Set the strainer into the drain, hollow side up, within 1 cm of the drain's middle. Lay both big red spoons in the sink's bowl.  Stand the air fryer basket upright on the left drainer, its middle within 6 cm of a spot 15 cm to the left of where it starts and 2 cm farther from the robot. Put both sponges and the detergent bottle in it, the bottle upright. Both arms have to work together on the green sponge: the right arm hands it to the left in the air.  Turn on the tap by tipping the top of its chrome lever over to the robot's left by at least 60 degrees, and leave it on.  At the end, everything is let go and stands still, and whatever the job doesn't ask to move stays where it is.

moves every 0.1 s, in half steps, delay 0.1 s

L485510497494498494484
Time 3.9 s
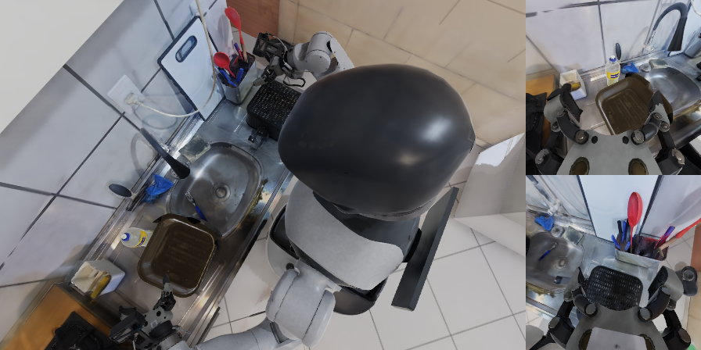C576 R492693400421557519526503597121e597706360 L413687218442525577580499560121e515708181

L468520492488494486484
L441536489478490478491e456462442
L422550486470488471500e437444423
L411564483464486463500
L403566481462484460500
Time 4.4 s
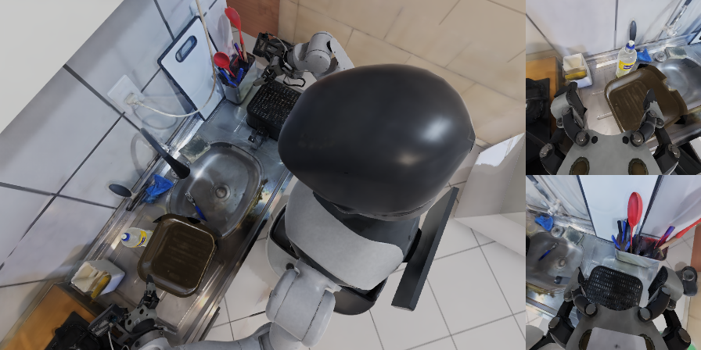C576 R492693400421557519526503597121e597706360 L399697215443550565573495568106e505700173

L399562483460484461500e379396451
L396562482460484461500e373376465
L404562475461486462500
L410556474464486465500
L425536484473488472500
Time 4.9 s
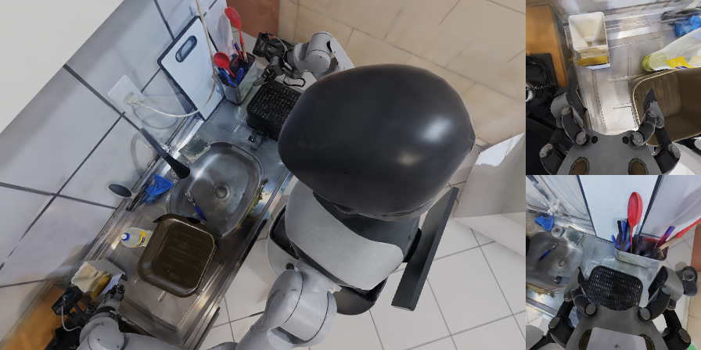C576 R492693400421557519526503597121e597706360 L375715209461586533560496580106e475678169

L439522497482490480500e417454578
L455514502488492486500e441458562
L465512494487494489500
L480506502494498494500
L494500506
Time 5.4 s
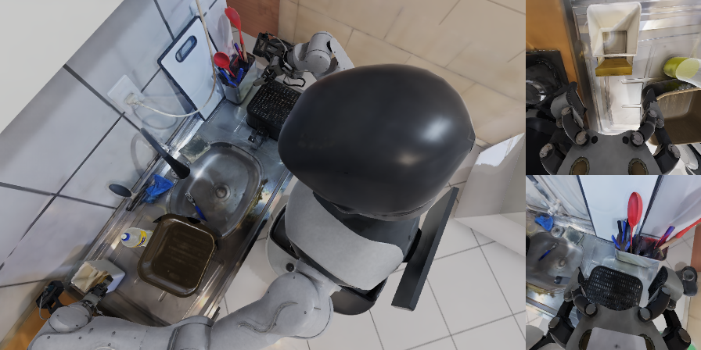C576 R492693400421557519526503597121e597706360 L362722206474595516553500585106e457669186

hold
hold
hold
L497518504
L492536507
L490550510499498498500
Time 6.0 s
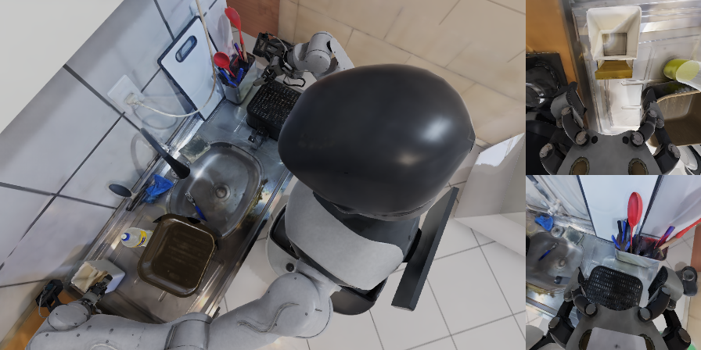C576 R492693400421557519526503597121e597706360 L361724207473595516553500585106e456668188

L488554511
L491544512
L495532507500498500500
L496514505
L498504501
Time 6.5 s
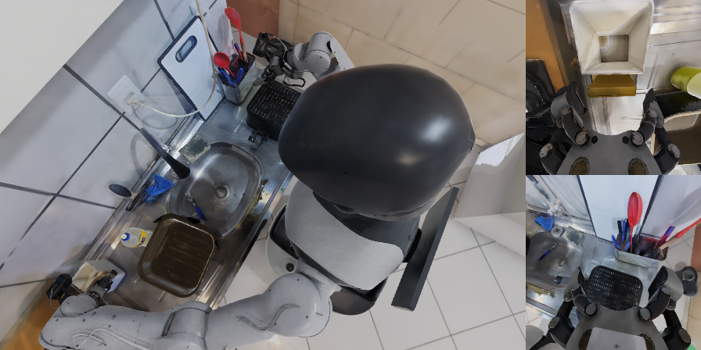C576 R492693400421557519526503597121e597706360 L359734209473595516552500585106e454669194

hold
hold
hold
hold
L500500500500500500460
L500500500500500500460
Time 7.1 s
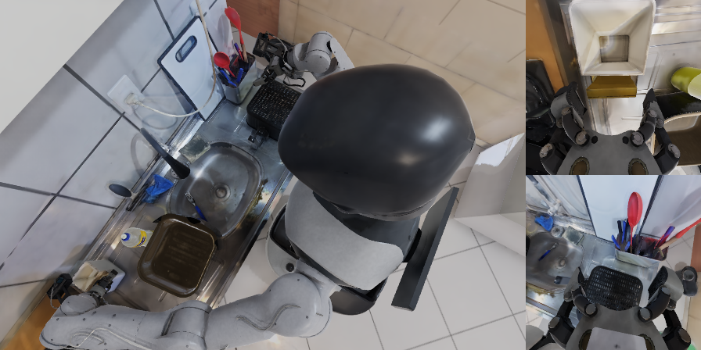C576 R492693400421557519526503597121e597706360 L359734209473595516552500585099e454669194

L500500500500500500460
L500500500500500500460
L502502499500500500460
L502502499500500500460
L502502499500500500460
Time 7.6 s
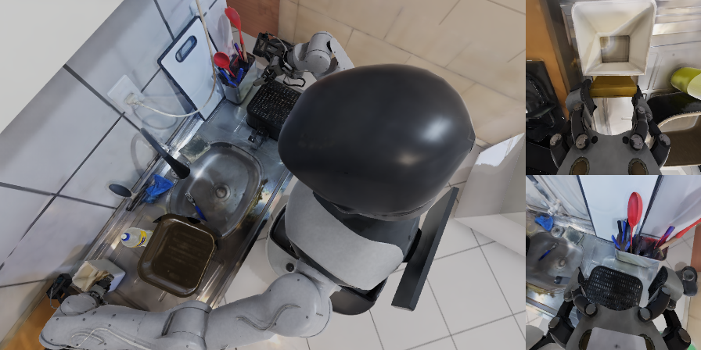C576 R492693400421557519526503597121e597706360 L359734209473595516552501585067e454669194

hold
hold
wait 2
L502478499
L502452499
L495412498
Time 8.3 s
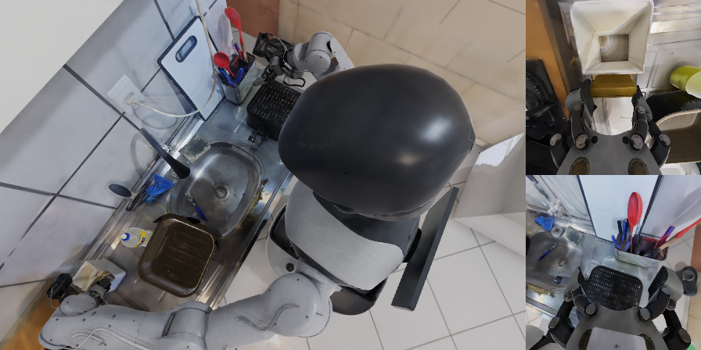C576 R492693400421557519526503597121e597706360 L360732209474595515552500585067e454669193

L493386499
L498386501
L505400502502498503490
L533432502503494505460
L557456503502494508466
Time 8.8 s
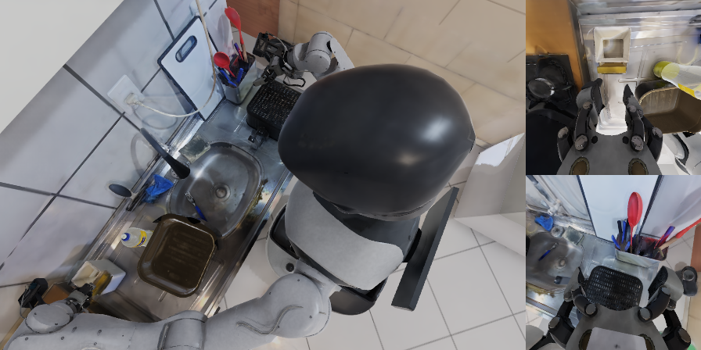C576 R492693400421557519526503597121e597706360 L362708210473595517550499586028e455664189

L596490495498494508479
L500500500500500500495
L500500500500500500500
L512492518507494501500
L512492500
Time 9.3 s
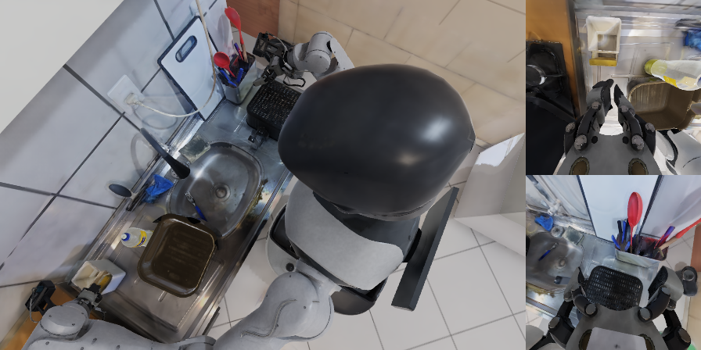C576 R492693400421557519526503597121e597706360 L370705211469593518546498589000e461664176

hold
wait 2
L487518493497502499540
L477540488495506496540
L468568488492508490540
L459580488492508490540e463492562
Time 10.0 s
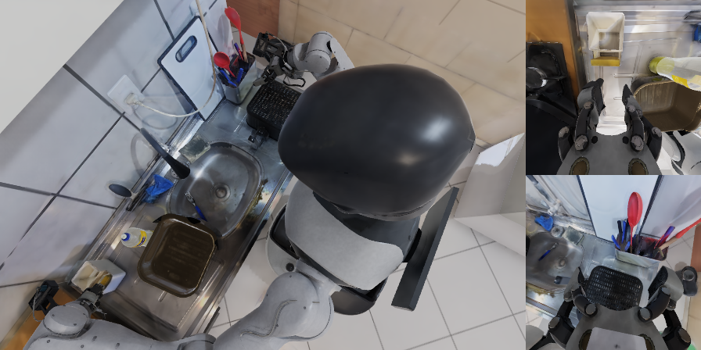C576 R492693400421557519526503597121e597706360 L368711209472595516549500587037e460665178

L466574496495506491540e467490557
L475560496497502495540
L480556504499500498524
L486558508499500498510
L490548510
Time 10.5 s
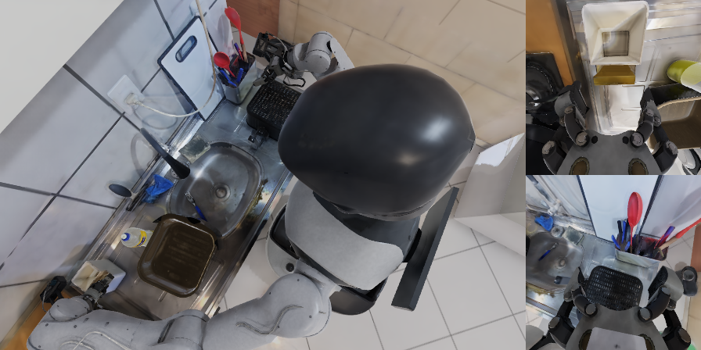C576 R492693400421557519526503597121e597706360 L361728207477596513553501585097e454664191

L491538509
L494518506
L499504503
hold
hold
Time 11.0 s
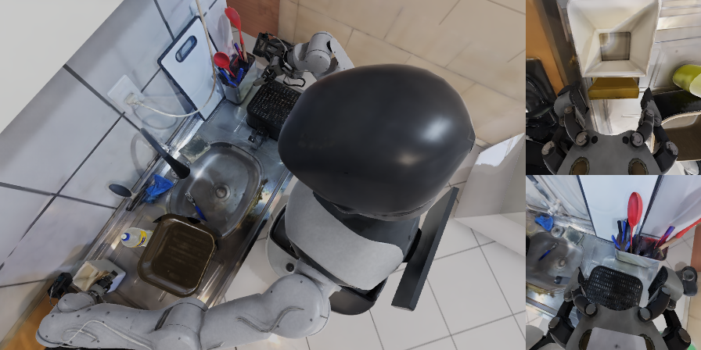C576 R492693400421557519526503597121e597706360 L359735208477596513553501585098e452664197

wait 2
L498500501500500500468
L498500501500500500468
L501500502500500500480
L503502501500500500493
L502502499500500500493
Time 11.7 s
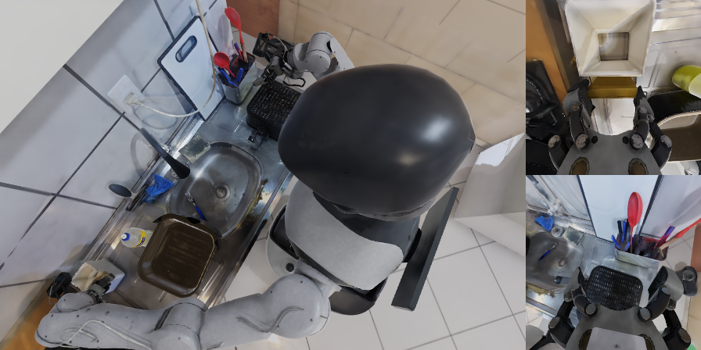C576 R492693400421557519526503597121e597706360 L359734209477596513553501585073e452664197

L502502499499500498493
L500502500499500498504
hold
L500502500500500500490
hold
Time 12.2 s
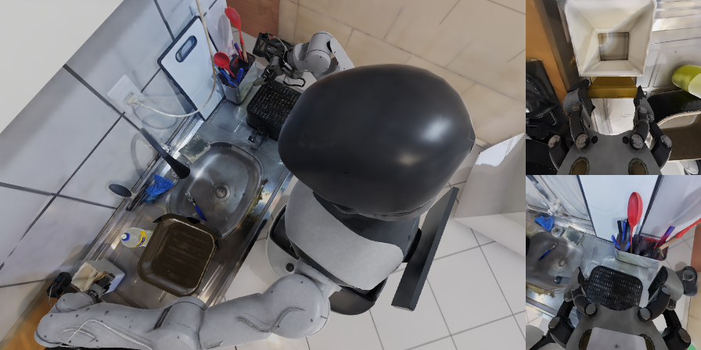C576 R492693400421557519526503597121e597706360 L359734209477597513553501585073e452664198

L500502500500500500504
L502486499
L503470498
L501454497
L501450497
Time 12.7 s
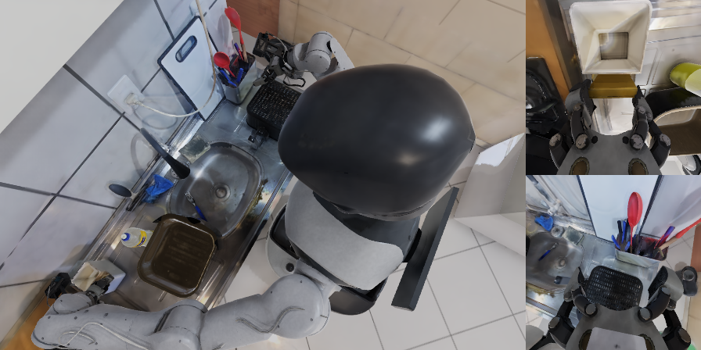C576 R492693400421557519526503597121e597706360 L360731208478597513553501585068e452664196

L504434495502500503500
L500500500500500500500
L500500500
L509494504
L497482502
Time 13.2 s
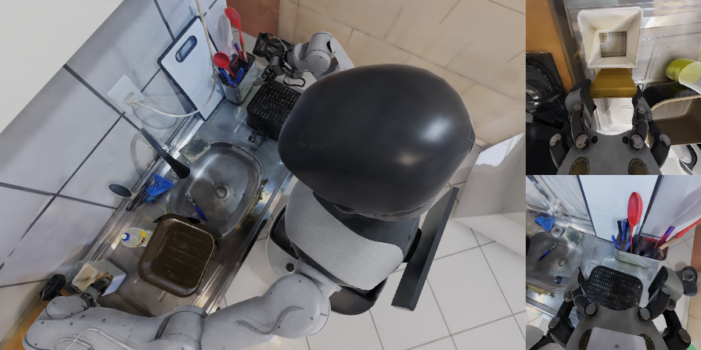C576 R492693400421557519526503597121e597706360 L361724208478597513553501585068e453663193

L497496499
L498496501
L498496501
L499496503
hold
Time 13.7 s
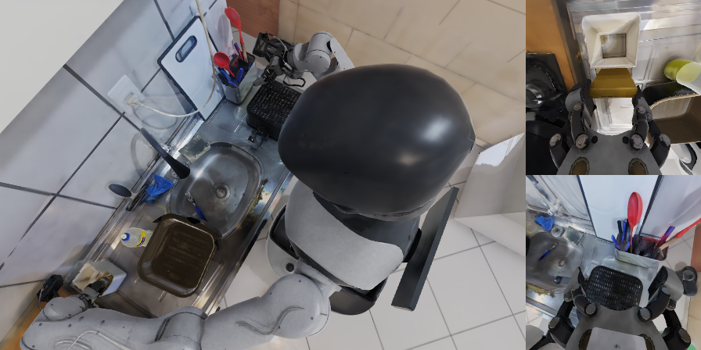C576 R492693400421557519526503597121e597706360 L361724208478597513553501585068e453663192

hold
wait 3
L500500500500500500505
hold
hold
hold
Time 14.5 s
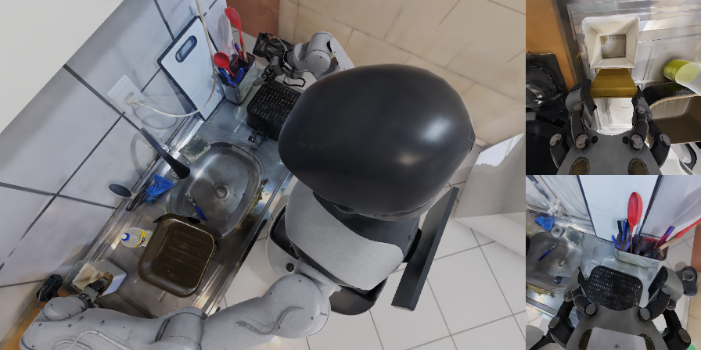C576 R492693400421557519526503597121e597706360 L361724208478597513553501585067e453662191

hold
L500478500501500502500
L499456498504500503500
L499430498505500504500
L500414500503500505500
L514426504502498508500
L530446504505496509500
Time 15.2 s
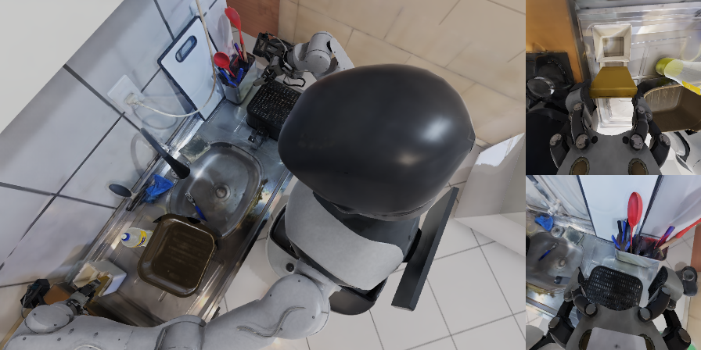C576 R492693400421557519526503597121e597706360 L362707209475595516551500586067e457659183

L564476504502494508500e556488398
L590492505502492508500e576470380
L617510501498492508500
L628510509500488509500
L632510523499492510500
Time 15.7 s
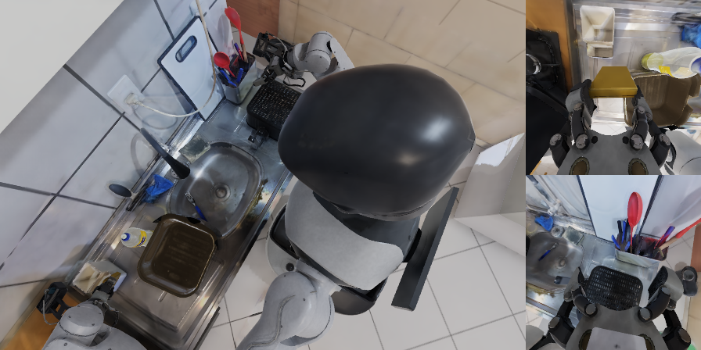C576 R492693400421557519526503597121e597706360 L385703212464591518541498591067e472650161

L629514534499494510500
L616518557500496509500
L604516573501496511500
L586518594505500513500
L573520599505504513500
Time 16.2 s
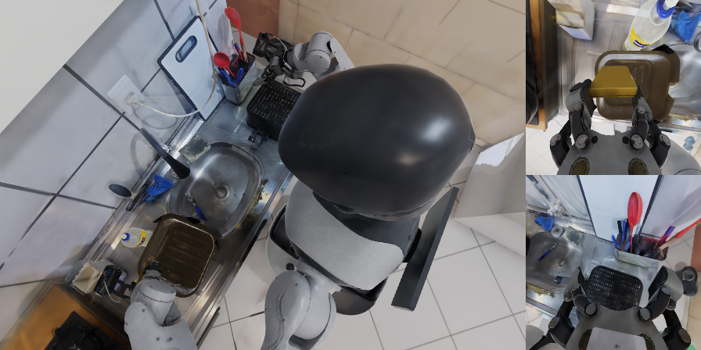C576 R492693400421557519526503597121e597706360 L411706228452586517534501594067e484634153

L555538586507506512500
L543556570508504514500
L529578541507502512500
L524592528506504510500
L513600507503500510500
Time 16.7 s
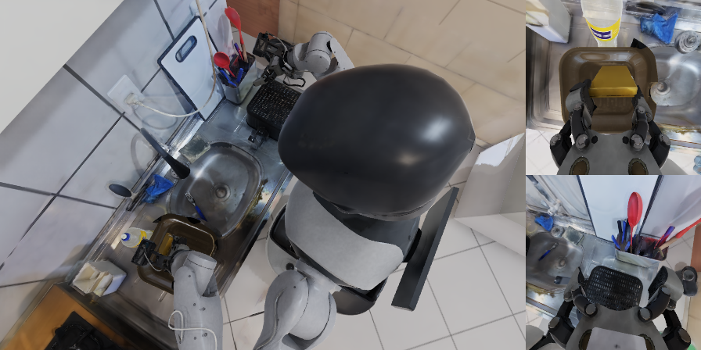C576 R492693400421557519526503597121e597706360 L419720243440576523536500593067e478646155

L508602502504500507500
L510592497
L514580497500500500500
L520560496499500494500e508542502
L528550493495500487500e509528500
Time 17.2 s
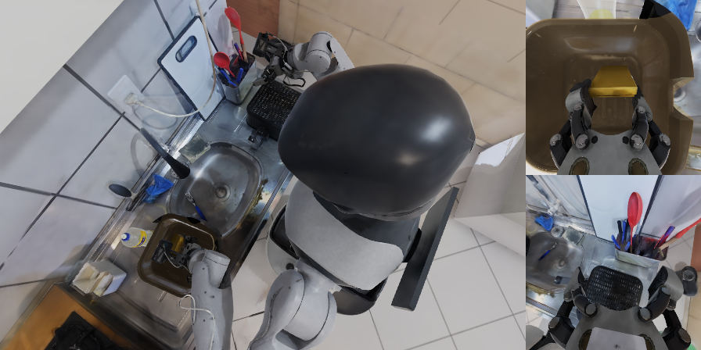C576 R492693400421557519526503597121e597706360 L422740242438575524536500593067e477657157

L529540491496500484500
L533542486494500481500
L527534487492500482500
L520526491494500485500
L510514497499500494500
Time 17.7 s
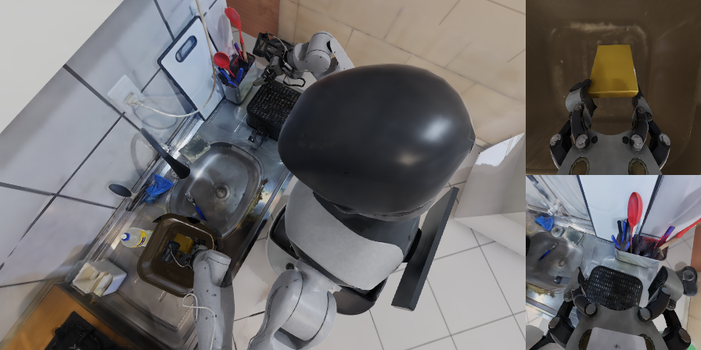C576 R492693400421557519526503597121e597706360 L428748240448583520536500593067e478660157

L504506500
L503504501
L503504501
L503504501
L503504501
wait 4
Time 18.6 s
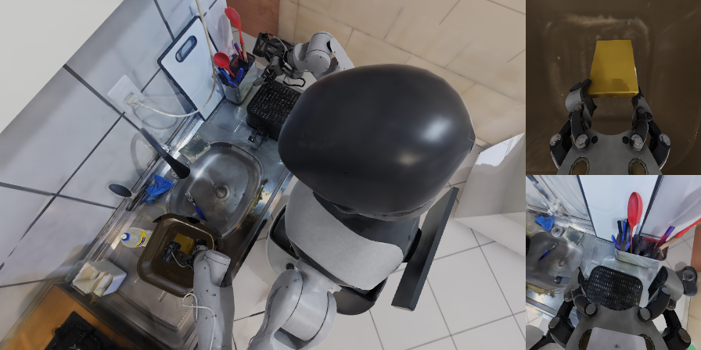C576 R492693400421557519526503597121e597706360 L429749240450584520536500593067e478660158

hold
L500500500500500500518
L500500500500500500518
L498498501500500500512
hold
hold
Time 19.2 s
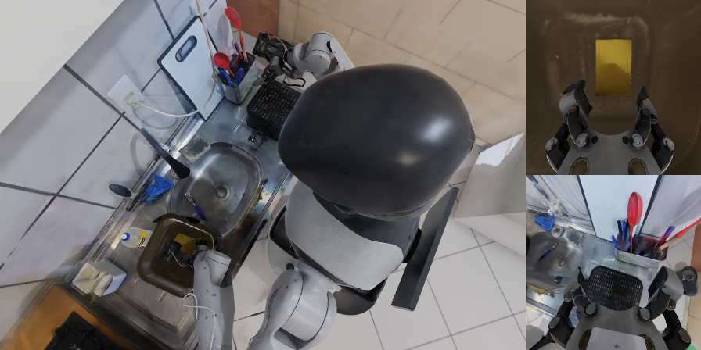C576 R492693400421557519526503597121e597706360 L430749240450585520536500593084e478660158

hold
hold
L497476499497500495500
L496452500495500491500
L488410502493500488500
L489384504491500480500
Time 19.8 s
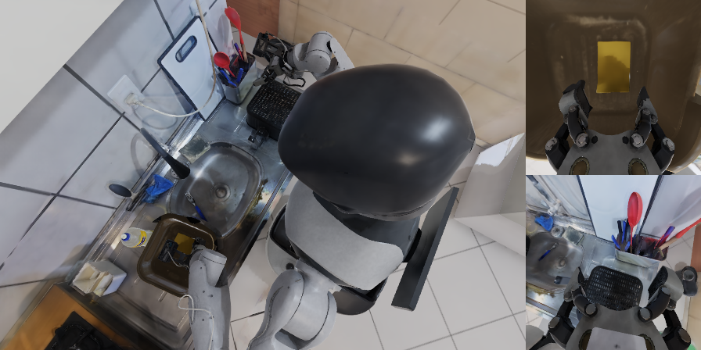C576 R492693400421557519526503597121e597706360 L431741239459590516537500593085e477656157

L477384496493500483500
L473400488494500490500
L472438458496500493500
L468464438499500498500
L464496399
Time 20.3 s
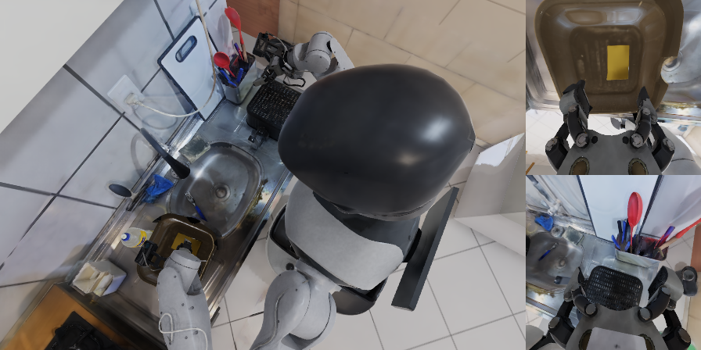C576 R492693400421557519526503597121e597706360 L426722235470594513538499592085e478645156

L463516379
L469524378497494502500
L476522394497496502500e529430502
L486516425e516454505
L491510446
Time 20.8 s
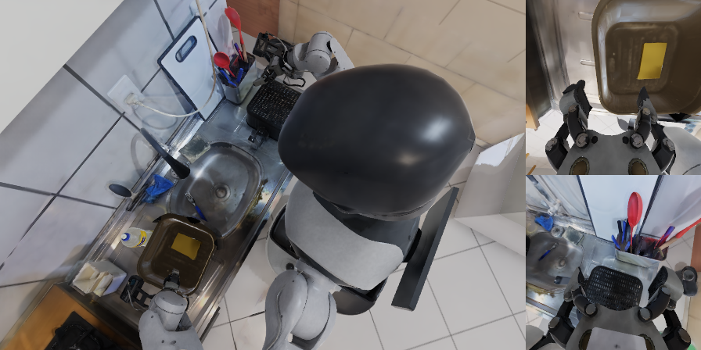C576 R492693400421557519526503597121e597706360 L418724210468594514538499593085e487626153

L496506477
L499502489
L501502497
hold
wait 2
L494520501501500502465
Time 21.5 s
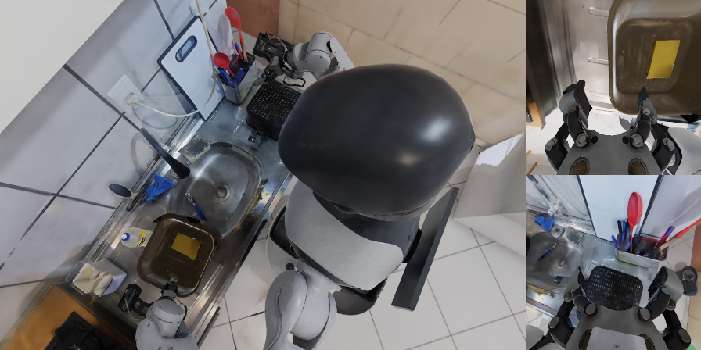C576 R492693400421557519526503597121e597706360 L417725206468594512537500593085e487624153

L488538502501500502465
L484554504499500498478
L479560507499500498495
L478560510
L479560507
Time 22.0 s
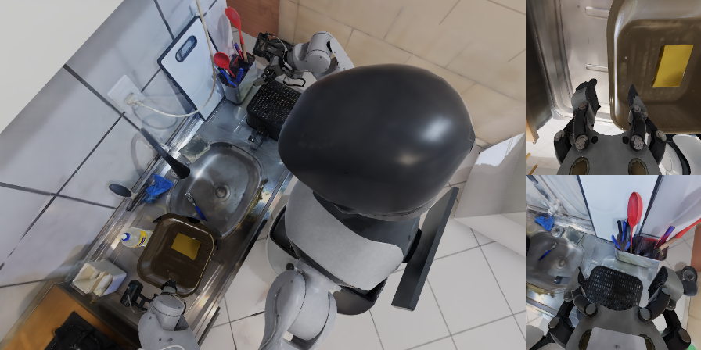C576 R492693400421557519526503597121e597706360 L413737207468594512538501593050e483634153

L485546506
L490534506
L492518502
L498506501
hold
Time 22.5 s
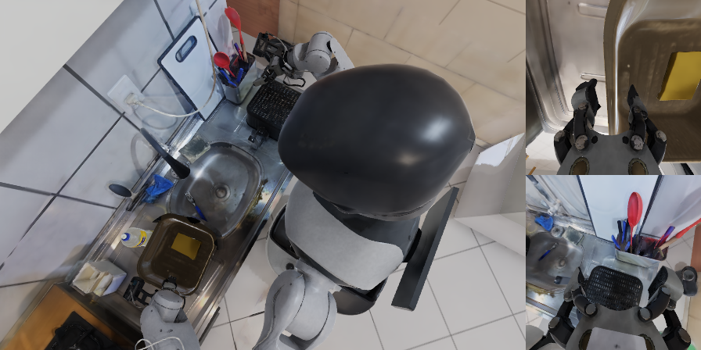C576 R492693400421557519526503597121e597706360 L410746208468594512537500593050e479643154

hold
R500500500500500500460 L500500500501500502460
R500500500500500500460 L500500500501500502460
R500500500500500500460 L502500499500500500464
R500500500500500500476 L501500502500500500483
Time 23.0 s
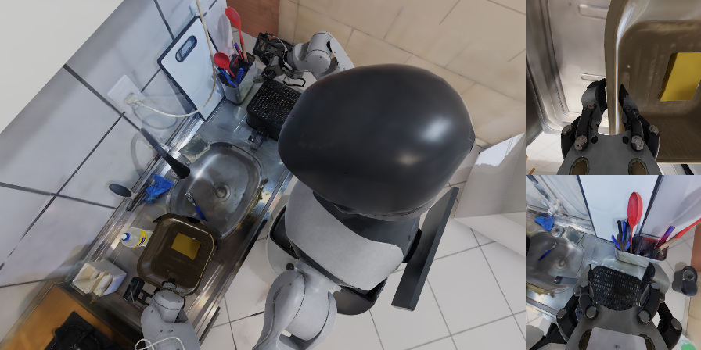C576 R492693400421557519526503597084e597706360 L410746208468594513537500593010e479643154

R500500500500500500488
hold
hold
hold
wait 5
R488504479506498499500 L510486494505500497498
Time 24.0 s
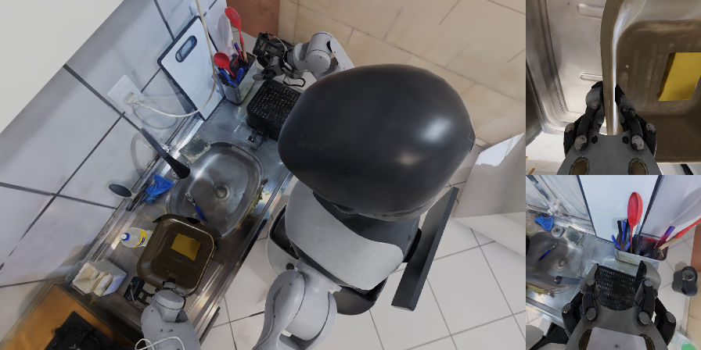C576 R492693400421557519526503597066e597706360 L410745208468594513537500593003e480641154

R478508457515496498500 L522472490513500495498
R459518418526490497500e526486506 L530468476514498492499
R448524394532488496500e522480515 L533464473516496491498
R445530375539484492500 L529472457511488496500
R439528369540482494500 L526480447507482501500
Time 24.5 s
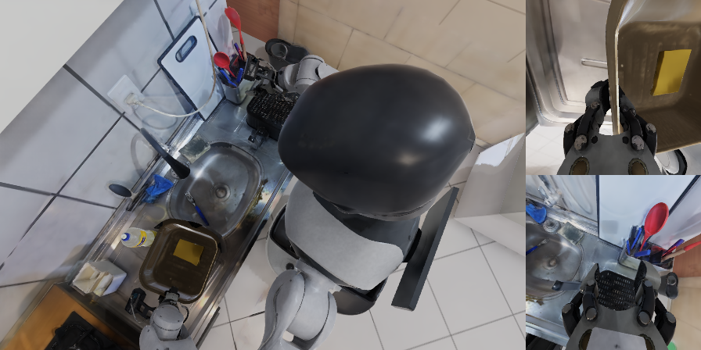C576 R483697384421554529522481596066e598705361 L416740202472594521534489593005e484630153

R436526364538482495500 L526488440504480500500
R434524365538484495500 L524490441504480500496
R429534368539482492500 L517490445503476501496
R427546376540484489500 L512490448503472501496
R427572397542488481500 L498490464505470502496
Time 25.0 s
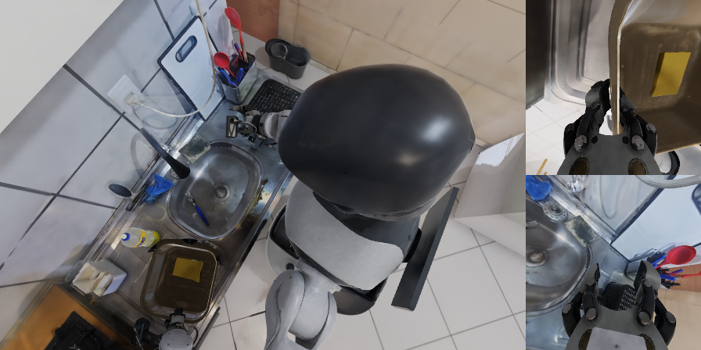C576 R465706352421545541507441580066e580709357 L423739183468593515512488599005e490619154

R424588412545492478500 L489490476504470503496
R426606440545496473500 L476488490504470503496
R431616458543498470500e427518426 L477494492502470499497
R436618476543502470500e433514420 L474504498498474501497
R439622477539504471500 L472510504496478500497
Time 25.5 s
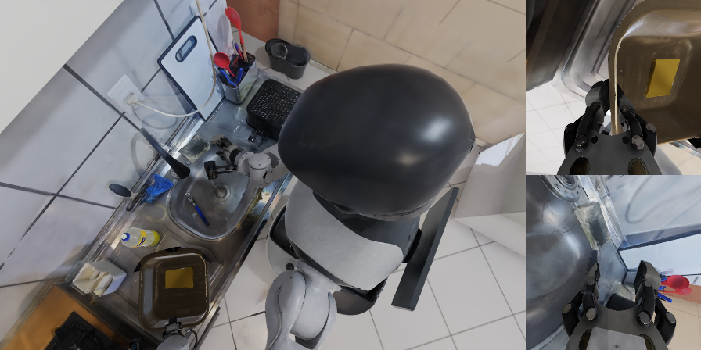C576 R449729340429543556490415552066e561713345 L420738178464593506487489599004e491619154

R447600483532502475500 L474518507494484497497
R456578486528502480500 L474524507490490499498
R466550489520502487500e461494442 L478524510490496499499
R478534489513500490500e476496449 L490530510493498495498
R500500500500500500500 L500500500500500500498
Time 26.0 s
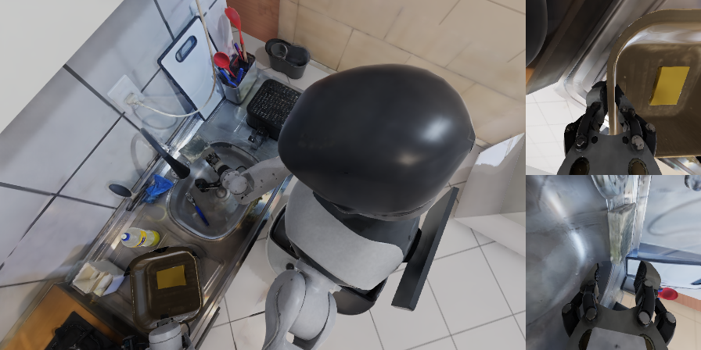C576 R438750338438539568475408530066e547712330 L413740177463593493477498597003e487626153

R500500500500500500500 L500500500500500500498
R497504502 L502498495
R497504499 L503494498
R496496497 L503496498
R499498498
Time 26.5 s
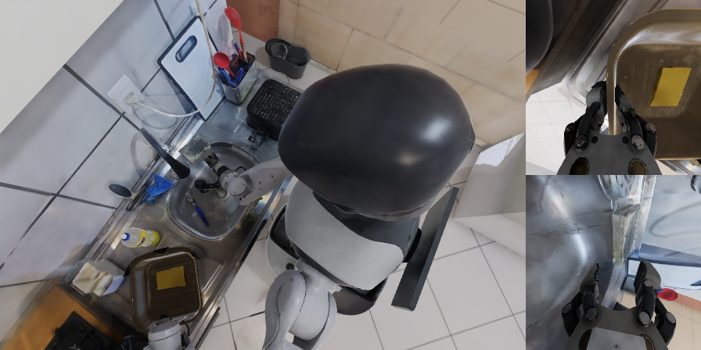C576 R438751338439539569474408529066e547712328 L413739177463593492478500597003e487626153

hold
L493498499
L484498500
L477498499
L475498500
L484498500
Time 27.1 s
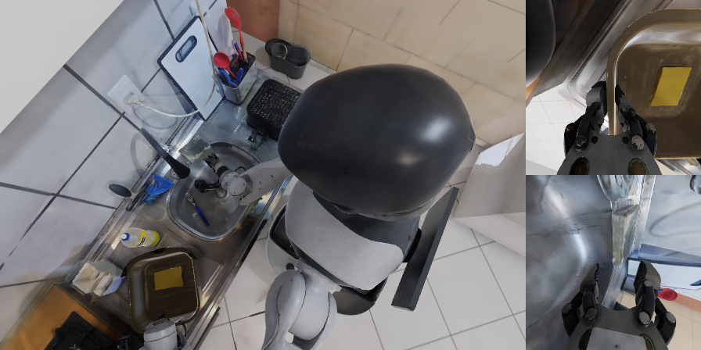C576 R438751337438539569474408529066e546712328 L410739176464593492477500597003e486627153

L492498502
L497500502
L496500500
L496500500
L497500502
L497498502
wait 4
R487508514 L498500501500500500540
R476518527500498500500 L500500500500500500540
R471522539 L513478502500500500540
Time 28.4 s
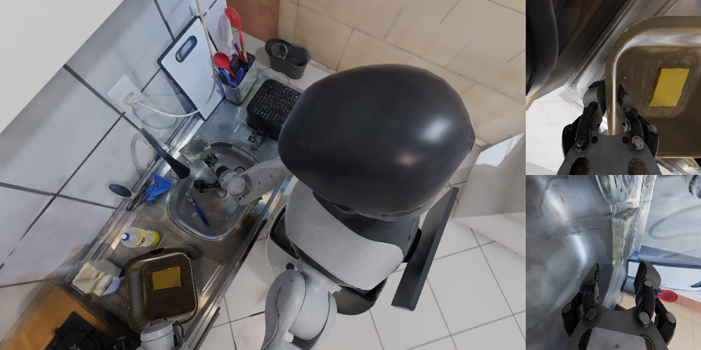C576 R435752339437539567474408529066e545711328 L408739176463593492477500597033e487626153

R469524543502500499500 L523454505500500500537
R472520536 L528428505500500500525
R481516531499500498500 L533418507499500498511
R489508517 L526434506
R497502511 L517456506
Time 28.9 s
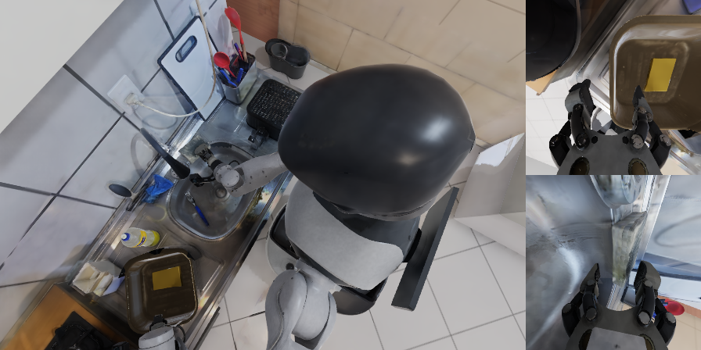C576 R430757346436539567473408528066e541709328 L414725177464593491476500597069e492617154

L511480503
L503492501
L505500502
L505500502
hold
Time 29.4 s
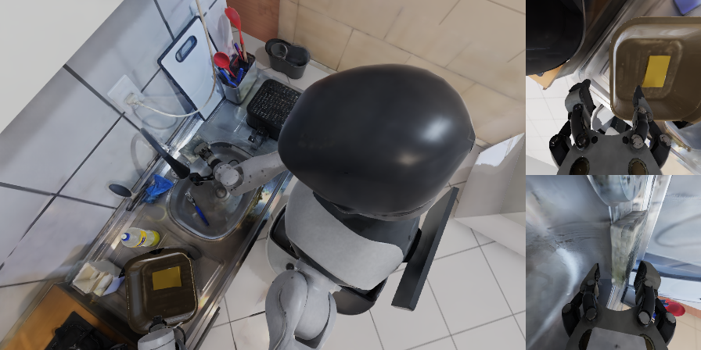C576 R429757347437539567473408528066e541708328 L416720178463593491477500597069e495613154

hold
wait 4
R500500500500500500460 L502496520503510501540
R500500500500500500460 L503492539503520501540
R500500500500500500460 L507484571504536503527
R502500499500500500466 L510480597505548504508
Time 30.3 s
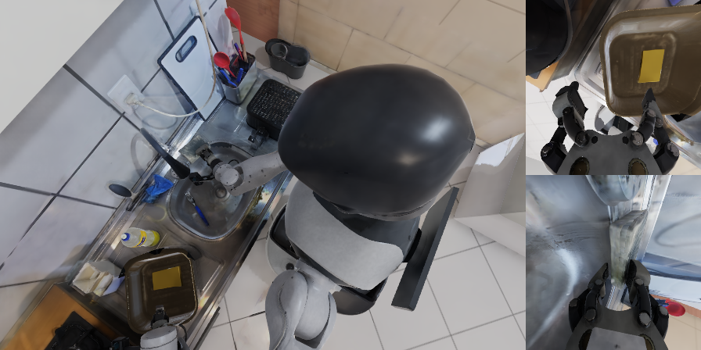C576 R429756347437539567474408528030e541708328 L417719184463593497488498599106e496613154

R503502496500500500476 L514476616505554504500
R503504498500500500479 L514474625505558504500
R509484491502500499480 L517476630506560503500
R515462482502500499480 L521478628506562503500
R519446469501494502481 L527480627507562505500
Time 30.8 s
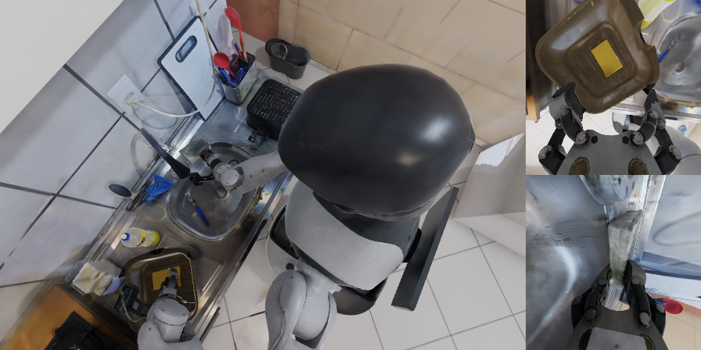C576 R430754346437539567473408528019e542709329 L421713215464591521539494592110e493615155

R523438462501490506484 L531484627507562505500
R532436439505476513485 L542490625506566503500
R540438416510462517486 L546492625507566505500e448580501
R549444399511454519486 L552496622509564504500e446622502
R554442395513450523490e576512547 L557498619508564502500
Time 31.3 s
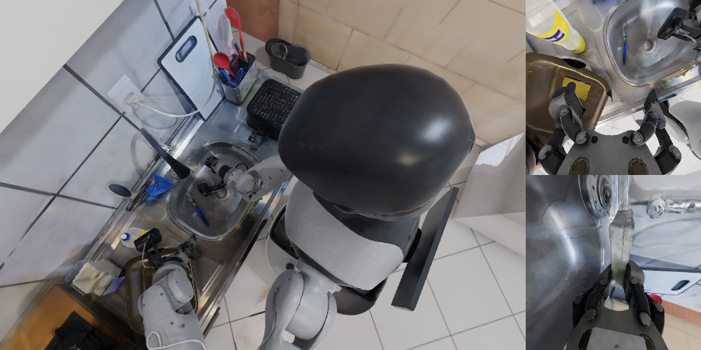C576 R438738329421529554477404519015e553713337 L431710247480588542585494553110e482631156

R554444395513450523490e567504547 L554498614511560503500
R556450398511452519490 L551494616515556503500
R545454416510460517490 L541494594511546503500
R537460434508468514490 L533494576508538502500
R523470455506478510490 L521496550504526503500
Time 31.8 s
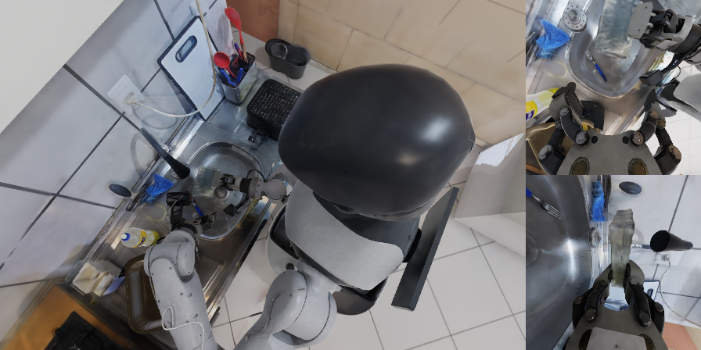C576 R450725304402510519490401503015e566714347 L445710272503585552600495504110e472669166

R516476471503484510490 L515498535503516501500
R508486486501492506490 L505500518502508499500e487492510
R503492496 L499500507e493484499
R498494501 L495500498
R498494501
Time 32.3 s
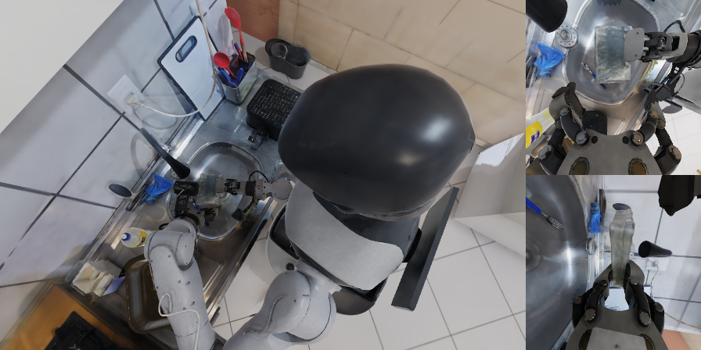C576 R453722298401506509494400500015e568713350 L447710278508585553600495493110e468672172

R498494501
R498494501
R500496500
hold
hold
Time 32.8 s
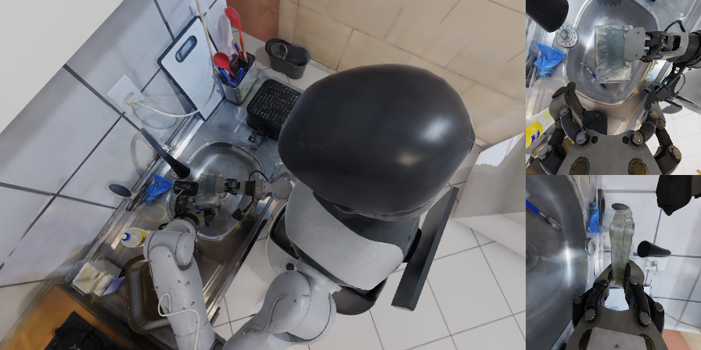C576 R452722298401505509495400500014e568713350 L447710278508585553600495493110e468673172

hold
L501516506499500503500
L503532514
L510544522501500502500
L507550526502498503500e501516511
L509552525500500504500e501516513
L511550524
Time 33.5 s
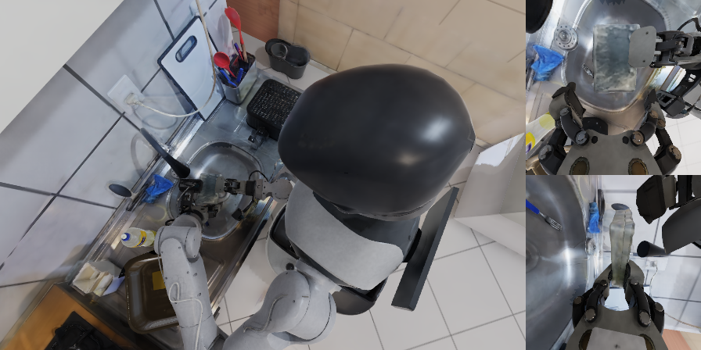C576 R452722298401505509495400500014e568713351 L447719282504585553600499494110e468676174

L509536520501500502500
L506528515
L504514507
L504506503
hold
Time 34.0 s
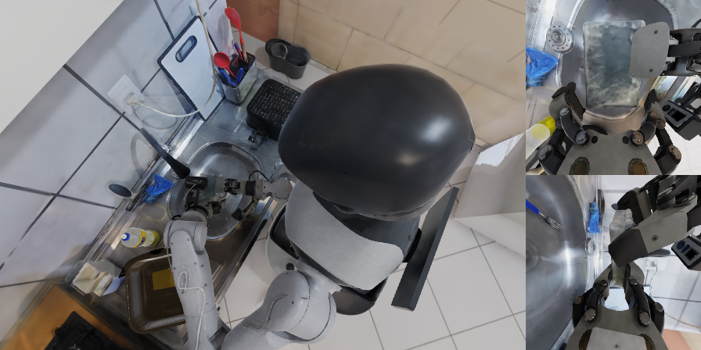C576 R452722298401505509495400500014e568713351 L448726286503585553600501494110e468679177

hold
L501500502500500500460
L501500502500500500460
L501500502500500500460
L504500503500500500460
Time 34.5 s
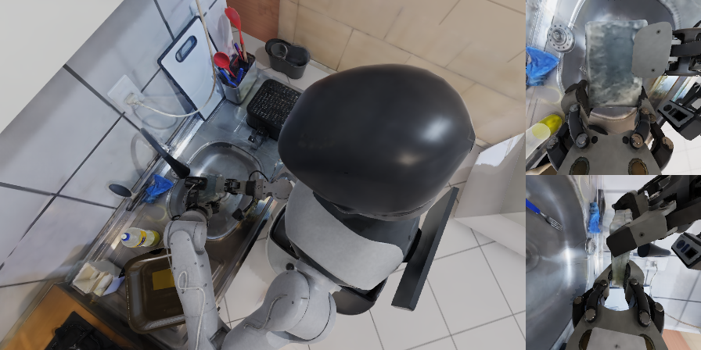C576 R453722298401505509495400500014e568713351 L448726286502585553600501495080e468679177

L504500503500500500460
L504500503500500500460
L504500503
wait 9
R499498498500500500540
R499498498500500500540
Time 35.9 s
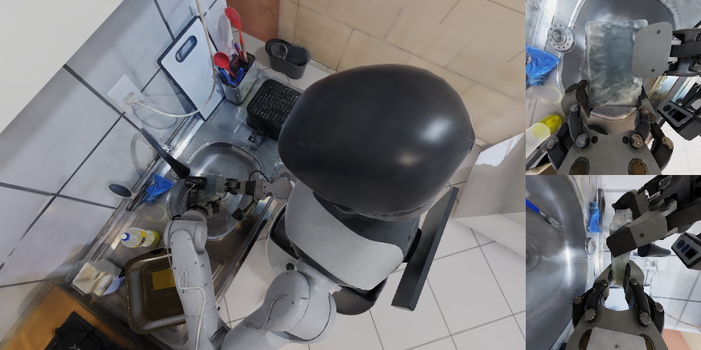C576 R452722298401505509495400500022e568712351 L448726286502585553600501495080e468680177

R501500502500500500540
R500504504501500497540
R500504504501500497540
R502502503502502499531
R501504502500500500515
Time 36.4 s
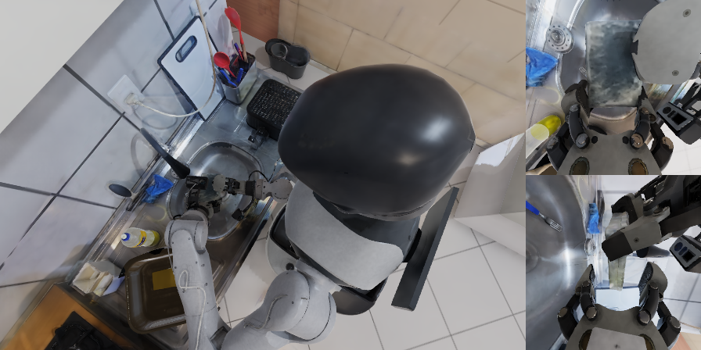C576 R452721298401505509495400500095e568712351 L449726286502585553600501495080e468680177

R500504500500500500505
R500504500
hold
hold
R523500496
R545500495
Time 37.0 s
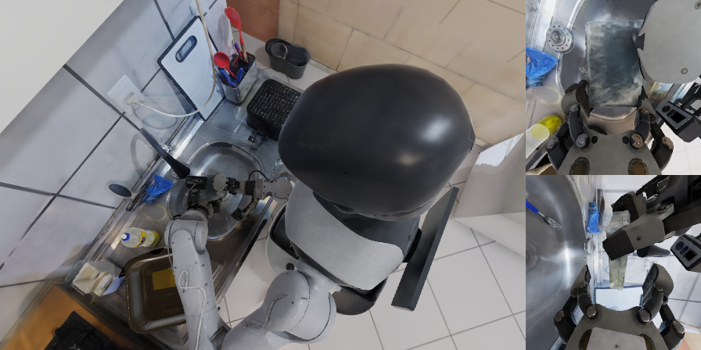C576 R453721298401504510496400500100e569713351 L448726286502585553600501495080e469680177

R551508501486502496500
R544516510475506496500
R519526526458512494500 L492496477500496500490
R497536540442516491500 L484492454500490500490
R485536547437518494500 L469490419500482500490
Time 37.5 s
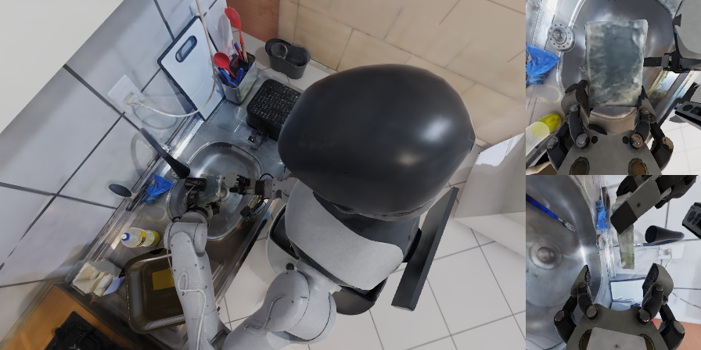C576 R461726301402512513492404525100e576713351 L447725283501584554600501497080e470676173

R481540549436518492500 L463488397499478498490
R480542550436518492500 L454488377496474500490
R479536548435520495500 L454486372497472502490
R472540548436520492500 L456488367494472501490
R465540544436520492500 L457490364493474499490
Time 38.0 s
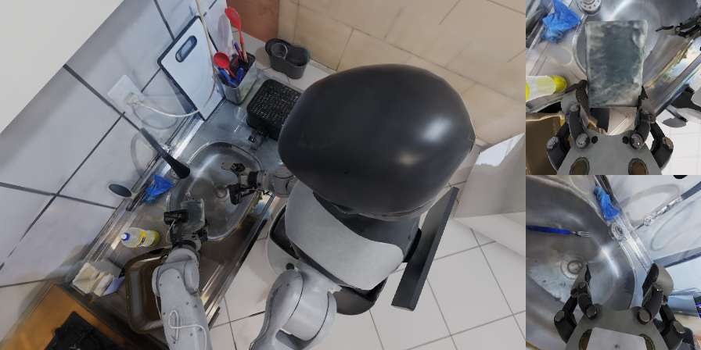C576 R456739313406532516494442581100e578715347 L436720254488583554598500521080e480642156

R445538542437522494500 L456490362493472499490e539326524
R431542536437522494500 L452490360495470498490e542372527
R405540523450520496500 L457496368495474498490
R389534514461518496500 L455500378496474500490
R394524499471512498500 L463522404497480499490
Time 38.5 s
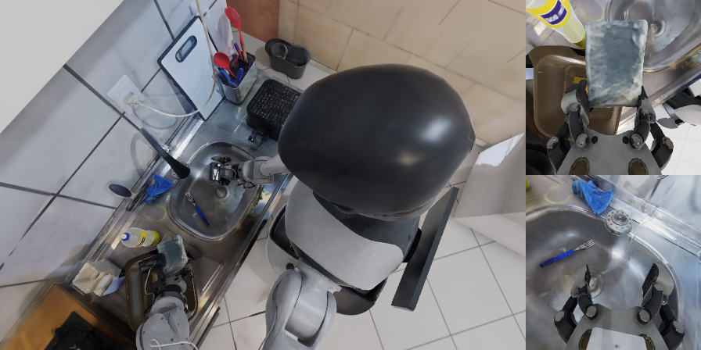C576 R440750319411544512506485599100e571717339 L426717225478584549591500541080e487612159

R407516497479510500500 L471542422497486499490
R434510496488508500500 L484566450499492498490
R455504497493506499500 L488580466
R477500499 L492586477
R490496503 L494588481
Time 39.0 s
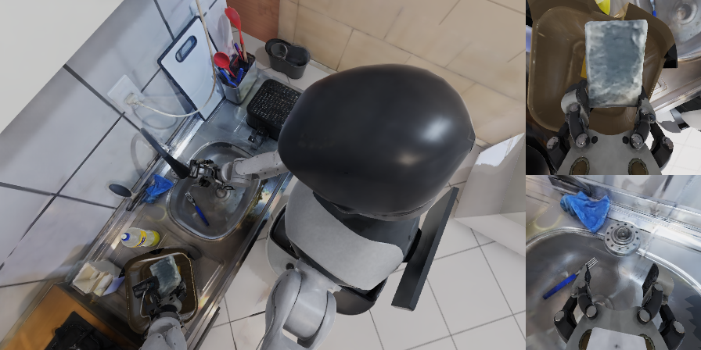C576 R422755318413547512513499599100e555716329 L419733210473585546587501549079e484620157

R497496502 L496586484
R497496502 L494582485
R497496502 L495562487
R497496504 L495542491
R499498503 L497520495
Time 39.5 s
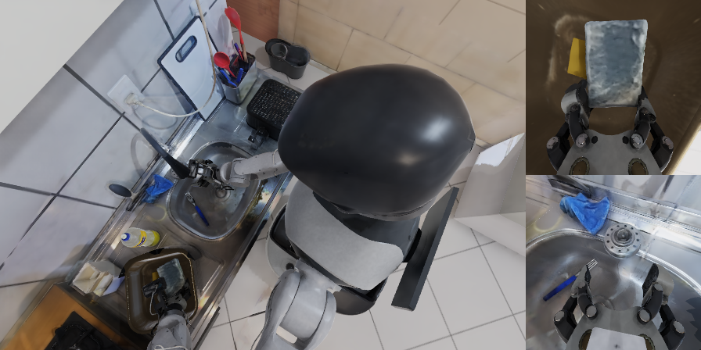C576 R422754319413547512513499599100e554715329 L417750206474585546587501549079e481634154

L499508498
L500502500
hold
hold
R483500503500500500506 L502502499500498500517
R466500505500500500506 L502502499500498500517
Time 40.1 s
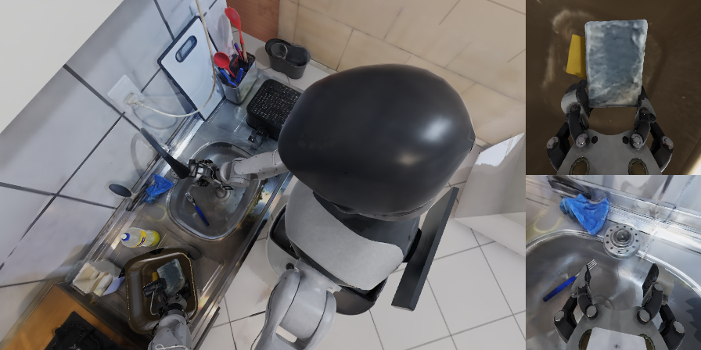C576 R421755319413547512513499599101e553715329 L417751206473585546587501550080e480635154

R453498510 L503474498500500500513
R449498510 L503446496
R448498508 L501404493
R448498508 L504376491
R456498508 L500378488
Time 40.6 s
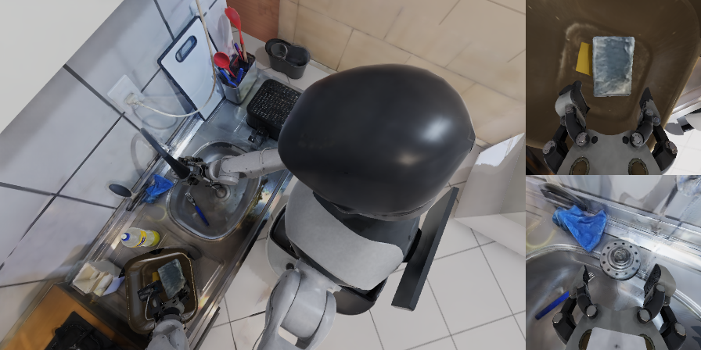C576 R410754321412547512513499599106e543710327 L418737206474585546587500550095e483624156

R471506509 L501394490
R485506502 L501426493
R497506499 L499450494
R503506501 L501476497
R503506501 L499492498
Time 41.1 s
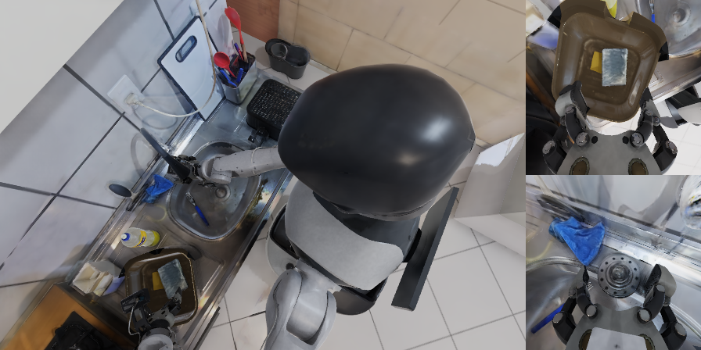C576 R404754322412546512513499599106e536706325 L418716204473585546587501550095e490607161

R503506498
R504506500
R503506501
R503506501
R503506501
R503504501
R503504501
R502504499499500498460 L508500514506500499510
R502504499499500498460 L514498529512502500510
R503506498499500498460 L522500543514504501506
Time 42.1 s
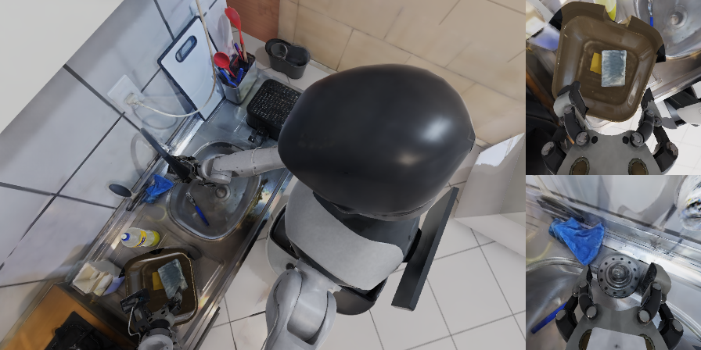C576 R404753322412546512513499599087e537706325 L419716206473584548587499550101e490606161

R503508496499500498460 L525502550516504500500
R524502494491502500460 L533500564522506499500
R545496491486504503460 L537500575525508500500
R566488491477506504490 L541500582527508499500
R577478490468508504490 L542500584530508500500
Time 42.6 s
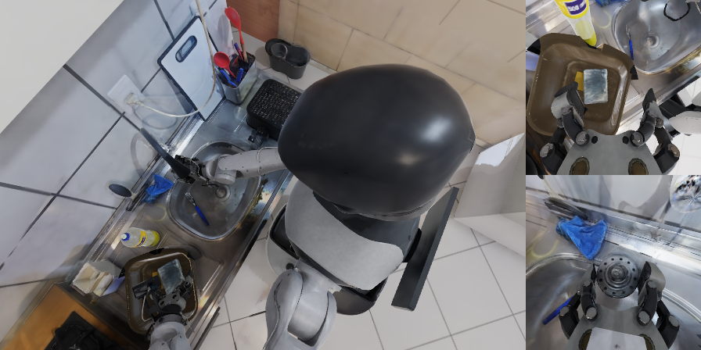C576 R410753320412546510515507599079e543710325 L427715221475573564589491545104e490610158

R575464483454508503490 L542500584530508500500
R569454476442506502490 L544500583530508500500
R555444476436506501490 L545498585530508500500
R548446476435504497490e547514485 L545500585529508498500
R543442474435504497490e538510481 L545500585530508500500
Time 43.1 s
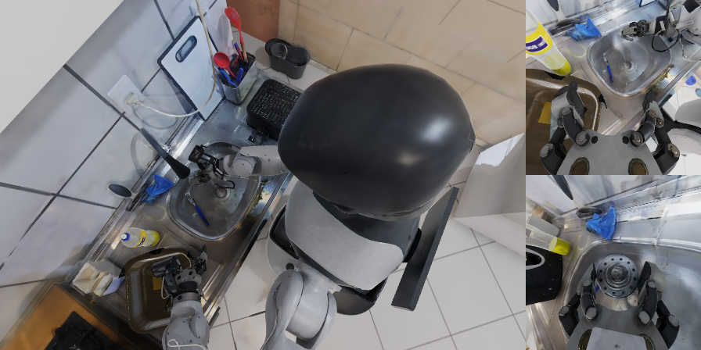C576 R428745313413549490520554582079e561718322 L437715243480554582592481535104e487620155

R542444477436504496490 L544498583530508500500
R541446475434504496490 L547500584529508498500
R541444475432504497490 L544500583530508500500
R541446475434504496490 L545498580527508499500
R541448475434504496490 L539500574527506499500
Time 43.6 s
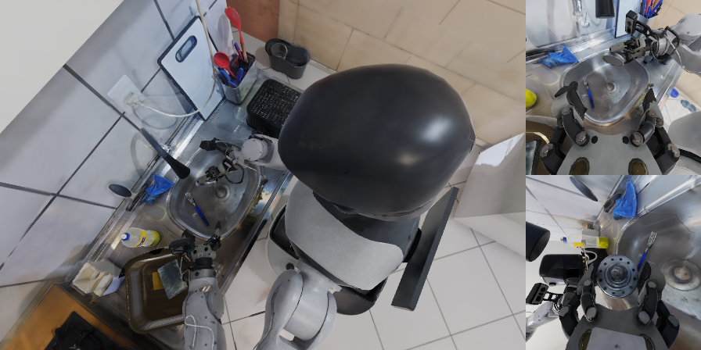C576 R441731304416537460527592529079e570720313 L450714267487528595594474521104e481640154

R540446473434504496490 L532498567525506500500
R541448475434504496490 L529502557520504498500
R538452477439504497490 L521502541513502499500
R519474489469502497490e519500489 L511502519506502499500e500530504
R517476490471502498490e520500498 L506502515506502499500
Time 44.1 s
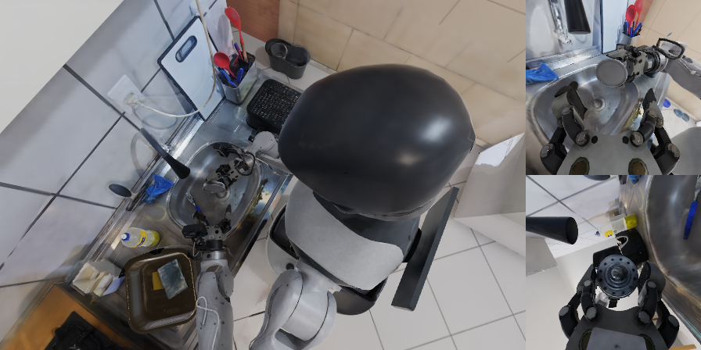C576 R450721297417517447531593481079e576718301 L456713279490514599595471513104e479655156

R512482493481502499490e516502505 L504500511e500518504
R510488494483502498490 L509500516507500501500
R512482493481500499490 L510500522508502502500
R507486496488502500490 L509502516
R501490502 L501500506
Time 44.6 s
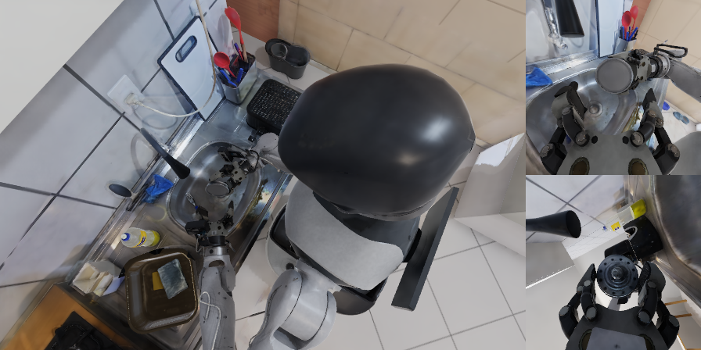C576 R454717295417508445532587464079e579718300 L458713283492509599595471511104e479661157

R497492504
R497494504
R497494504
R497494504
R497496502
hold
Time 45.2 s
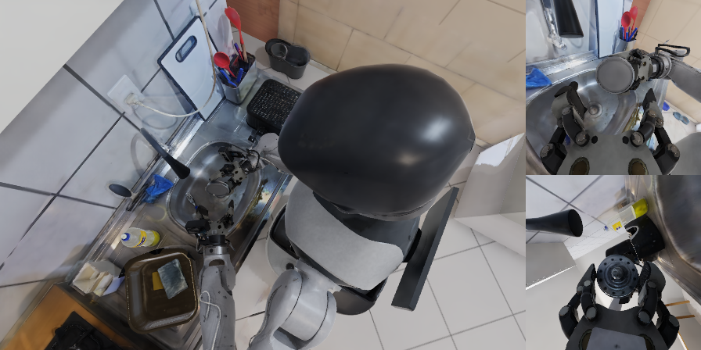C576 R454716295416508446532587463079e579718299 L458713283492508599595471510104e479662157

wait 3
L500502516
L499502530502502499500
L498500542
L497500545503502498500
L498498538
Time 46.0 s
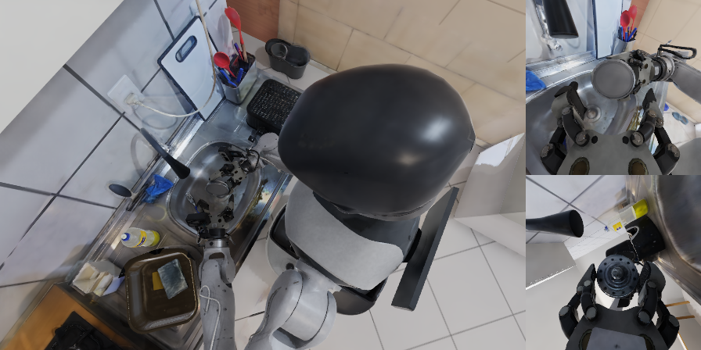C576 R454716295416508446532587463079e579718299 L458714290493508599595470509104e478667160

L498498529
L497500515
L497500504
hold
hold
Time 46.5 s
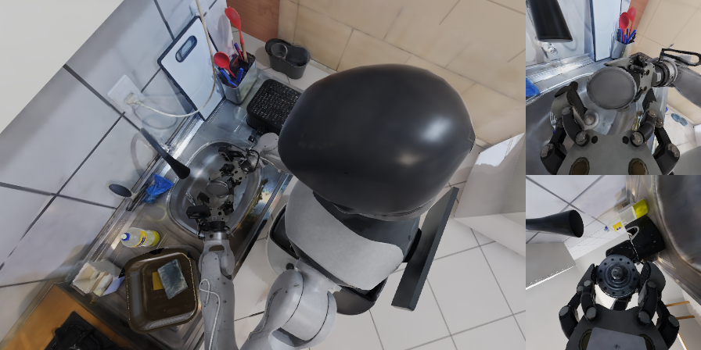C576 R454716295416508446532587463079e579718299 L458714295494507600595469508104e477672163

hold
L497500499502500499460
L497500499502500499460
L500500500500500500460
L504498500500500500460
L503498501500500500460
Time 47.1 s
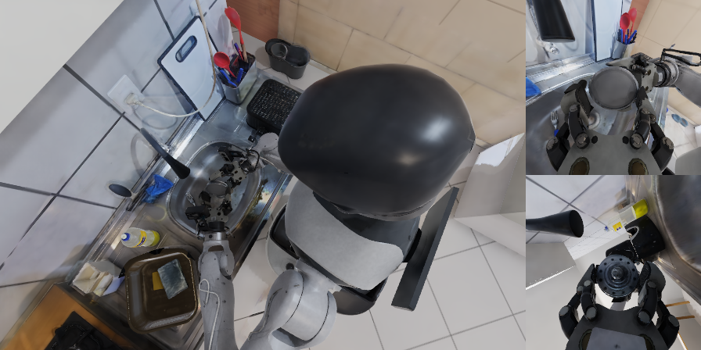C576 R453716295416508446532587463079e579718299 L457714294493507600595470508081e477672163

L503498501502502499460
hold
hold
hold
hold
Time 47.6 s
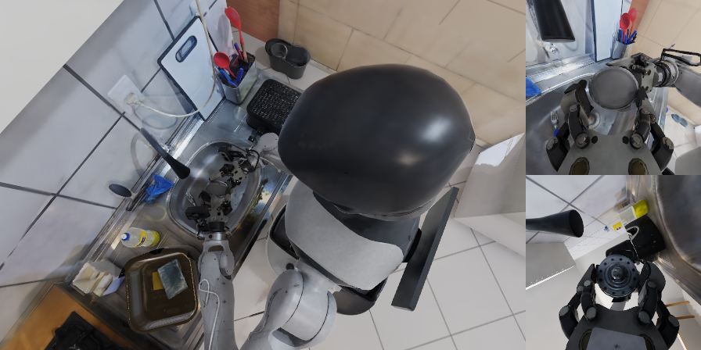C576 R454716295416508446532587463079e579718299 L457714294494506600595469508081e477672163

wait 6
R500500500500500500527
R500500500500500500527
R500500500500500500523
R500500500500500500506
hold
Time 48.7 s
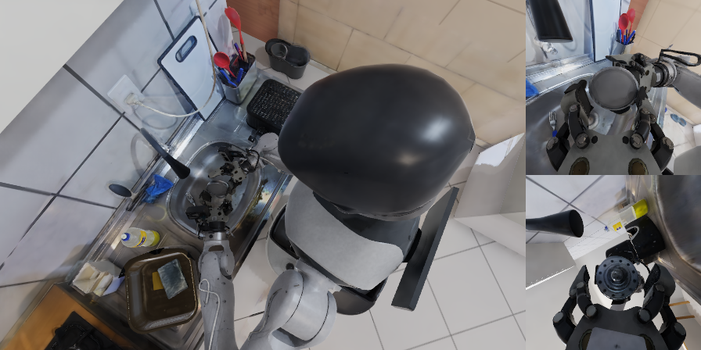C576 R454716295416508446532587463104e579718299 L458714295494506600595469507081e477672163

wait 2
R502502524
R501502547
R508498576510504501500
R516488587521508504500
R532468590541516512500
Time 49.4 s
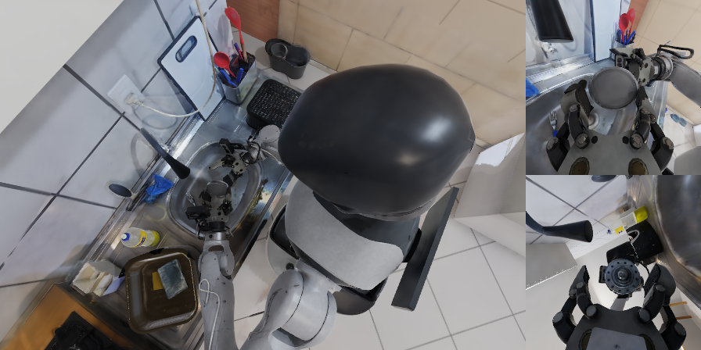C576 R455715305415509448530589466105e580719304 L458714294494506600595469507081e477672163

R541454587556522515500e557504541
R549448585562524516500e565500539 L498520501483500503490
R552448581563522515500 L496538500468502504490
R550452591562524513500 L495554498452504508490
R547456602561526512500 L492570498438504512490
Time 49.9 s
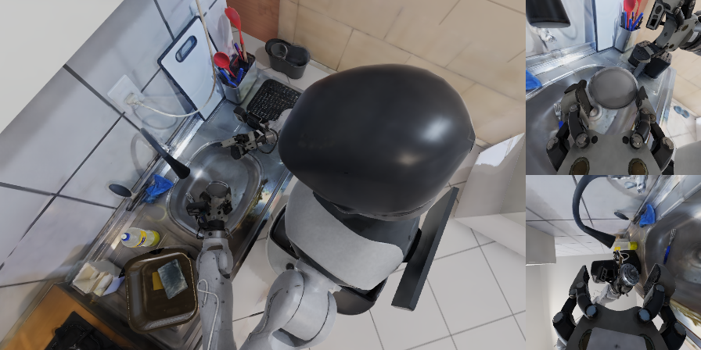C576 R465703328405517473514598511105e591720314 L457721294494524597596473512081e476672164

R543466615558524506500 L491572500437506510490
R538474623555524504500 L492570507438506507490
R532484631551524501500 L489578513438506507490
R527492631545522498500 L488584520439506509490e469570597
R521500637539522497500 L489590529447506504490e474572610
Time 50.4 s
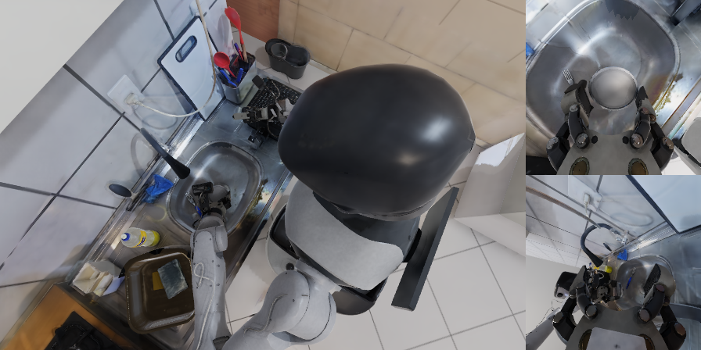C576 R474695358402518503516583554105e600718325 L453744293494576565598492519081e469678175

R517506637537522496500 L491590537456506499490
R515508638534522495500 L485592536462504498490
R515508638533522493500 L487588539469504497490
R515508638533522493500 L492576527478502498490
R514506636532520496500e483494539 L496560518487502498490
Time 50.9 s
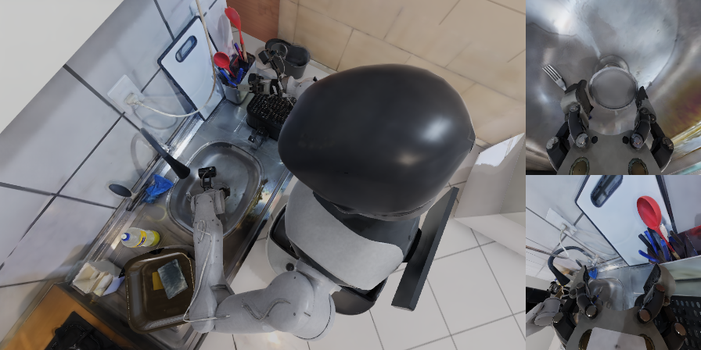C576 R478697393405517527532561572105e600716337 L450768301496594534598498517080e465691202

R517506637532520496500e480492538 L498554508492502498490
R518506639531522494500 L498550505e517522527
R515506634531522494500 L503542501e518520515
R514504629531520494500 L506538499
R510506604525516495500 L503522498
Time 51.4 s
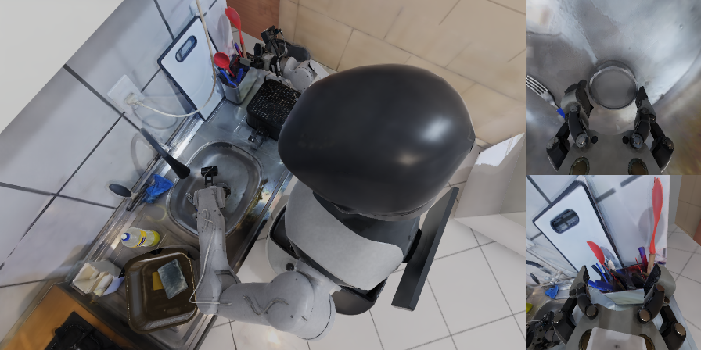C576 R481699427413509548548537579105e596713347 L449780303496595529599499517080e467695211

R507504583519512497500 L505508497
R504504557512508498500 L504502500
R506502547510506497500 L504502500
R502500524506502499500 L503502498
R500498509 L503502498
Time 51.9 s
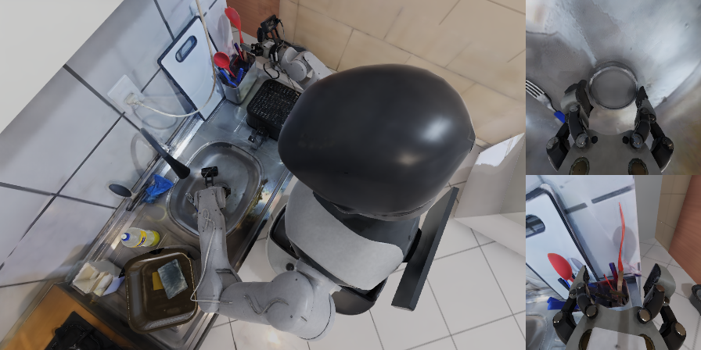C576 R483700444418504557556525579105e592711354 L449782303497596529599498517080e468695211

L503502498
L503502498
L503502498
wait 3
R483500511500500500460 L502502499498500501523
R468500525500500500460 L502502499498500501523
R454498532500500500468 L502502499500500500518
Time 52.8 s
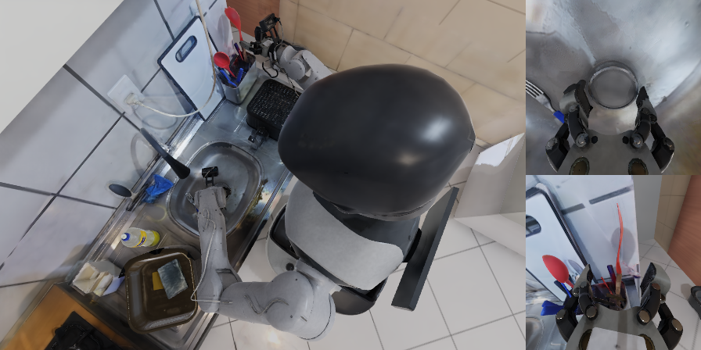C576 R481700446418504557556524579083e589710356 L450782303497596529599498516091e468695211

R450496537500502500487 L497498502
R457494530 L497474499
R469496522 L498450497
R483498510 L497418479506496503500
R494500501 L499398457512492505500
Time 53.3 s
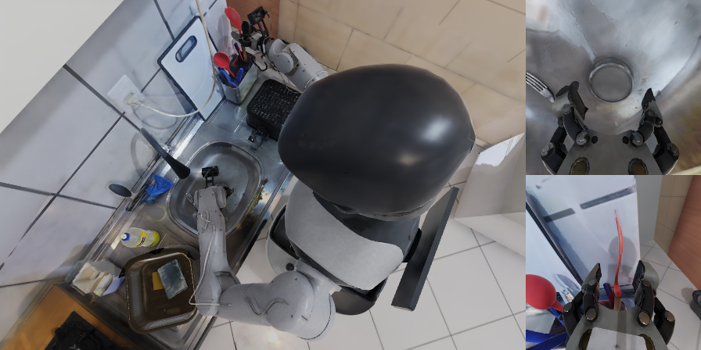C576 R472699454418504558557524579061e579707361 L450775301497596529599498517101e467693207

L500390438515490506500
L502386433516488507500
L485384431519480510500e522460392
L470384434522474511500e530456397
L452390438523464512500
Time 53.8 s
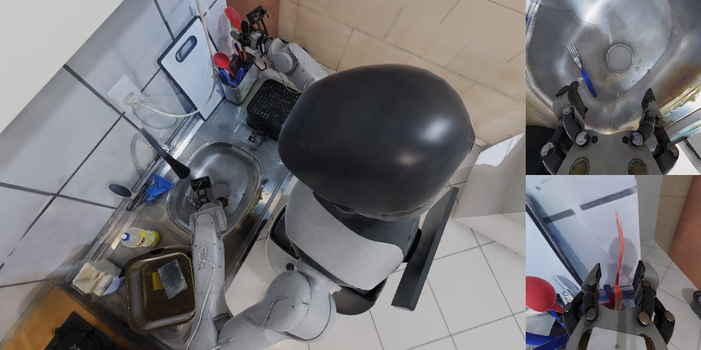C576 R471699454418504558557524579061e579707362 L448747286485590542595501531101e468683182

L438392441525460516500
L429400439526458518500
L425406434523456517500
L417428425521454518500
L409446418520452519500
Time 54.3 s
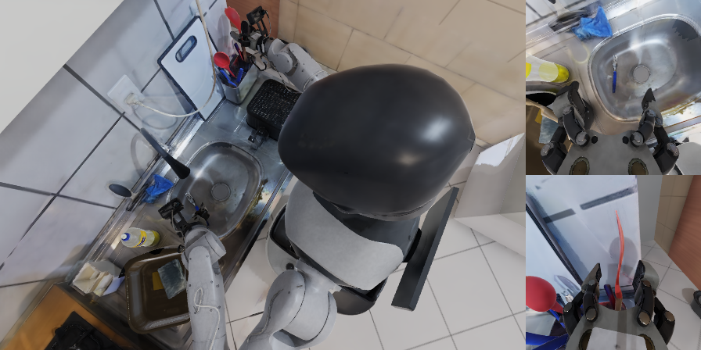C576 R471699454418504557557524579061e579707362 L429720270455574550575501566101e475667162

L410480408513452516500e526456469
L409498411510454517500e523486480
L424514421507462512500
L437514436505470509500
L455510456503478505500
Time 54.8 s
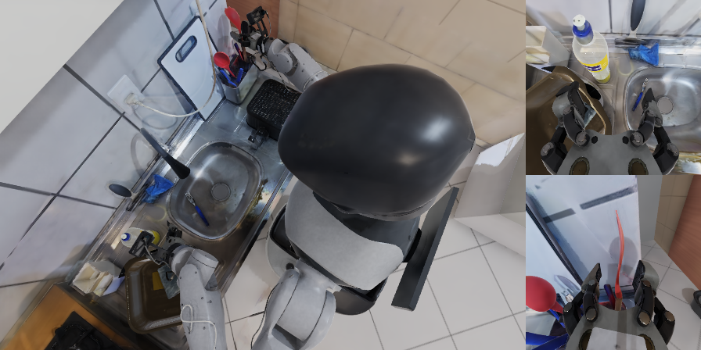C576 R471699454418504557557524579061e579707361 L407716250427560534543501590101e480659155

L471508473502486503500
L486502487502494503500
L495500496e506512499
Le504512500
hold
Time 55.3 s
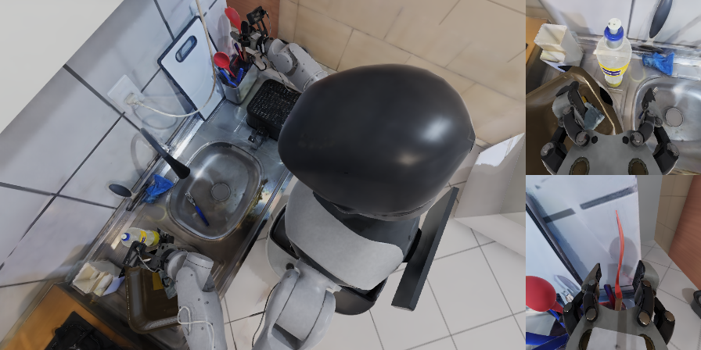C576 R471699454418504557557524579061e579707361 L402717244423557528535501594101e481661155

hold
hold
R500500500500500500460 L483502507500500500508
R500500500500500500460 L467504514500500500508
R500500500500500500460 L452504517502498499505
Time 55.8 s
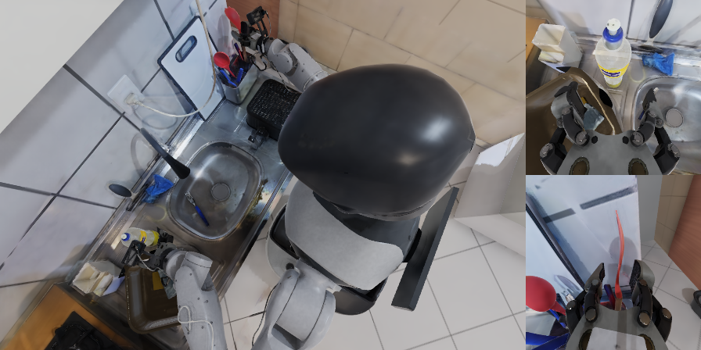C576 R471699454418504557557524579039e579707361 L400717245423557528535501594107e481664157

R500500500500500500471 L445504521
R500500500500500500484 L444504522
R498500501500500500494 L445504521
R498500501500500500494 L456504515e490536531
R500500500500500500494 L467502511e493530524
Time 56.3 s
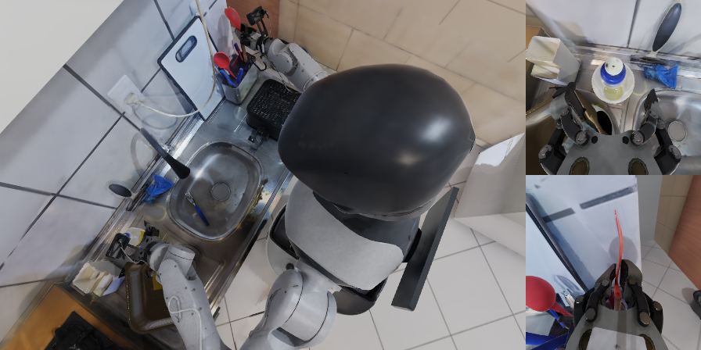C576 R471700454418504558557524579007e579707362 L387719250423558528535500594109e477673164

R499494503497500502494 L483500507
R497490504493500504494 L494498501
R500474512494500506494
R500460516497500506494
R503456517497500506494
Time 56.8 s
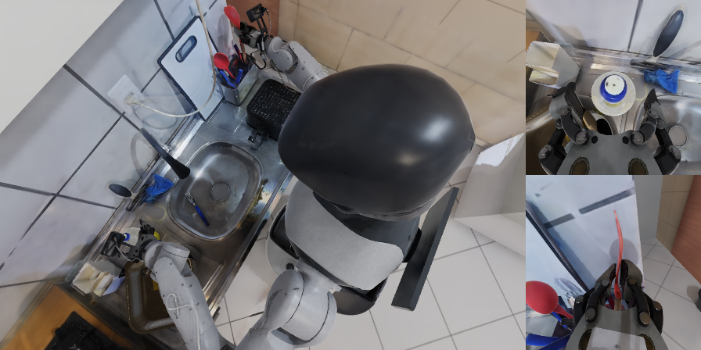C576 R471696455418504557556529578007e577706362 L384719251423557528535500594109e476677166

R504460516499500507494
R504474511
R503488505
R502496503
R502496503
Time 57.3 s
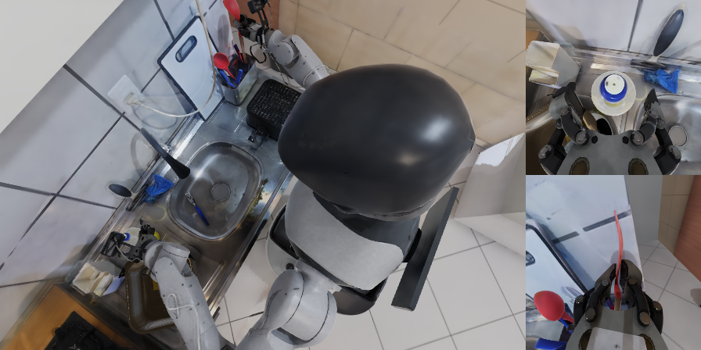C576 R471692457418502557555531578007e576705364 L384719251423557528535500594109e476677166

R502496503
R502494503
R504496503
hold
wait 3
R503478505499500503494 L500500500500500500460
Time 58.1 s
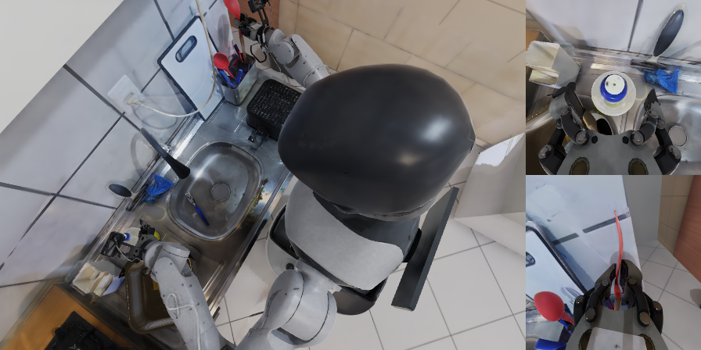C576 R471691457418502557555531578007e576705364 L384719251423557528535500594109e476677166

R504454511501502506494 L500500500500500500460
R507422517505502509494 L500500500500500500460
R508406518507500508494 L500500500500500500460
R510398517507500508494 L500500500500500500460
R507396512506502506494 L500500500500500500460
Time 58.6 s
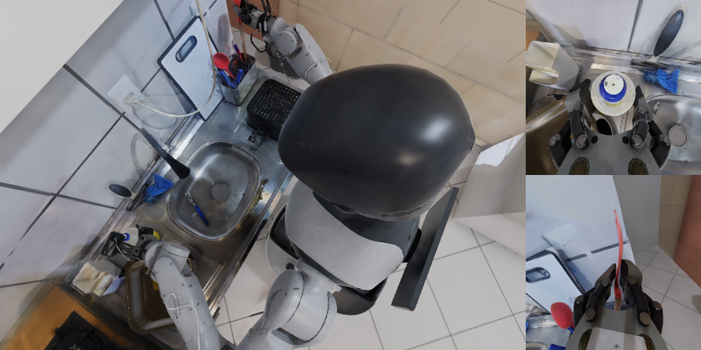C576 R472676460418496557553532578007e575702367 L384719251423557528535500594069e476676166

R503400505506502503494 L500478500500500500460
R502402499506500503494 L500454500
R505428481503496498494 L497408502
R511448466503494494494 L494378501e486472496
R523474439501488486494 L493372499501500506490e488474495
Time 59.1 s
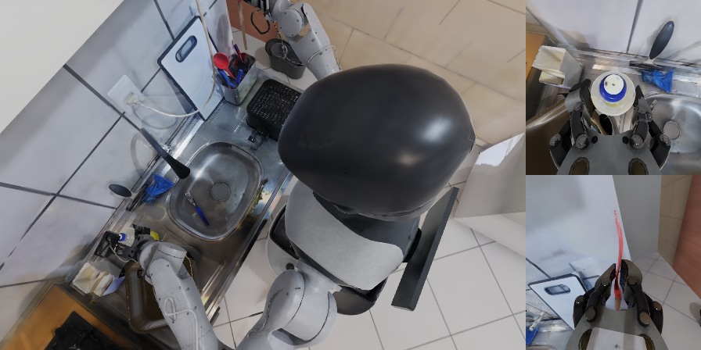C576 R474655459417493556552530580007e574697372 L385709251425560528535500594068e475672165

R535496414500484479494 L496380497
R544506393502482474494 L502408478
R548508380501478470494 L504428461
R545510375502476467494 L512464427
R543516376502476467494 L519482403
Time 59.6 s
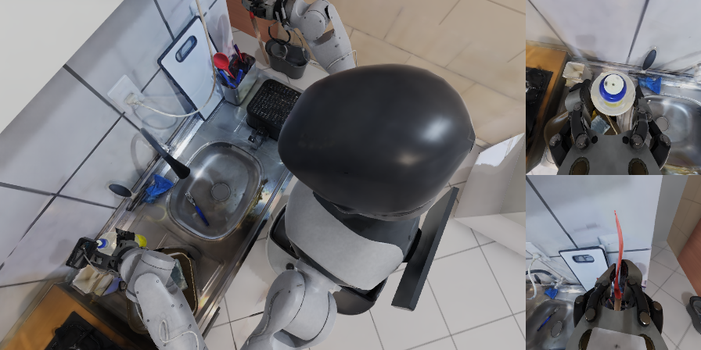C576 R484655429409516538541518589007e589697371 L386686243423557529534498594068e479666160

R531526375504472466494 L527496380e604556456
R522534376506470465494 L534500360e626608471
R512546377507470464494 L532500331e639606482
R506552378507468464494 L528498336501492502490e622576494
R498560377506466462494 L527498371
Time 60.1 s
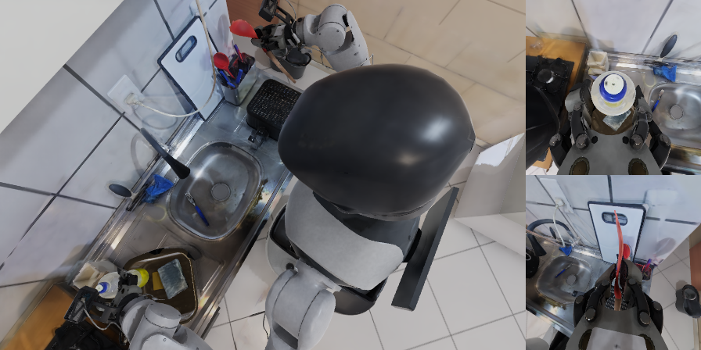C576 R490664397411544514518505598007e598691374 L393686212424558529536501593068e501675152

R495560379506466462494e534424541 L522500387
R494558378506466462494e530402550 L516516413
R501564385510466460494 L511532437
R495562384510466465494 L507552467
R491556384509468467494e429468533 L504566482
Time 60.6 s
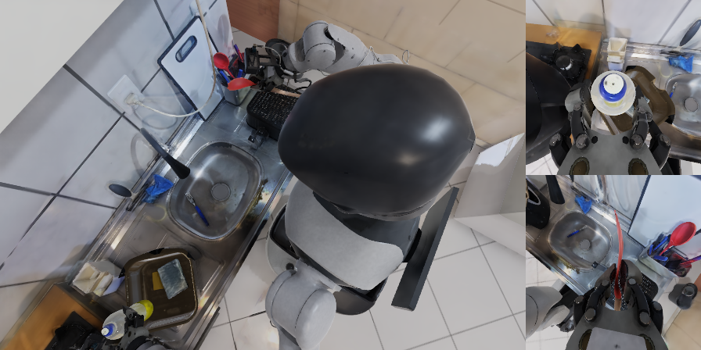C576 R489681365430571492487499599007e597678382 L397693192423557528535501594068e517683154

R480552381510468472494e402494522 L503574498
R474552382510468476494 L503576501
R465552375508466482494 L502572503
R461556375508468482494 L501572502
R459558381510472485494e385484491 L499554503
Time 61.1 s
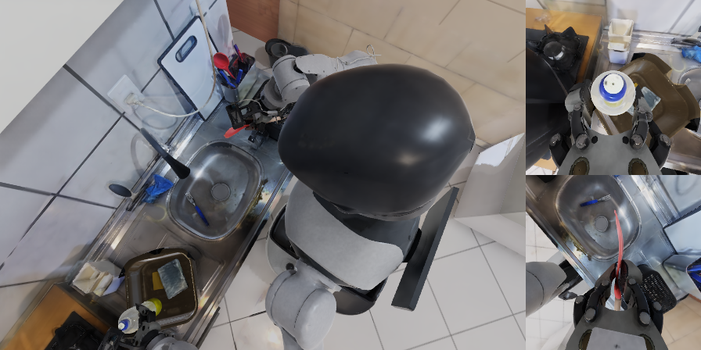C576 R482697335452586482460497592007e572678383 L397712191423557528535501594068e523686156

R453558387510472490494 L501538502e504516511
R450558386510472492494 L500514504e500512509
R449560384510474492494 L497500504
R449562384511474491494e389486445 L497496504
R448562385511474491494e394476440 L497496504
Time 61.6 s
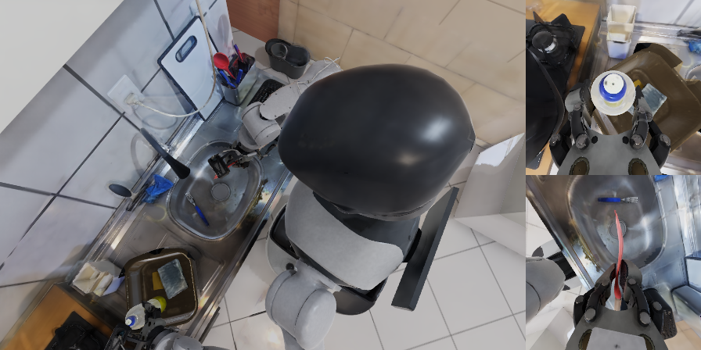C576 R471710310461590480442493581007e548678375 L398717191423558528535501594068e524688158

R448564394512474493494 L497496504
R451570395510474494494 L497496504
R463578413508480498494 L497496502
R473584430505484502494e458498450
R485594453504486503494e478502469
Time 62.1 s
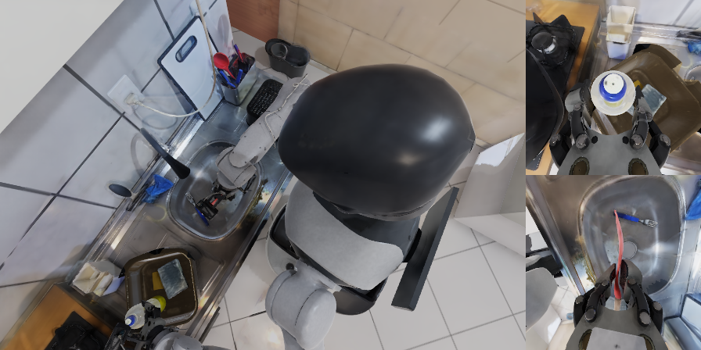C576 R458731284468592479426489566007e528679359 L398717191423557528535500594068e524688158

R488594475506488506494
R498598488503490505494
R507602492501492506494
R508602498501494506494
R509604500500494504494
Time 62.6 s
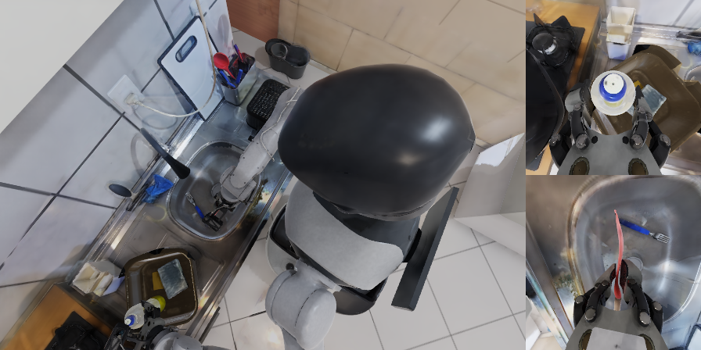C576 R456754279462590477421482559007e528684354 L397716191423557528535501594068e524688158

R507598501501494506494
R510592501501494506494e523544483
R509568500500496504494e519536485
R508550498500498500494
R503524501
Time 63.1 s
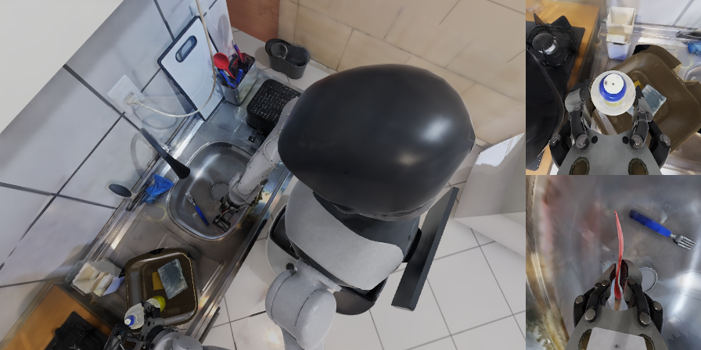C576 R456772279459588475420478556007e532692351 L397716191423557528535501594068e524688158

R503508498
hold
hold
R501502497500500500540 L500500500500500500540
R501502497500500500540 L500500500500500500540
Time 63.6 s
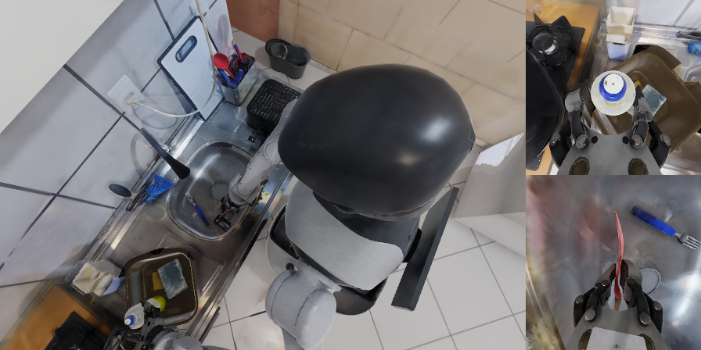C576 R457774280459588476420478555011e532693351 L397716191423557528535501594071e524688158

R500502500500500500540 L502502499499500498535
R500500500500500500525 L502502499499500498515
R500500500500500500512
hold
hold
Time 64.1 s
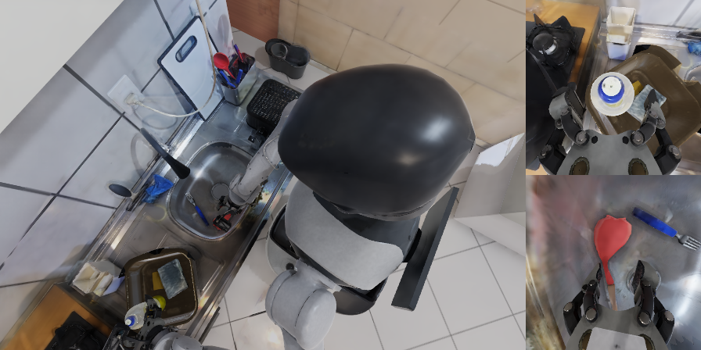C576 R457774279459588475420478555059e532693351 L397716191423557528535501594109e523688158

hold
hold
R503478505498502501500
R508454510497504499500
R510414517494510497500 L516490496
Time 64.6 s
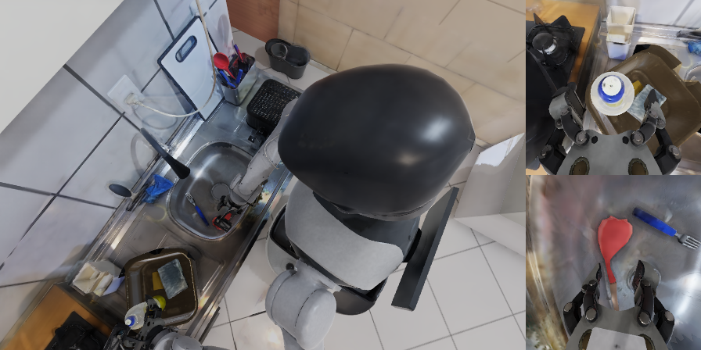C576 R458770280460588475420479556060e534691354 L397716191423557528535501594109e525688158

R512386521489514497500 L529480491
R513370527488514500500 L548466483
R518368536488514500500 L563458477
R520372553486514503500e552484560 L560458476
R523380570484516509500e570488564 L552464478
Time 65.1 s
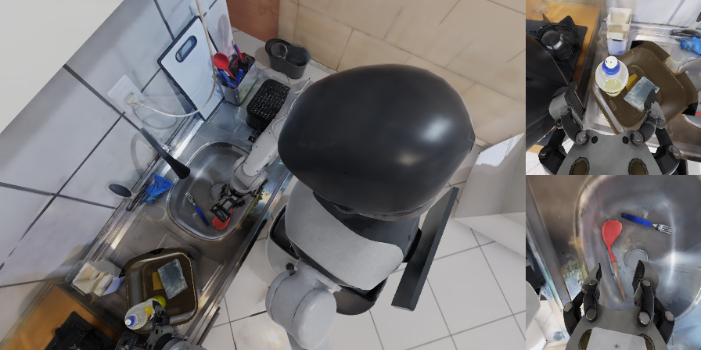C576 R463743285459587472426487566060e539685365 L408709188423558528535500594109e533687158

R533404592483520511500 L537474484
R536418606484520513500 L525484488
R538432618484520516500 L512494493
R538436623485520518500 L505500497
R542442625486520517500
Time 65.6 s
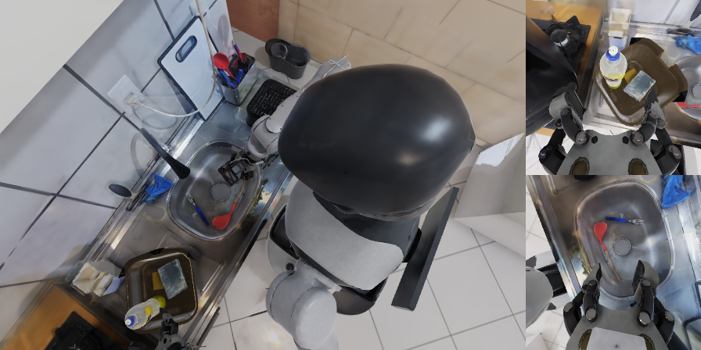C576 R471720308444576466439491579060e564679381 L415704185423558528535501594109e540685159

R540440626486520517500e653452525
R543442627486522517500e652440510
R543444627486522517500
R542450630488520516500
R538452634489522517500
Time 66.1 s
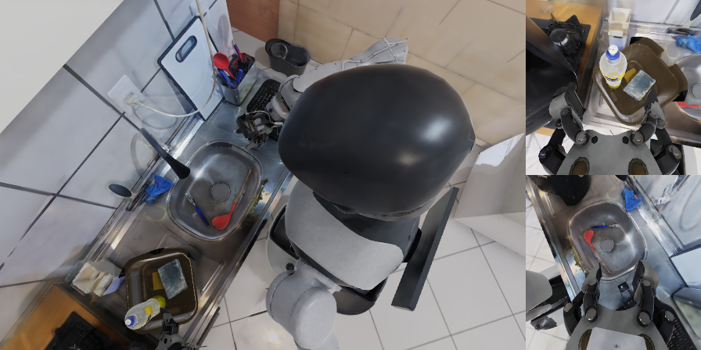C576 R481702340426557465455496589060e602662385 L415704185423558528535501594109e541685159

R532460640489524517500
R530468641491522517500
R522480643493522516500
R516488644493522516500
R509496644494522517500
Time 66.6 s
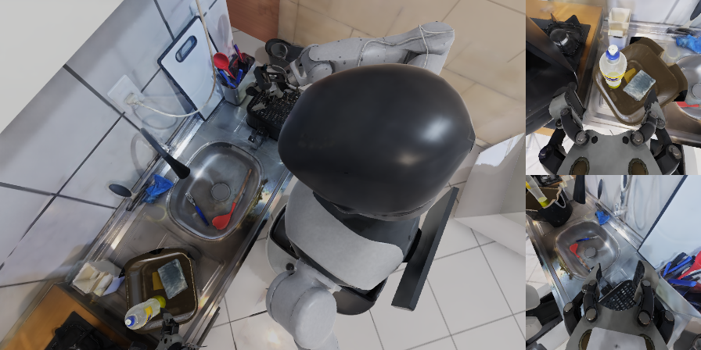C576 R486693374411539475472499596060e617647381 L415704185423558528535501594109e541685159

R503504642495522519500
R497512634495518516500
R490512627495518516500
R466512608493516516500
R447516586491512512500
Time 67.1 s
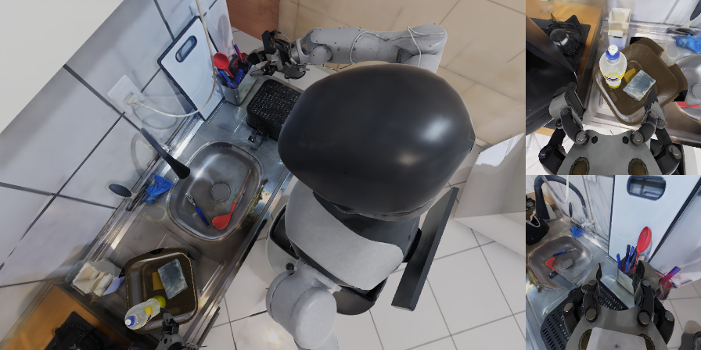C576 R485694405404524488488500599060e614651382 L415704185423558528535501594109e541685159

R429510558491510509500
R421506539490508508500
R435500520492504507500
R456498511496502505500e464542502
R479496507e483526498
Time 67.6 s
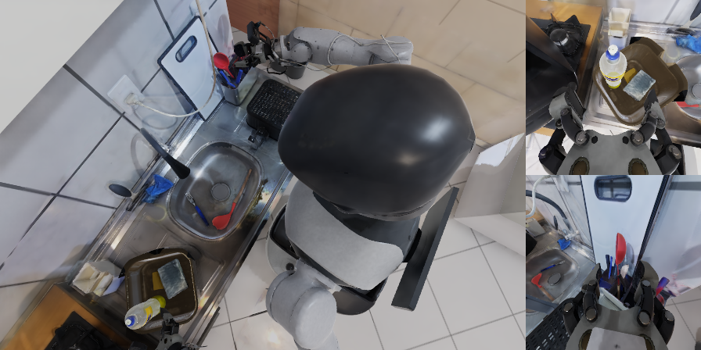C576 R470697417402518494495506600060e601665386 L415704185423558528535501594109e541685159

R494498501
hold
hold
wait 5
R481504499500500500505
R460508497498500501505
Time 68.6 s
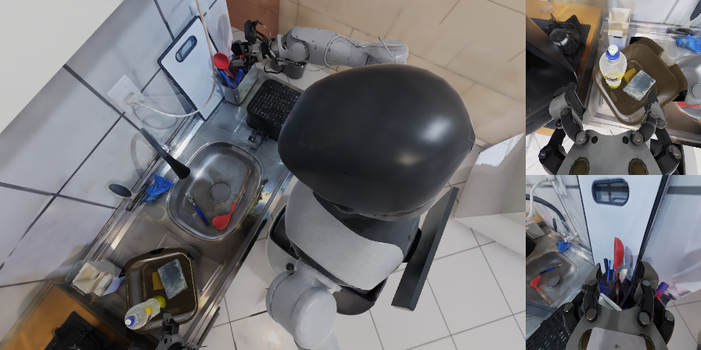C576 R467697418402518494495507600061e598668386 L415704185423558528535501594109e541685159

R441506496
R435506497
R446502498
R460502497
R479502500
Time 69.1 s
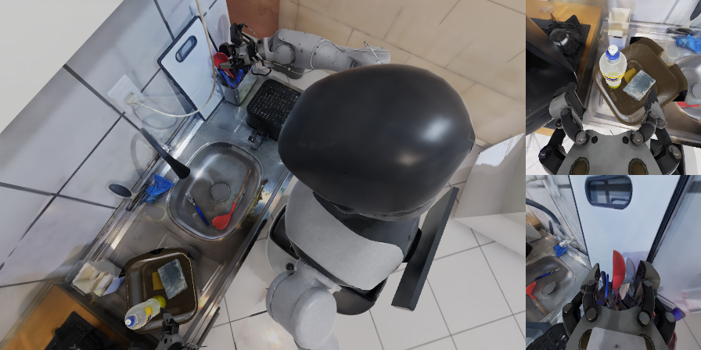C576 R455699417402517494495508600064e588674386 L415704185423558528535501594109e541685159

R493502499
hold
hold
hold
hold
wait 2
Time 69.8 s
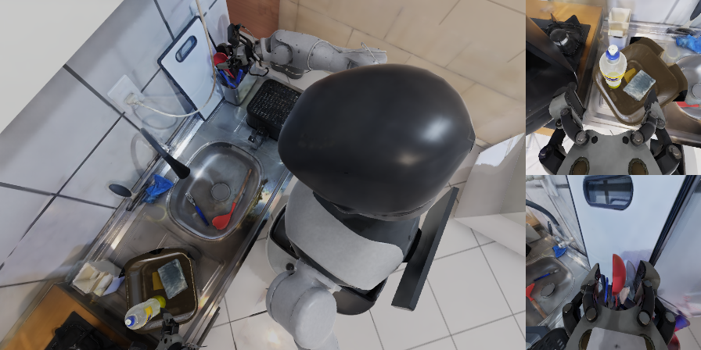C576 R453699417402517494495508600064e586675386 L415704185423558528535501594109e541685159

hold
R498500501499500498460
R498500501499500498460
R500498500500500500460
R500500500500500500468
R500500500500500500477
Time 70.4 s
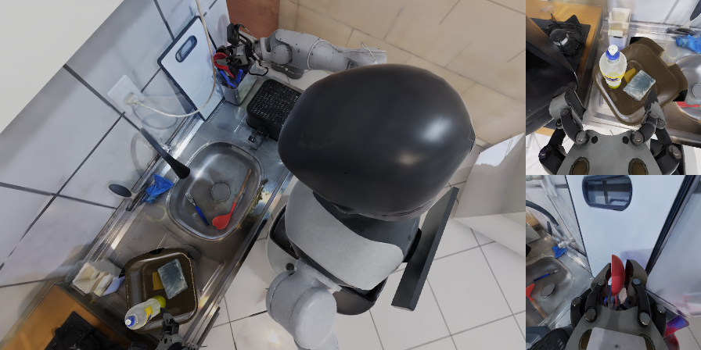C576 R453699417402517494495508600024e585675386 L415704185423558528535501594109e541685159

R500500500500500500477
R500500500500500500477
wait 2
R500478500499500503490
R499456498500500504490
R498430497502500508490
R499418498501500511490
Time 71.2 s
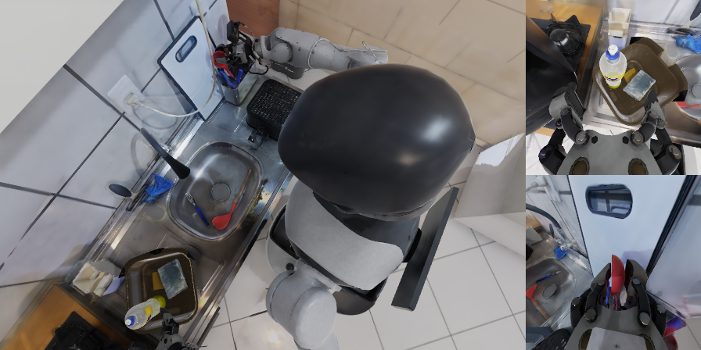C576 R453693417401515494495508600024e586673386 L415704185423558528535501594109e541685159

R500414500501500511490
R501416502501500511490
R504414503502500512490
R506416503502500512490
R509416504501500511490
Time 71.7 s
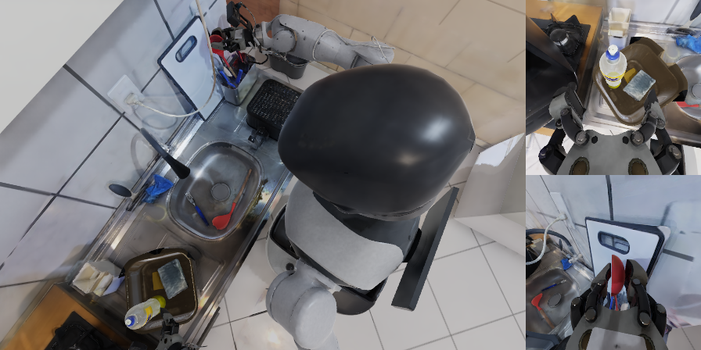C576 R453675416400507494494507600024e588670387 L415704185423558528535501594109e541685159

R509416504501500511490
R509414504503502510490e504496500
R511416503502502508490e503498501
R513418499501500506490
R513426495
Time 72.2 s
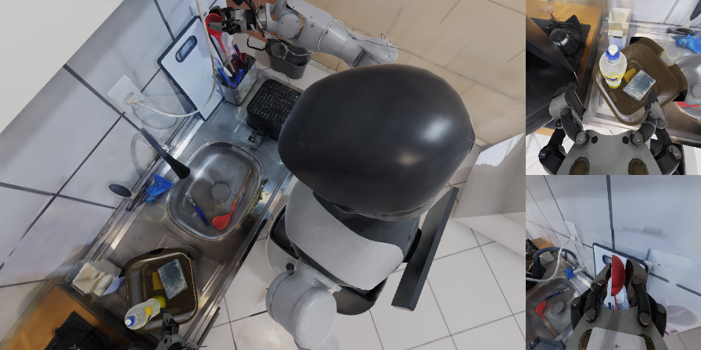C576 R455655417400500494494506600024e590667388 L415704185423558528535501594109e541685159

R526438485503502489490
R537456472506504478490
R553478452509502463490
R564498437510502451490
R556516416510502456490
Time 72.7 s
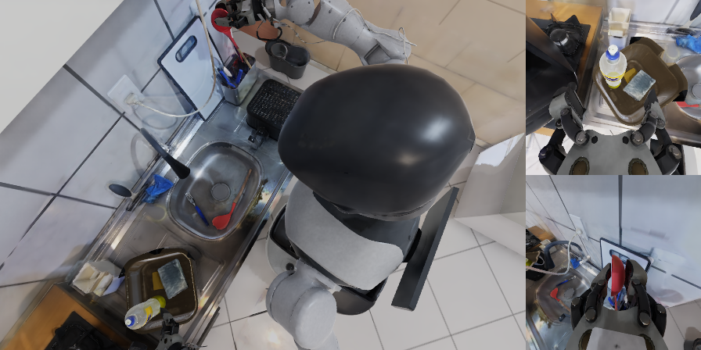C576 R464649409403523496497504600024e596661388 L415704185423558528535501594109e541685159

R548534400508502461490
R536558391507500467490
R526568390503498473490
R521576390503498476490
R520580391501498477490
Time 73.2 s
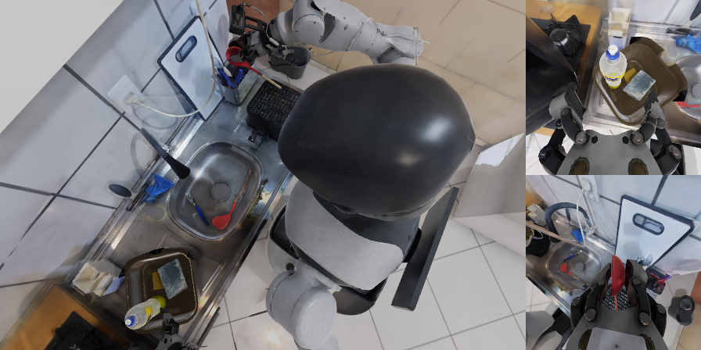C576 R474661384415553500501501600024e600657387 L415704185423558528535501594109e541685159

R518580387501498477490
R517578386501498477490e454536507
R515578382499496478490e439544506
R510578382497496479490
R498586389499498478490
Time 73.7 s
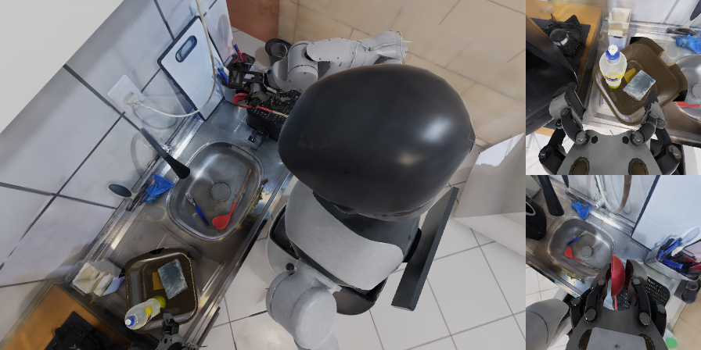C576 R479685356430571502503500600024e588664388 L415704185423558528535501594109e541685159

R484588392499498478490
R464594406496502480490
R447596422497506481490
R431598442497508481490
R419596453497510483490
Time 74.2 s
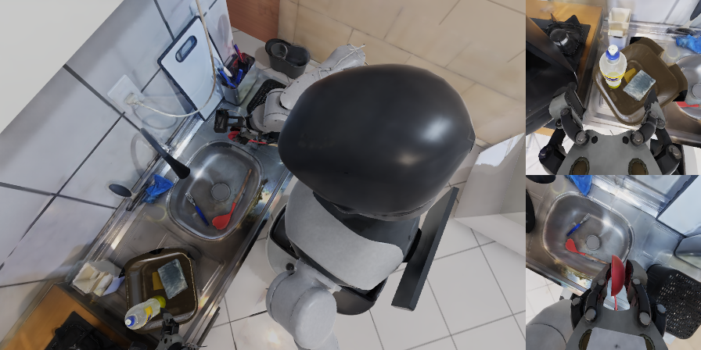C576 R469709336444583505509501600024e562674383 L415704185423558528535501594109e541685159

R413594466497512483490e399522451
R409592468497512486490e406522442
R407590476499514487490
R409594473498514485490
R424598474496514484490
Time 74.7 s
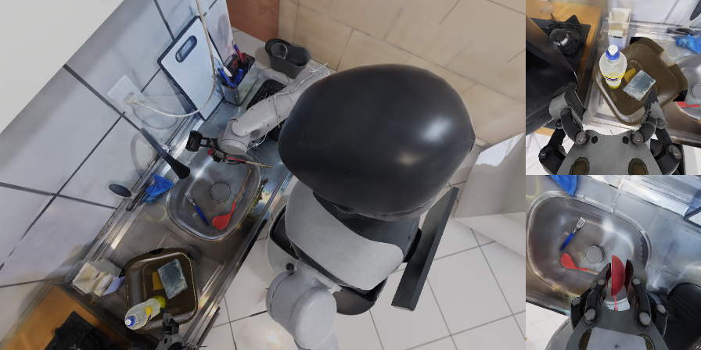C576 R446733331456589510523500597024e540681368 L415704185423558528535501594109e541685159

R437598478496514484490
R459598488496514484490
R472592495494512485490
R488592502492514486490
R496592505495514487490e483530432
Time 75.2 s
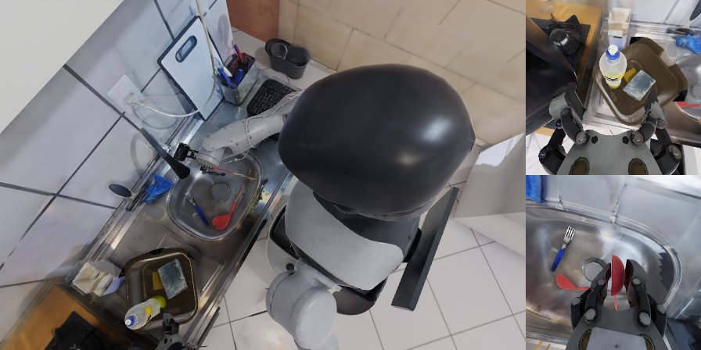C576 R436755329469594511533500594024e528686351 L415704185423558528535501594109e541685159

R502590503495512487490e483524432
R503586498492512486490
R503560501494510490490
R502538499496506493490
R498516497
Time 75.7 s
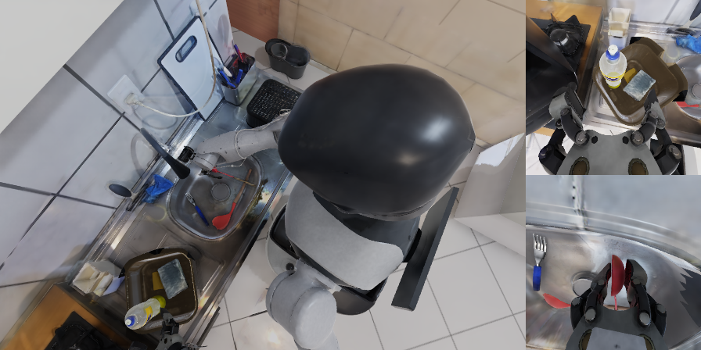C576 R436776331480597510542499591024e523689337 L415704185423558528535501594109e541685159

hold
R496496497
hold
hold
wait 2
R498498501500500500540
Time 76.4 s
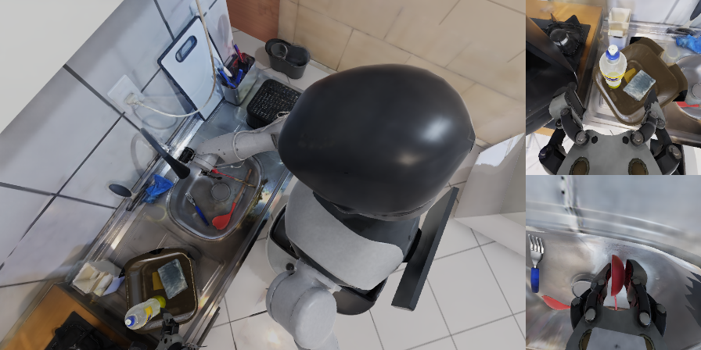C576 R436776331480598510542500591024e522689334 L415704185423558528535501594109e541685159

R498500501500500500540
R500500500500502500540
R502500499500500500525
R501500497500500500512
R503504501
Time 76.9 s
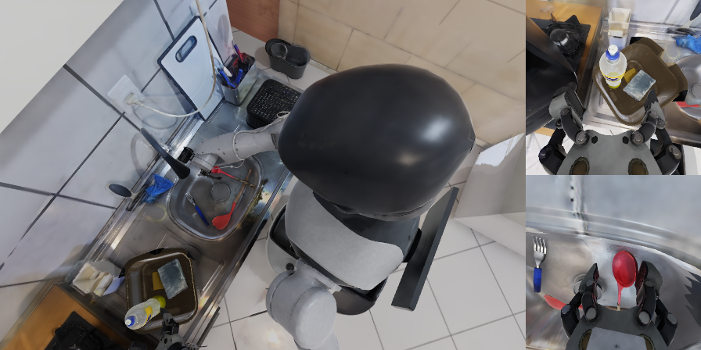C576 R435776331480597510543500591072e522688334 L415704185423558528535501594109e541685159

R504504503
hold
hold
hold
R503480501501502506500
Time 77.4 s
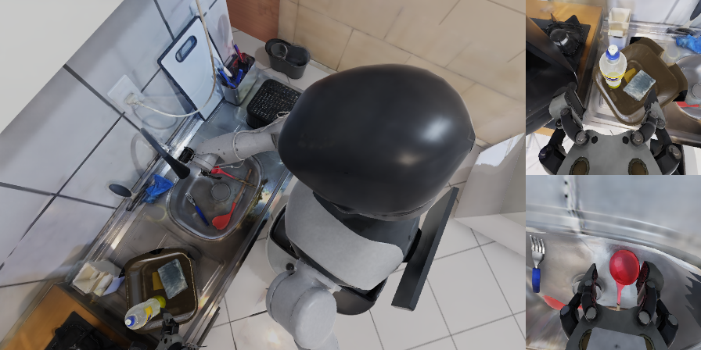C576 R436776331480598510543500590075e523689336 L415704185423558528535501594109e541685159

R505460502503504514500
R511432503506504524500
R518410504509506532500
R509400511510508543500
R499402519510512551500
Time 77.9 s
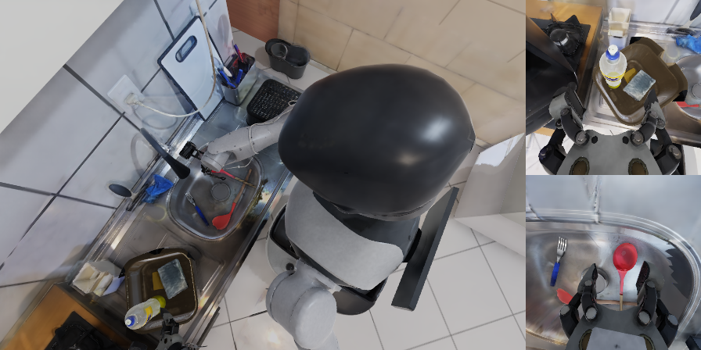C576 R437757332457589518548506587075e536697348 L415704185423558528535501594109e541685159

R489416526510516556500e588580477
R487438521503518555500
R479454528503518555500
R470458533505518559500e561562409
R469466531504520557500e546552390
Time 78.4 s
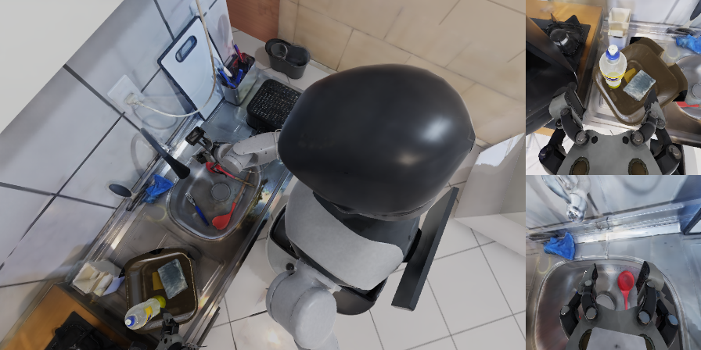C576 R428735341420549535552525582075e552711341 L415704185423558528535501594109e541685159

R471478530501522555500
R473480529502518549500
R473482526501516543500
R478488519501512531500
R485496510502508520500
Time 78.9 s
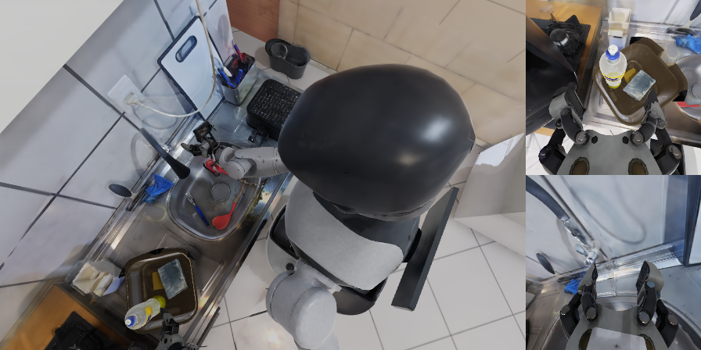C576 R421728349414511549548545575075e556717323 L415704185423558528535501594109e541685159

R491496505500504509500
R497498502
hold
hold
hold
R483498510500500500535
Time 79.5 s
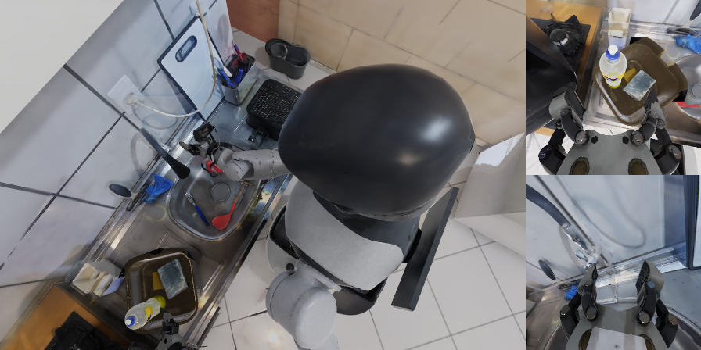C576 R420728349414507551548546575075e553716321 L415704185423558528535501594109e541685159

R465498519500500500535
R455496527500500500523
R452496529500500500506
R458494514
R465494499
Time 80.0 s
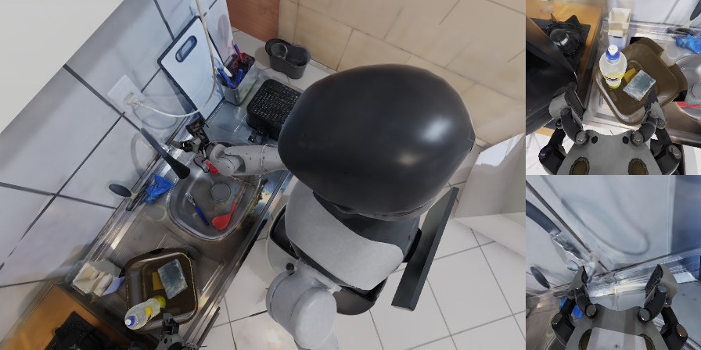C576 R411728355414508551548546574110e544711322 L415704185423558528535501594109e541685159

R470494478501498502500
R474494469501496502500
R475498463498494501500
R474500462500492500500
R473508460500490500500e476482502
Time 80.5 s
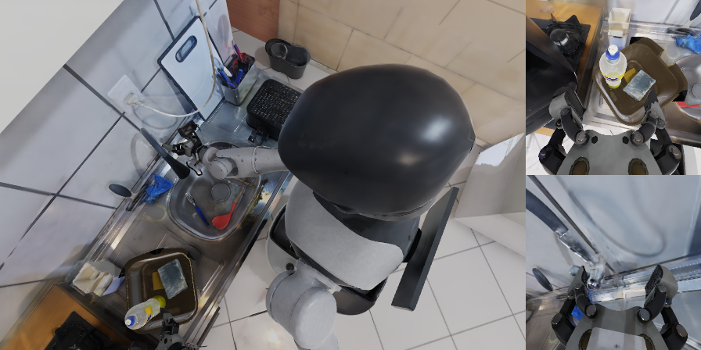C576 R404728349413508548546547576110e538707321 L415704185423558528535501594109e541685159

R474514462500490500500e474480503
R479518470503492501500
R485522476502494499500
R492516486
R496506493
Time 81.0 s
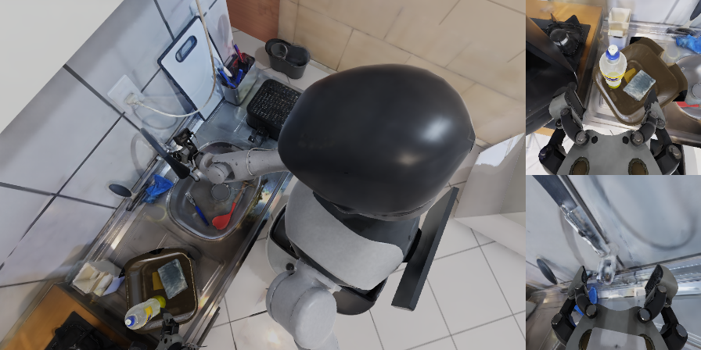C576 R400732343410507543541547578110e533704320 L415704185423558528535501594109e541685159

R498500497
hold
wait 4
R520496491
R541492487
R574492489
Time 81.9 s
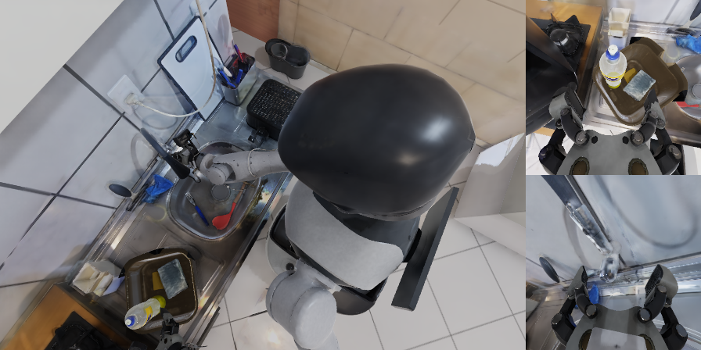C576 R403730340410507543541547578110e539707321 L415704185423558528535501594109e541685159

R597490494
R597492501
R585494510
R560496510
R542498506
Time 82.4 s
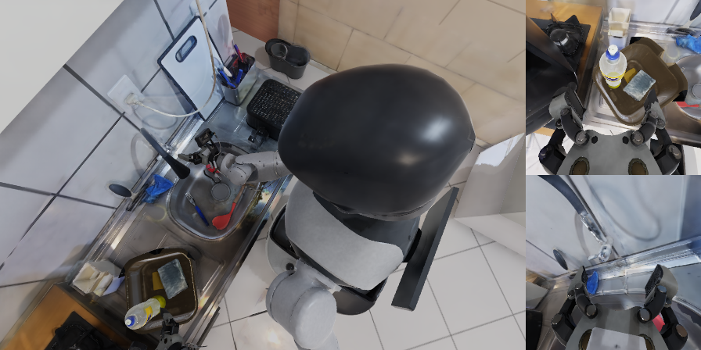C576 R422727340410507543541547578110e557717323 L415704185423558528535501594109e541685159

R521500504
R509502504
R504502503
hold
hold
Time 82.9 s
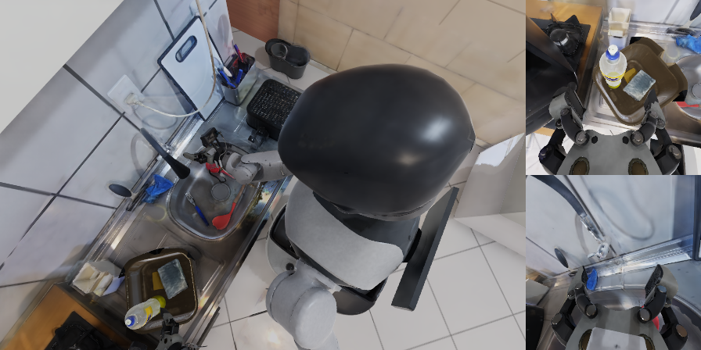C576 R426727341410507542541547578110e562718324 L415704185423558528535501594109e541685159

hold
hold
hold
hold
hold
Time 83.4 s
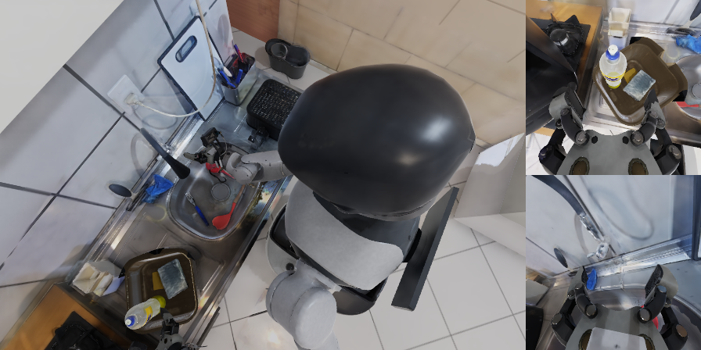C576 R426727341410508543541547578110e562718324 L415704185423558528535501594109e541685159

hold
hold
hold
hold
hold
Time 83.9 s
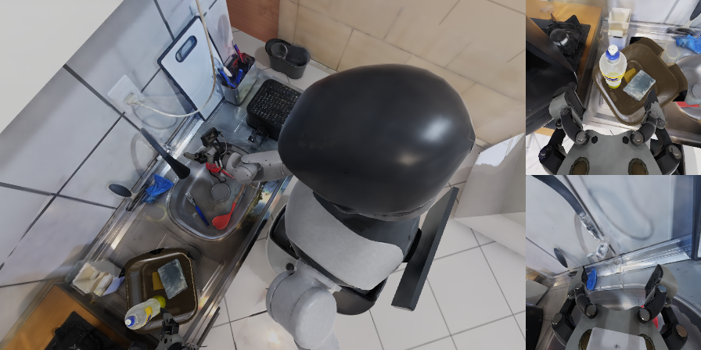C576 R426727341410508543541547578110e562718324 L415704185423558528535501594109e541685159

done
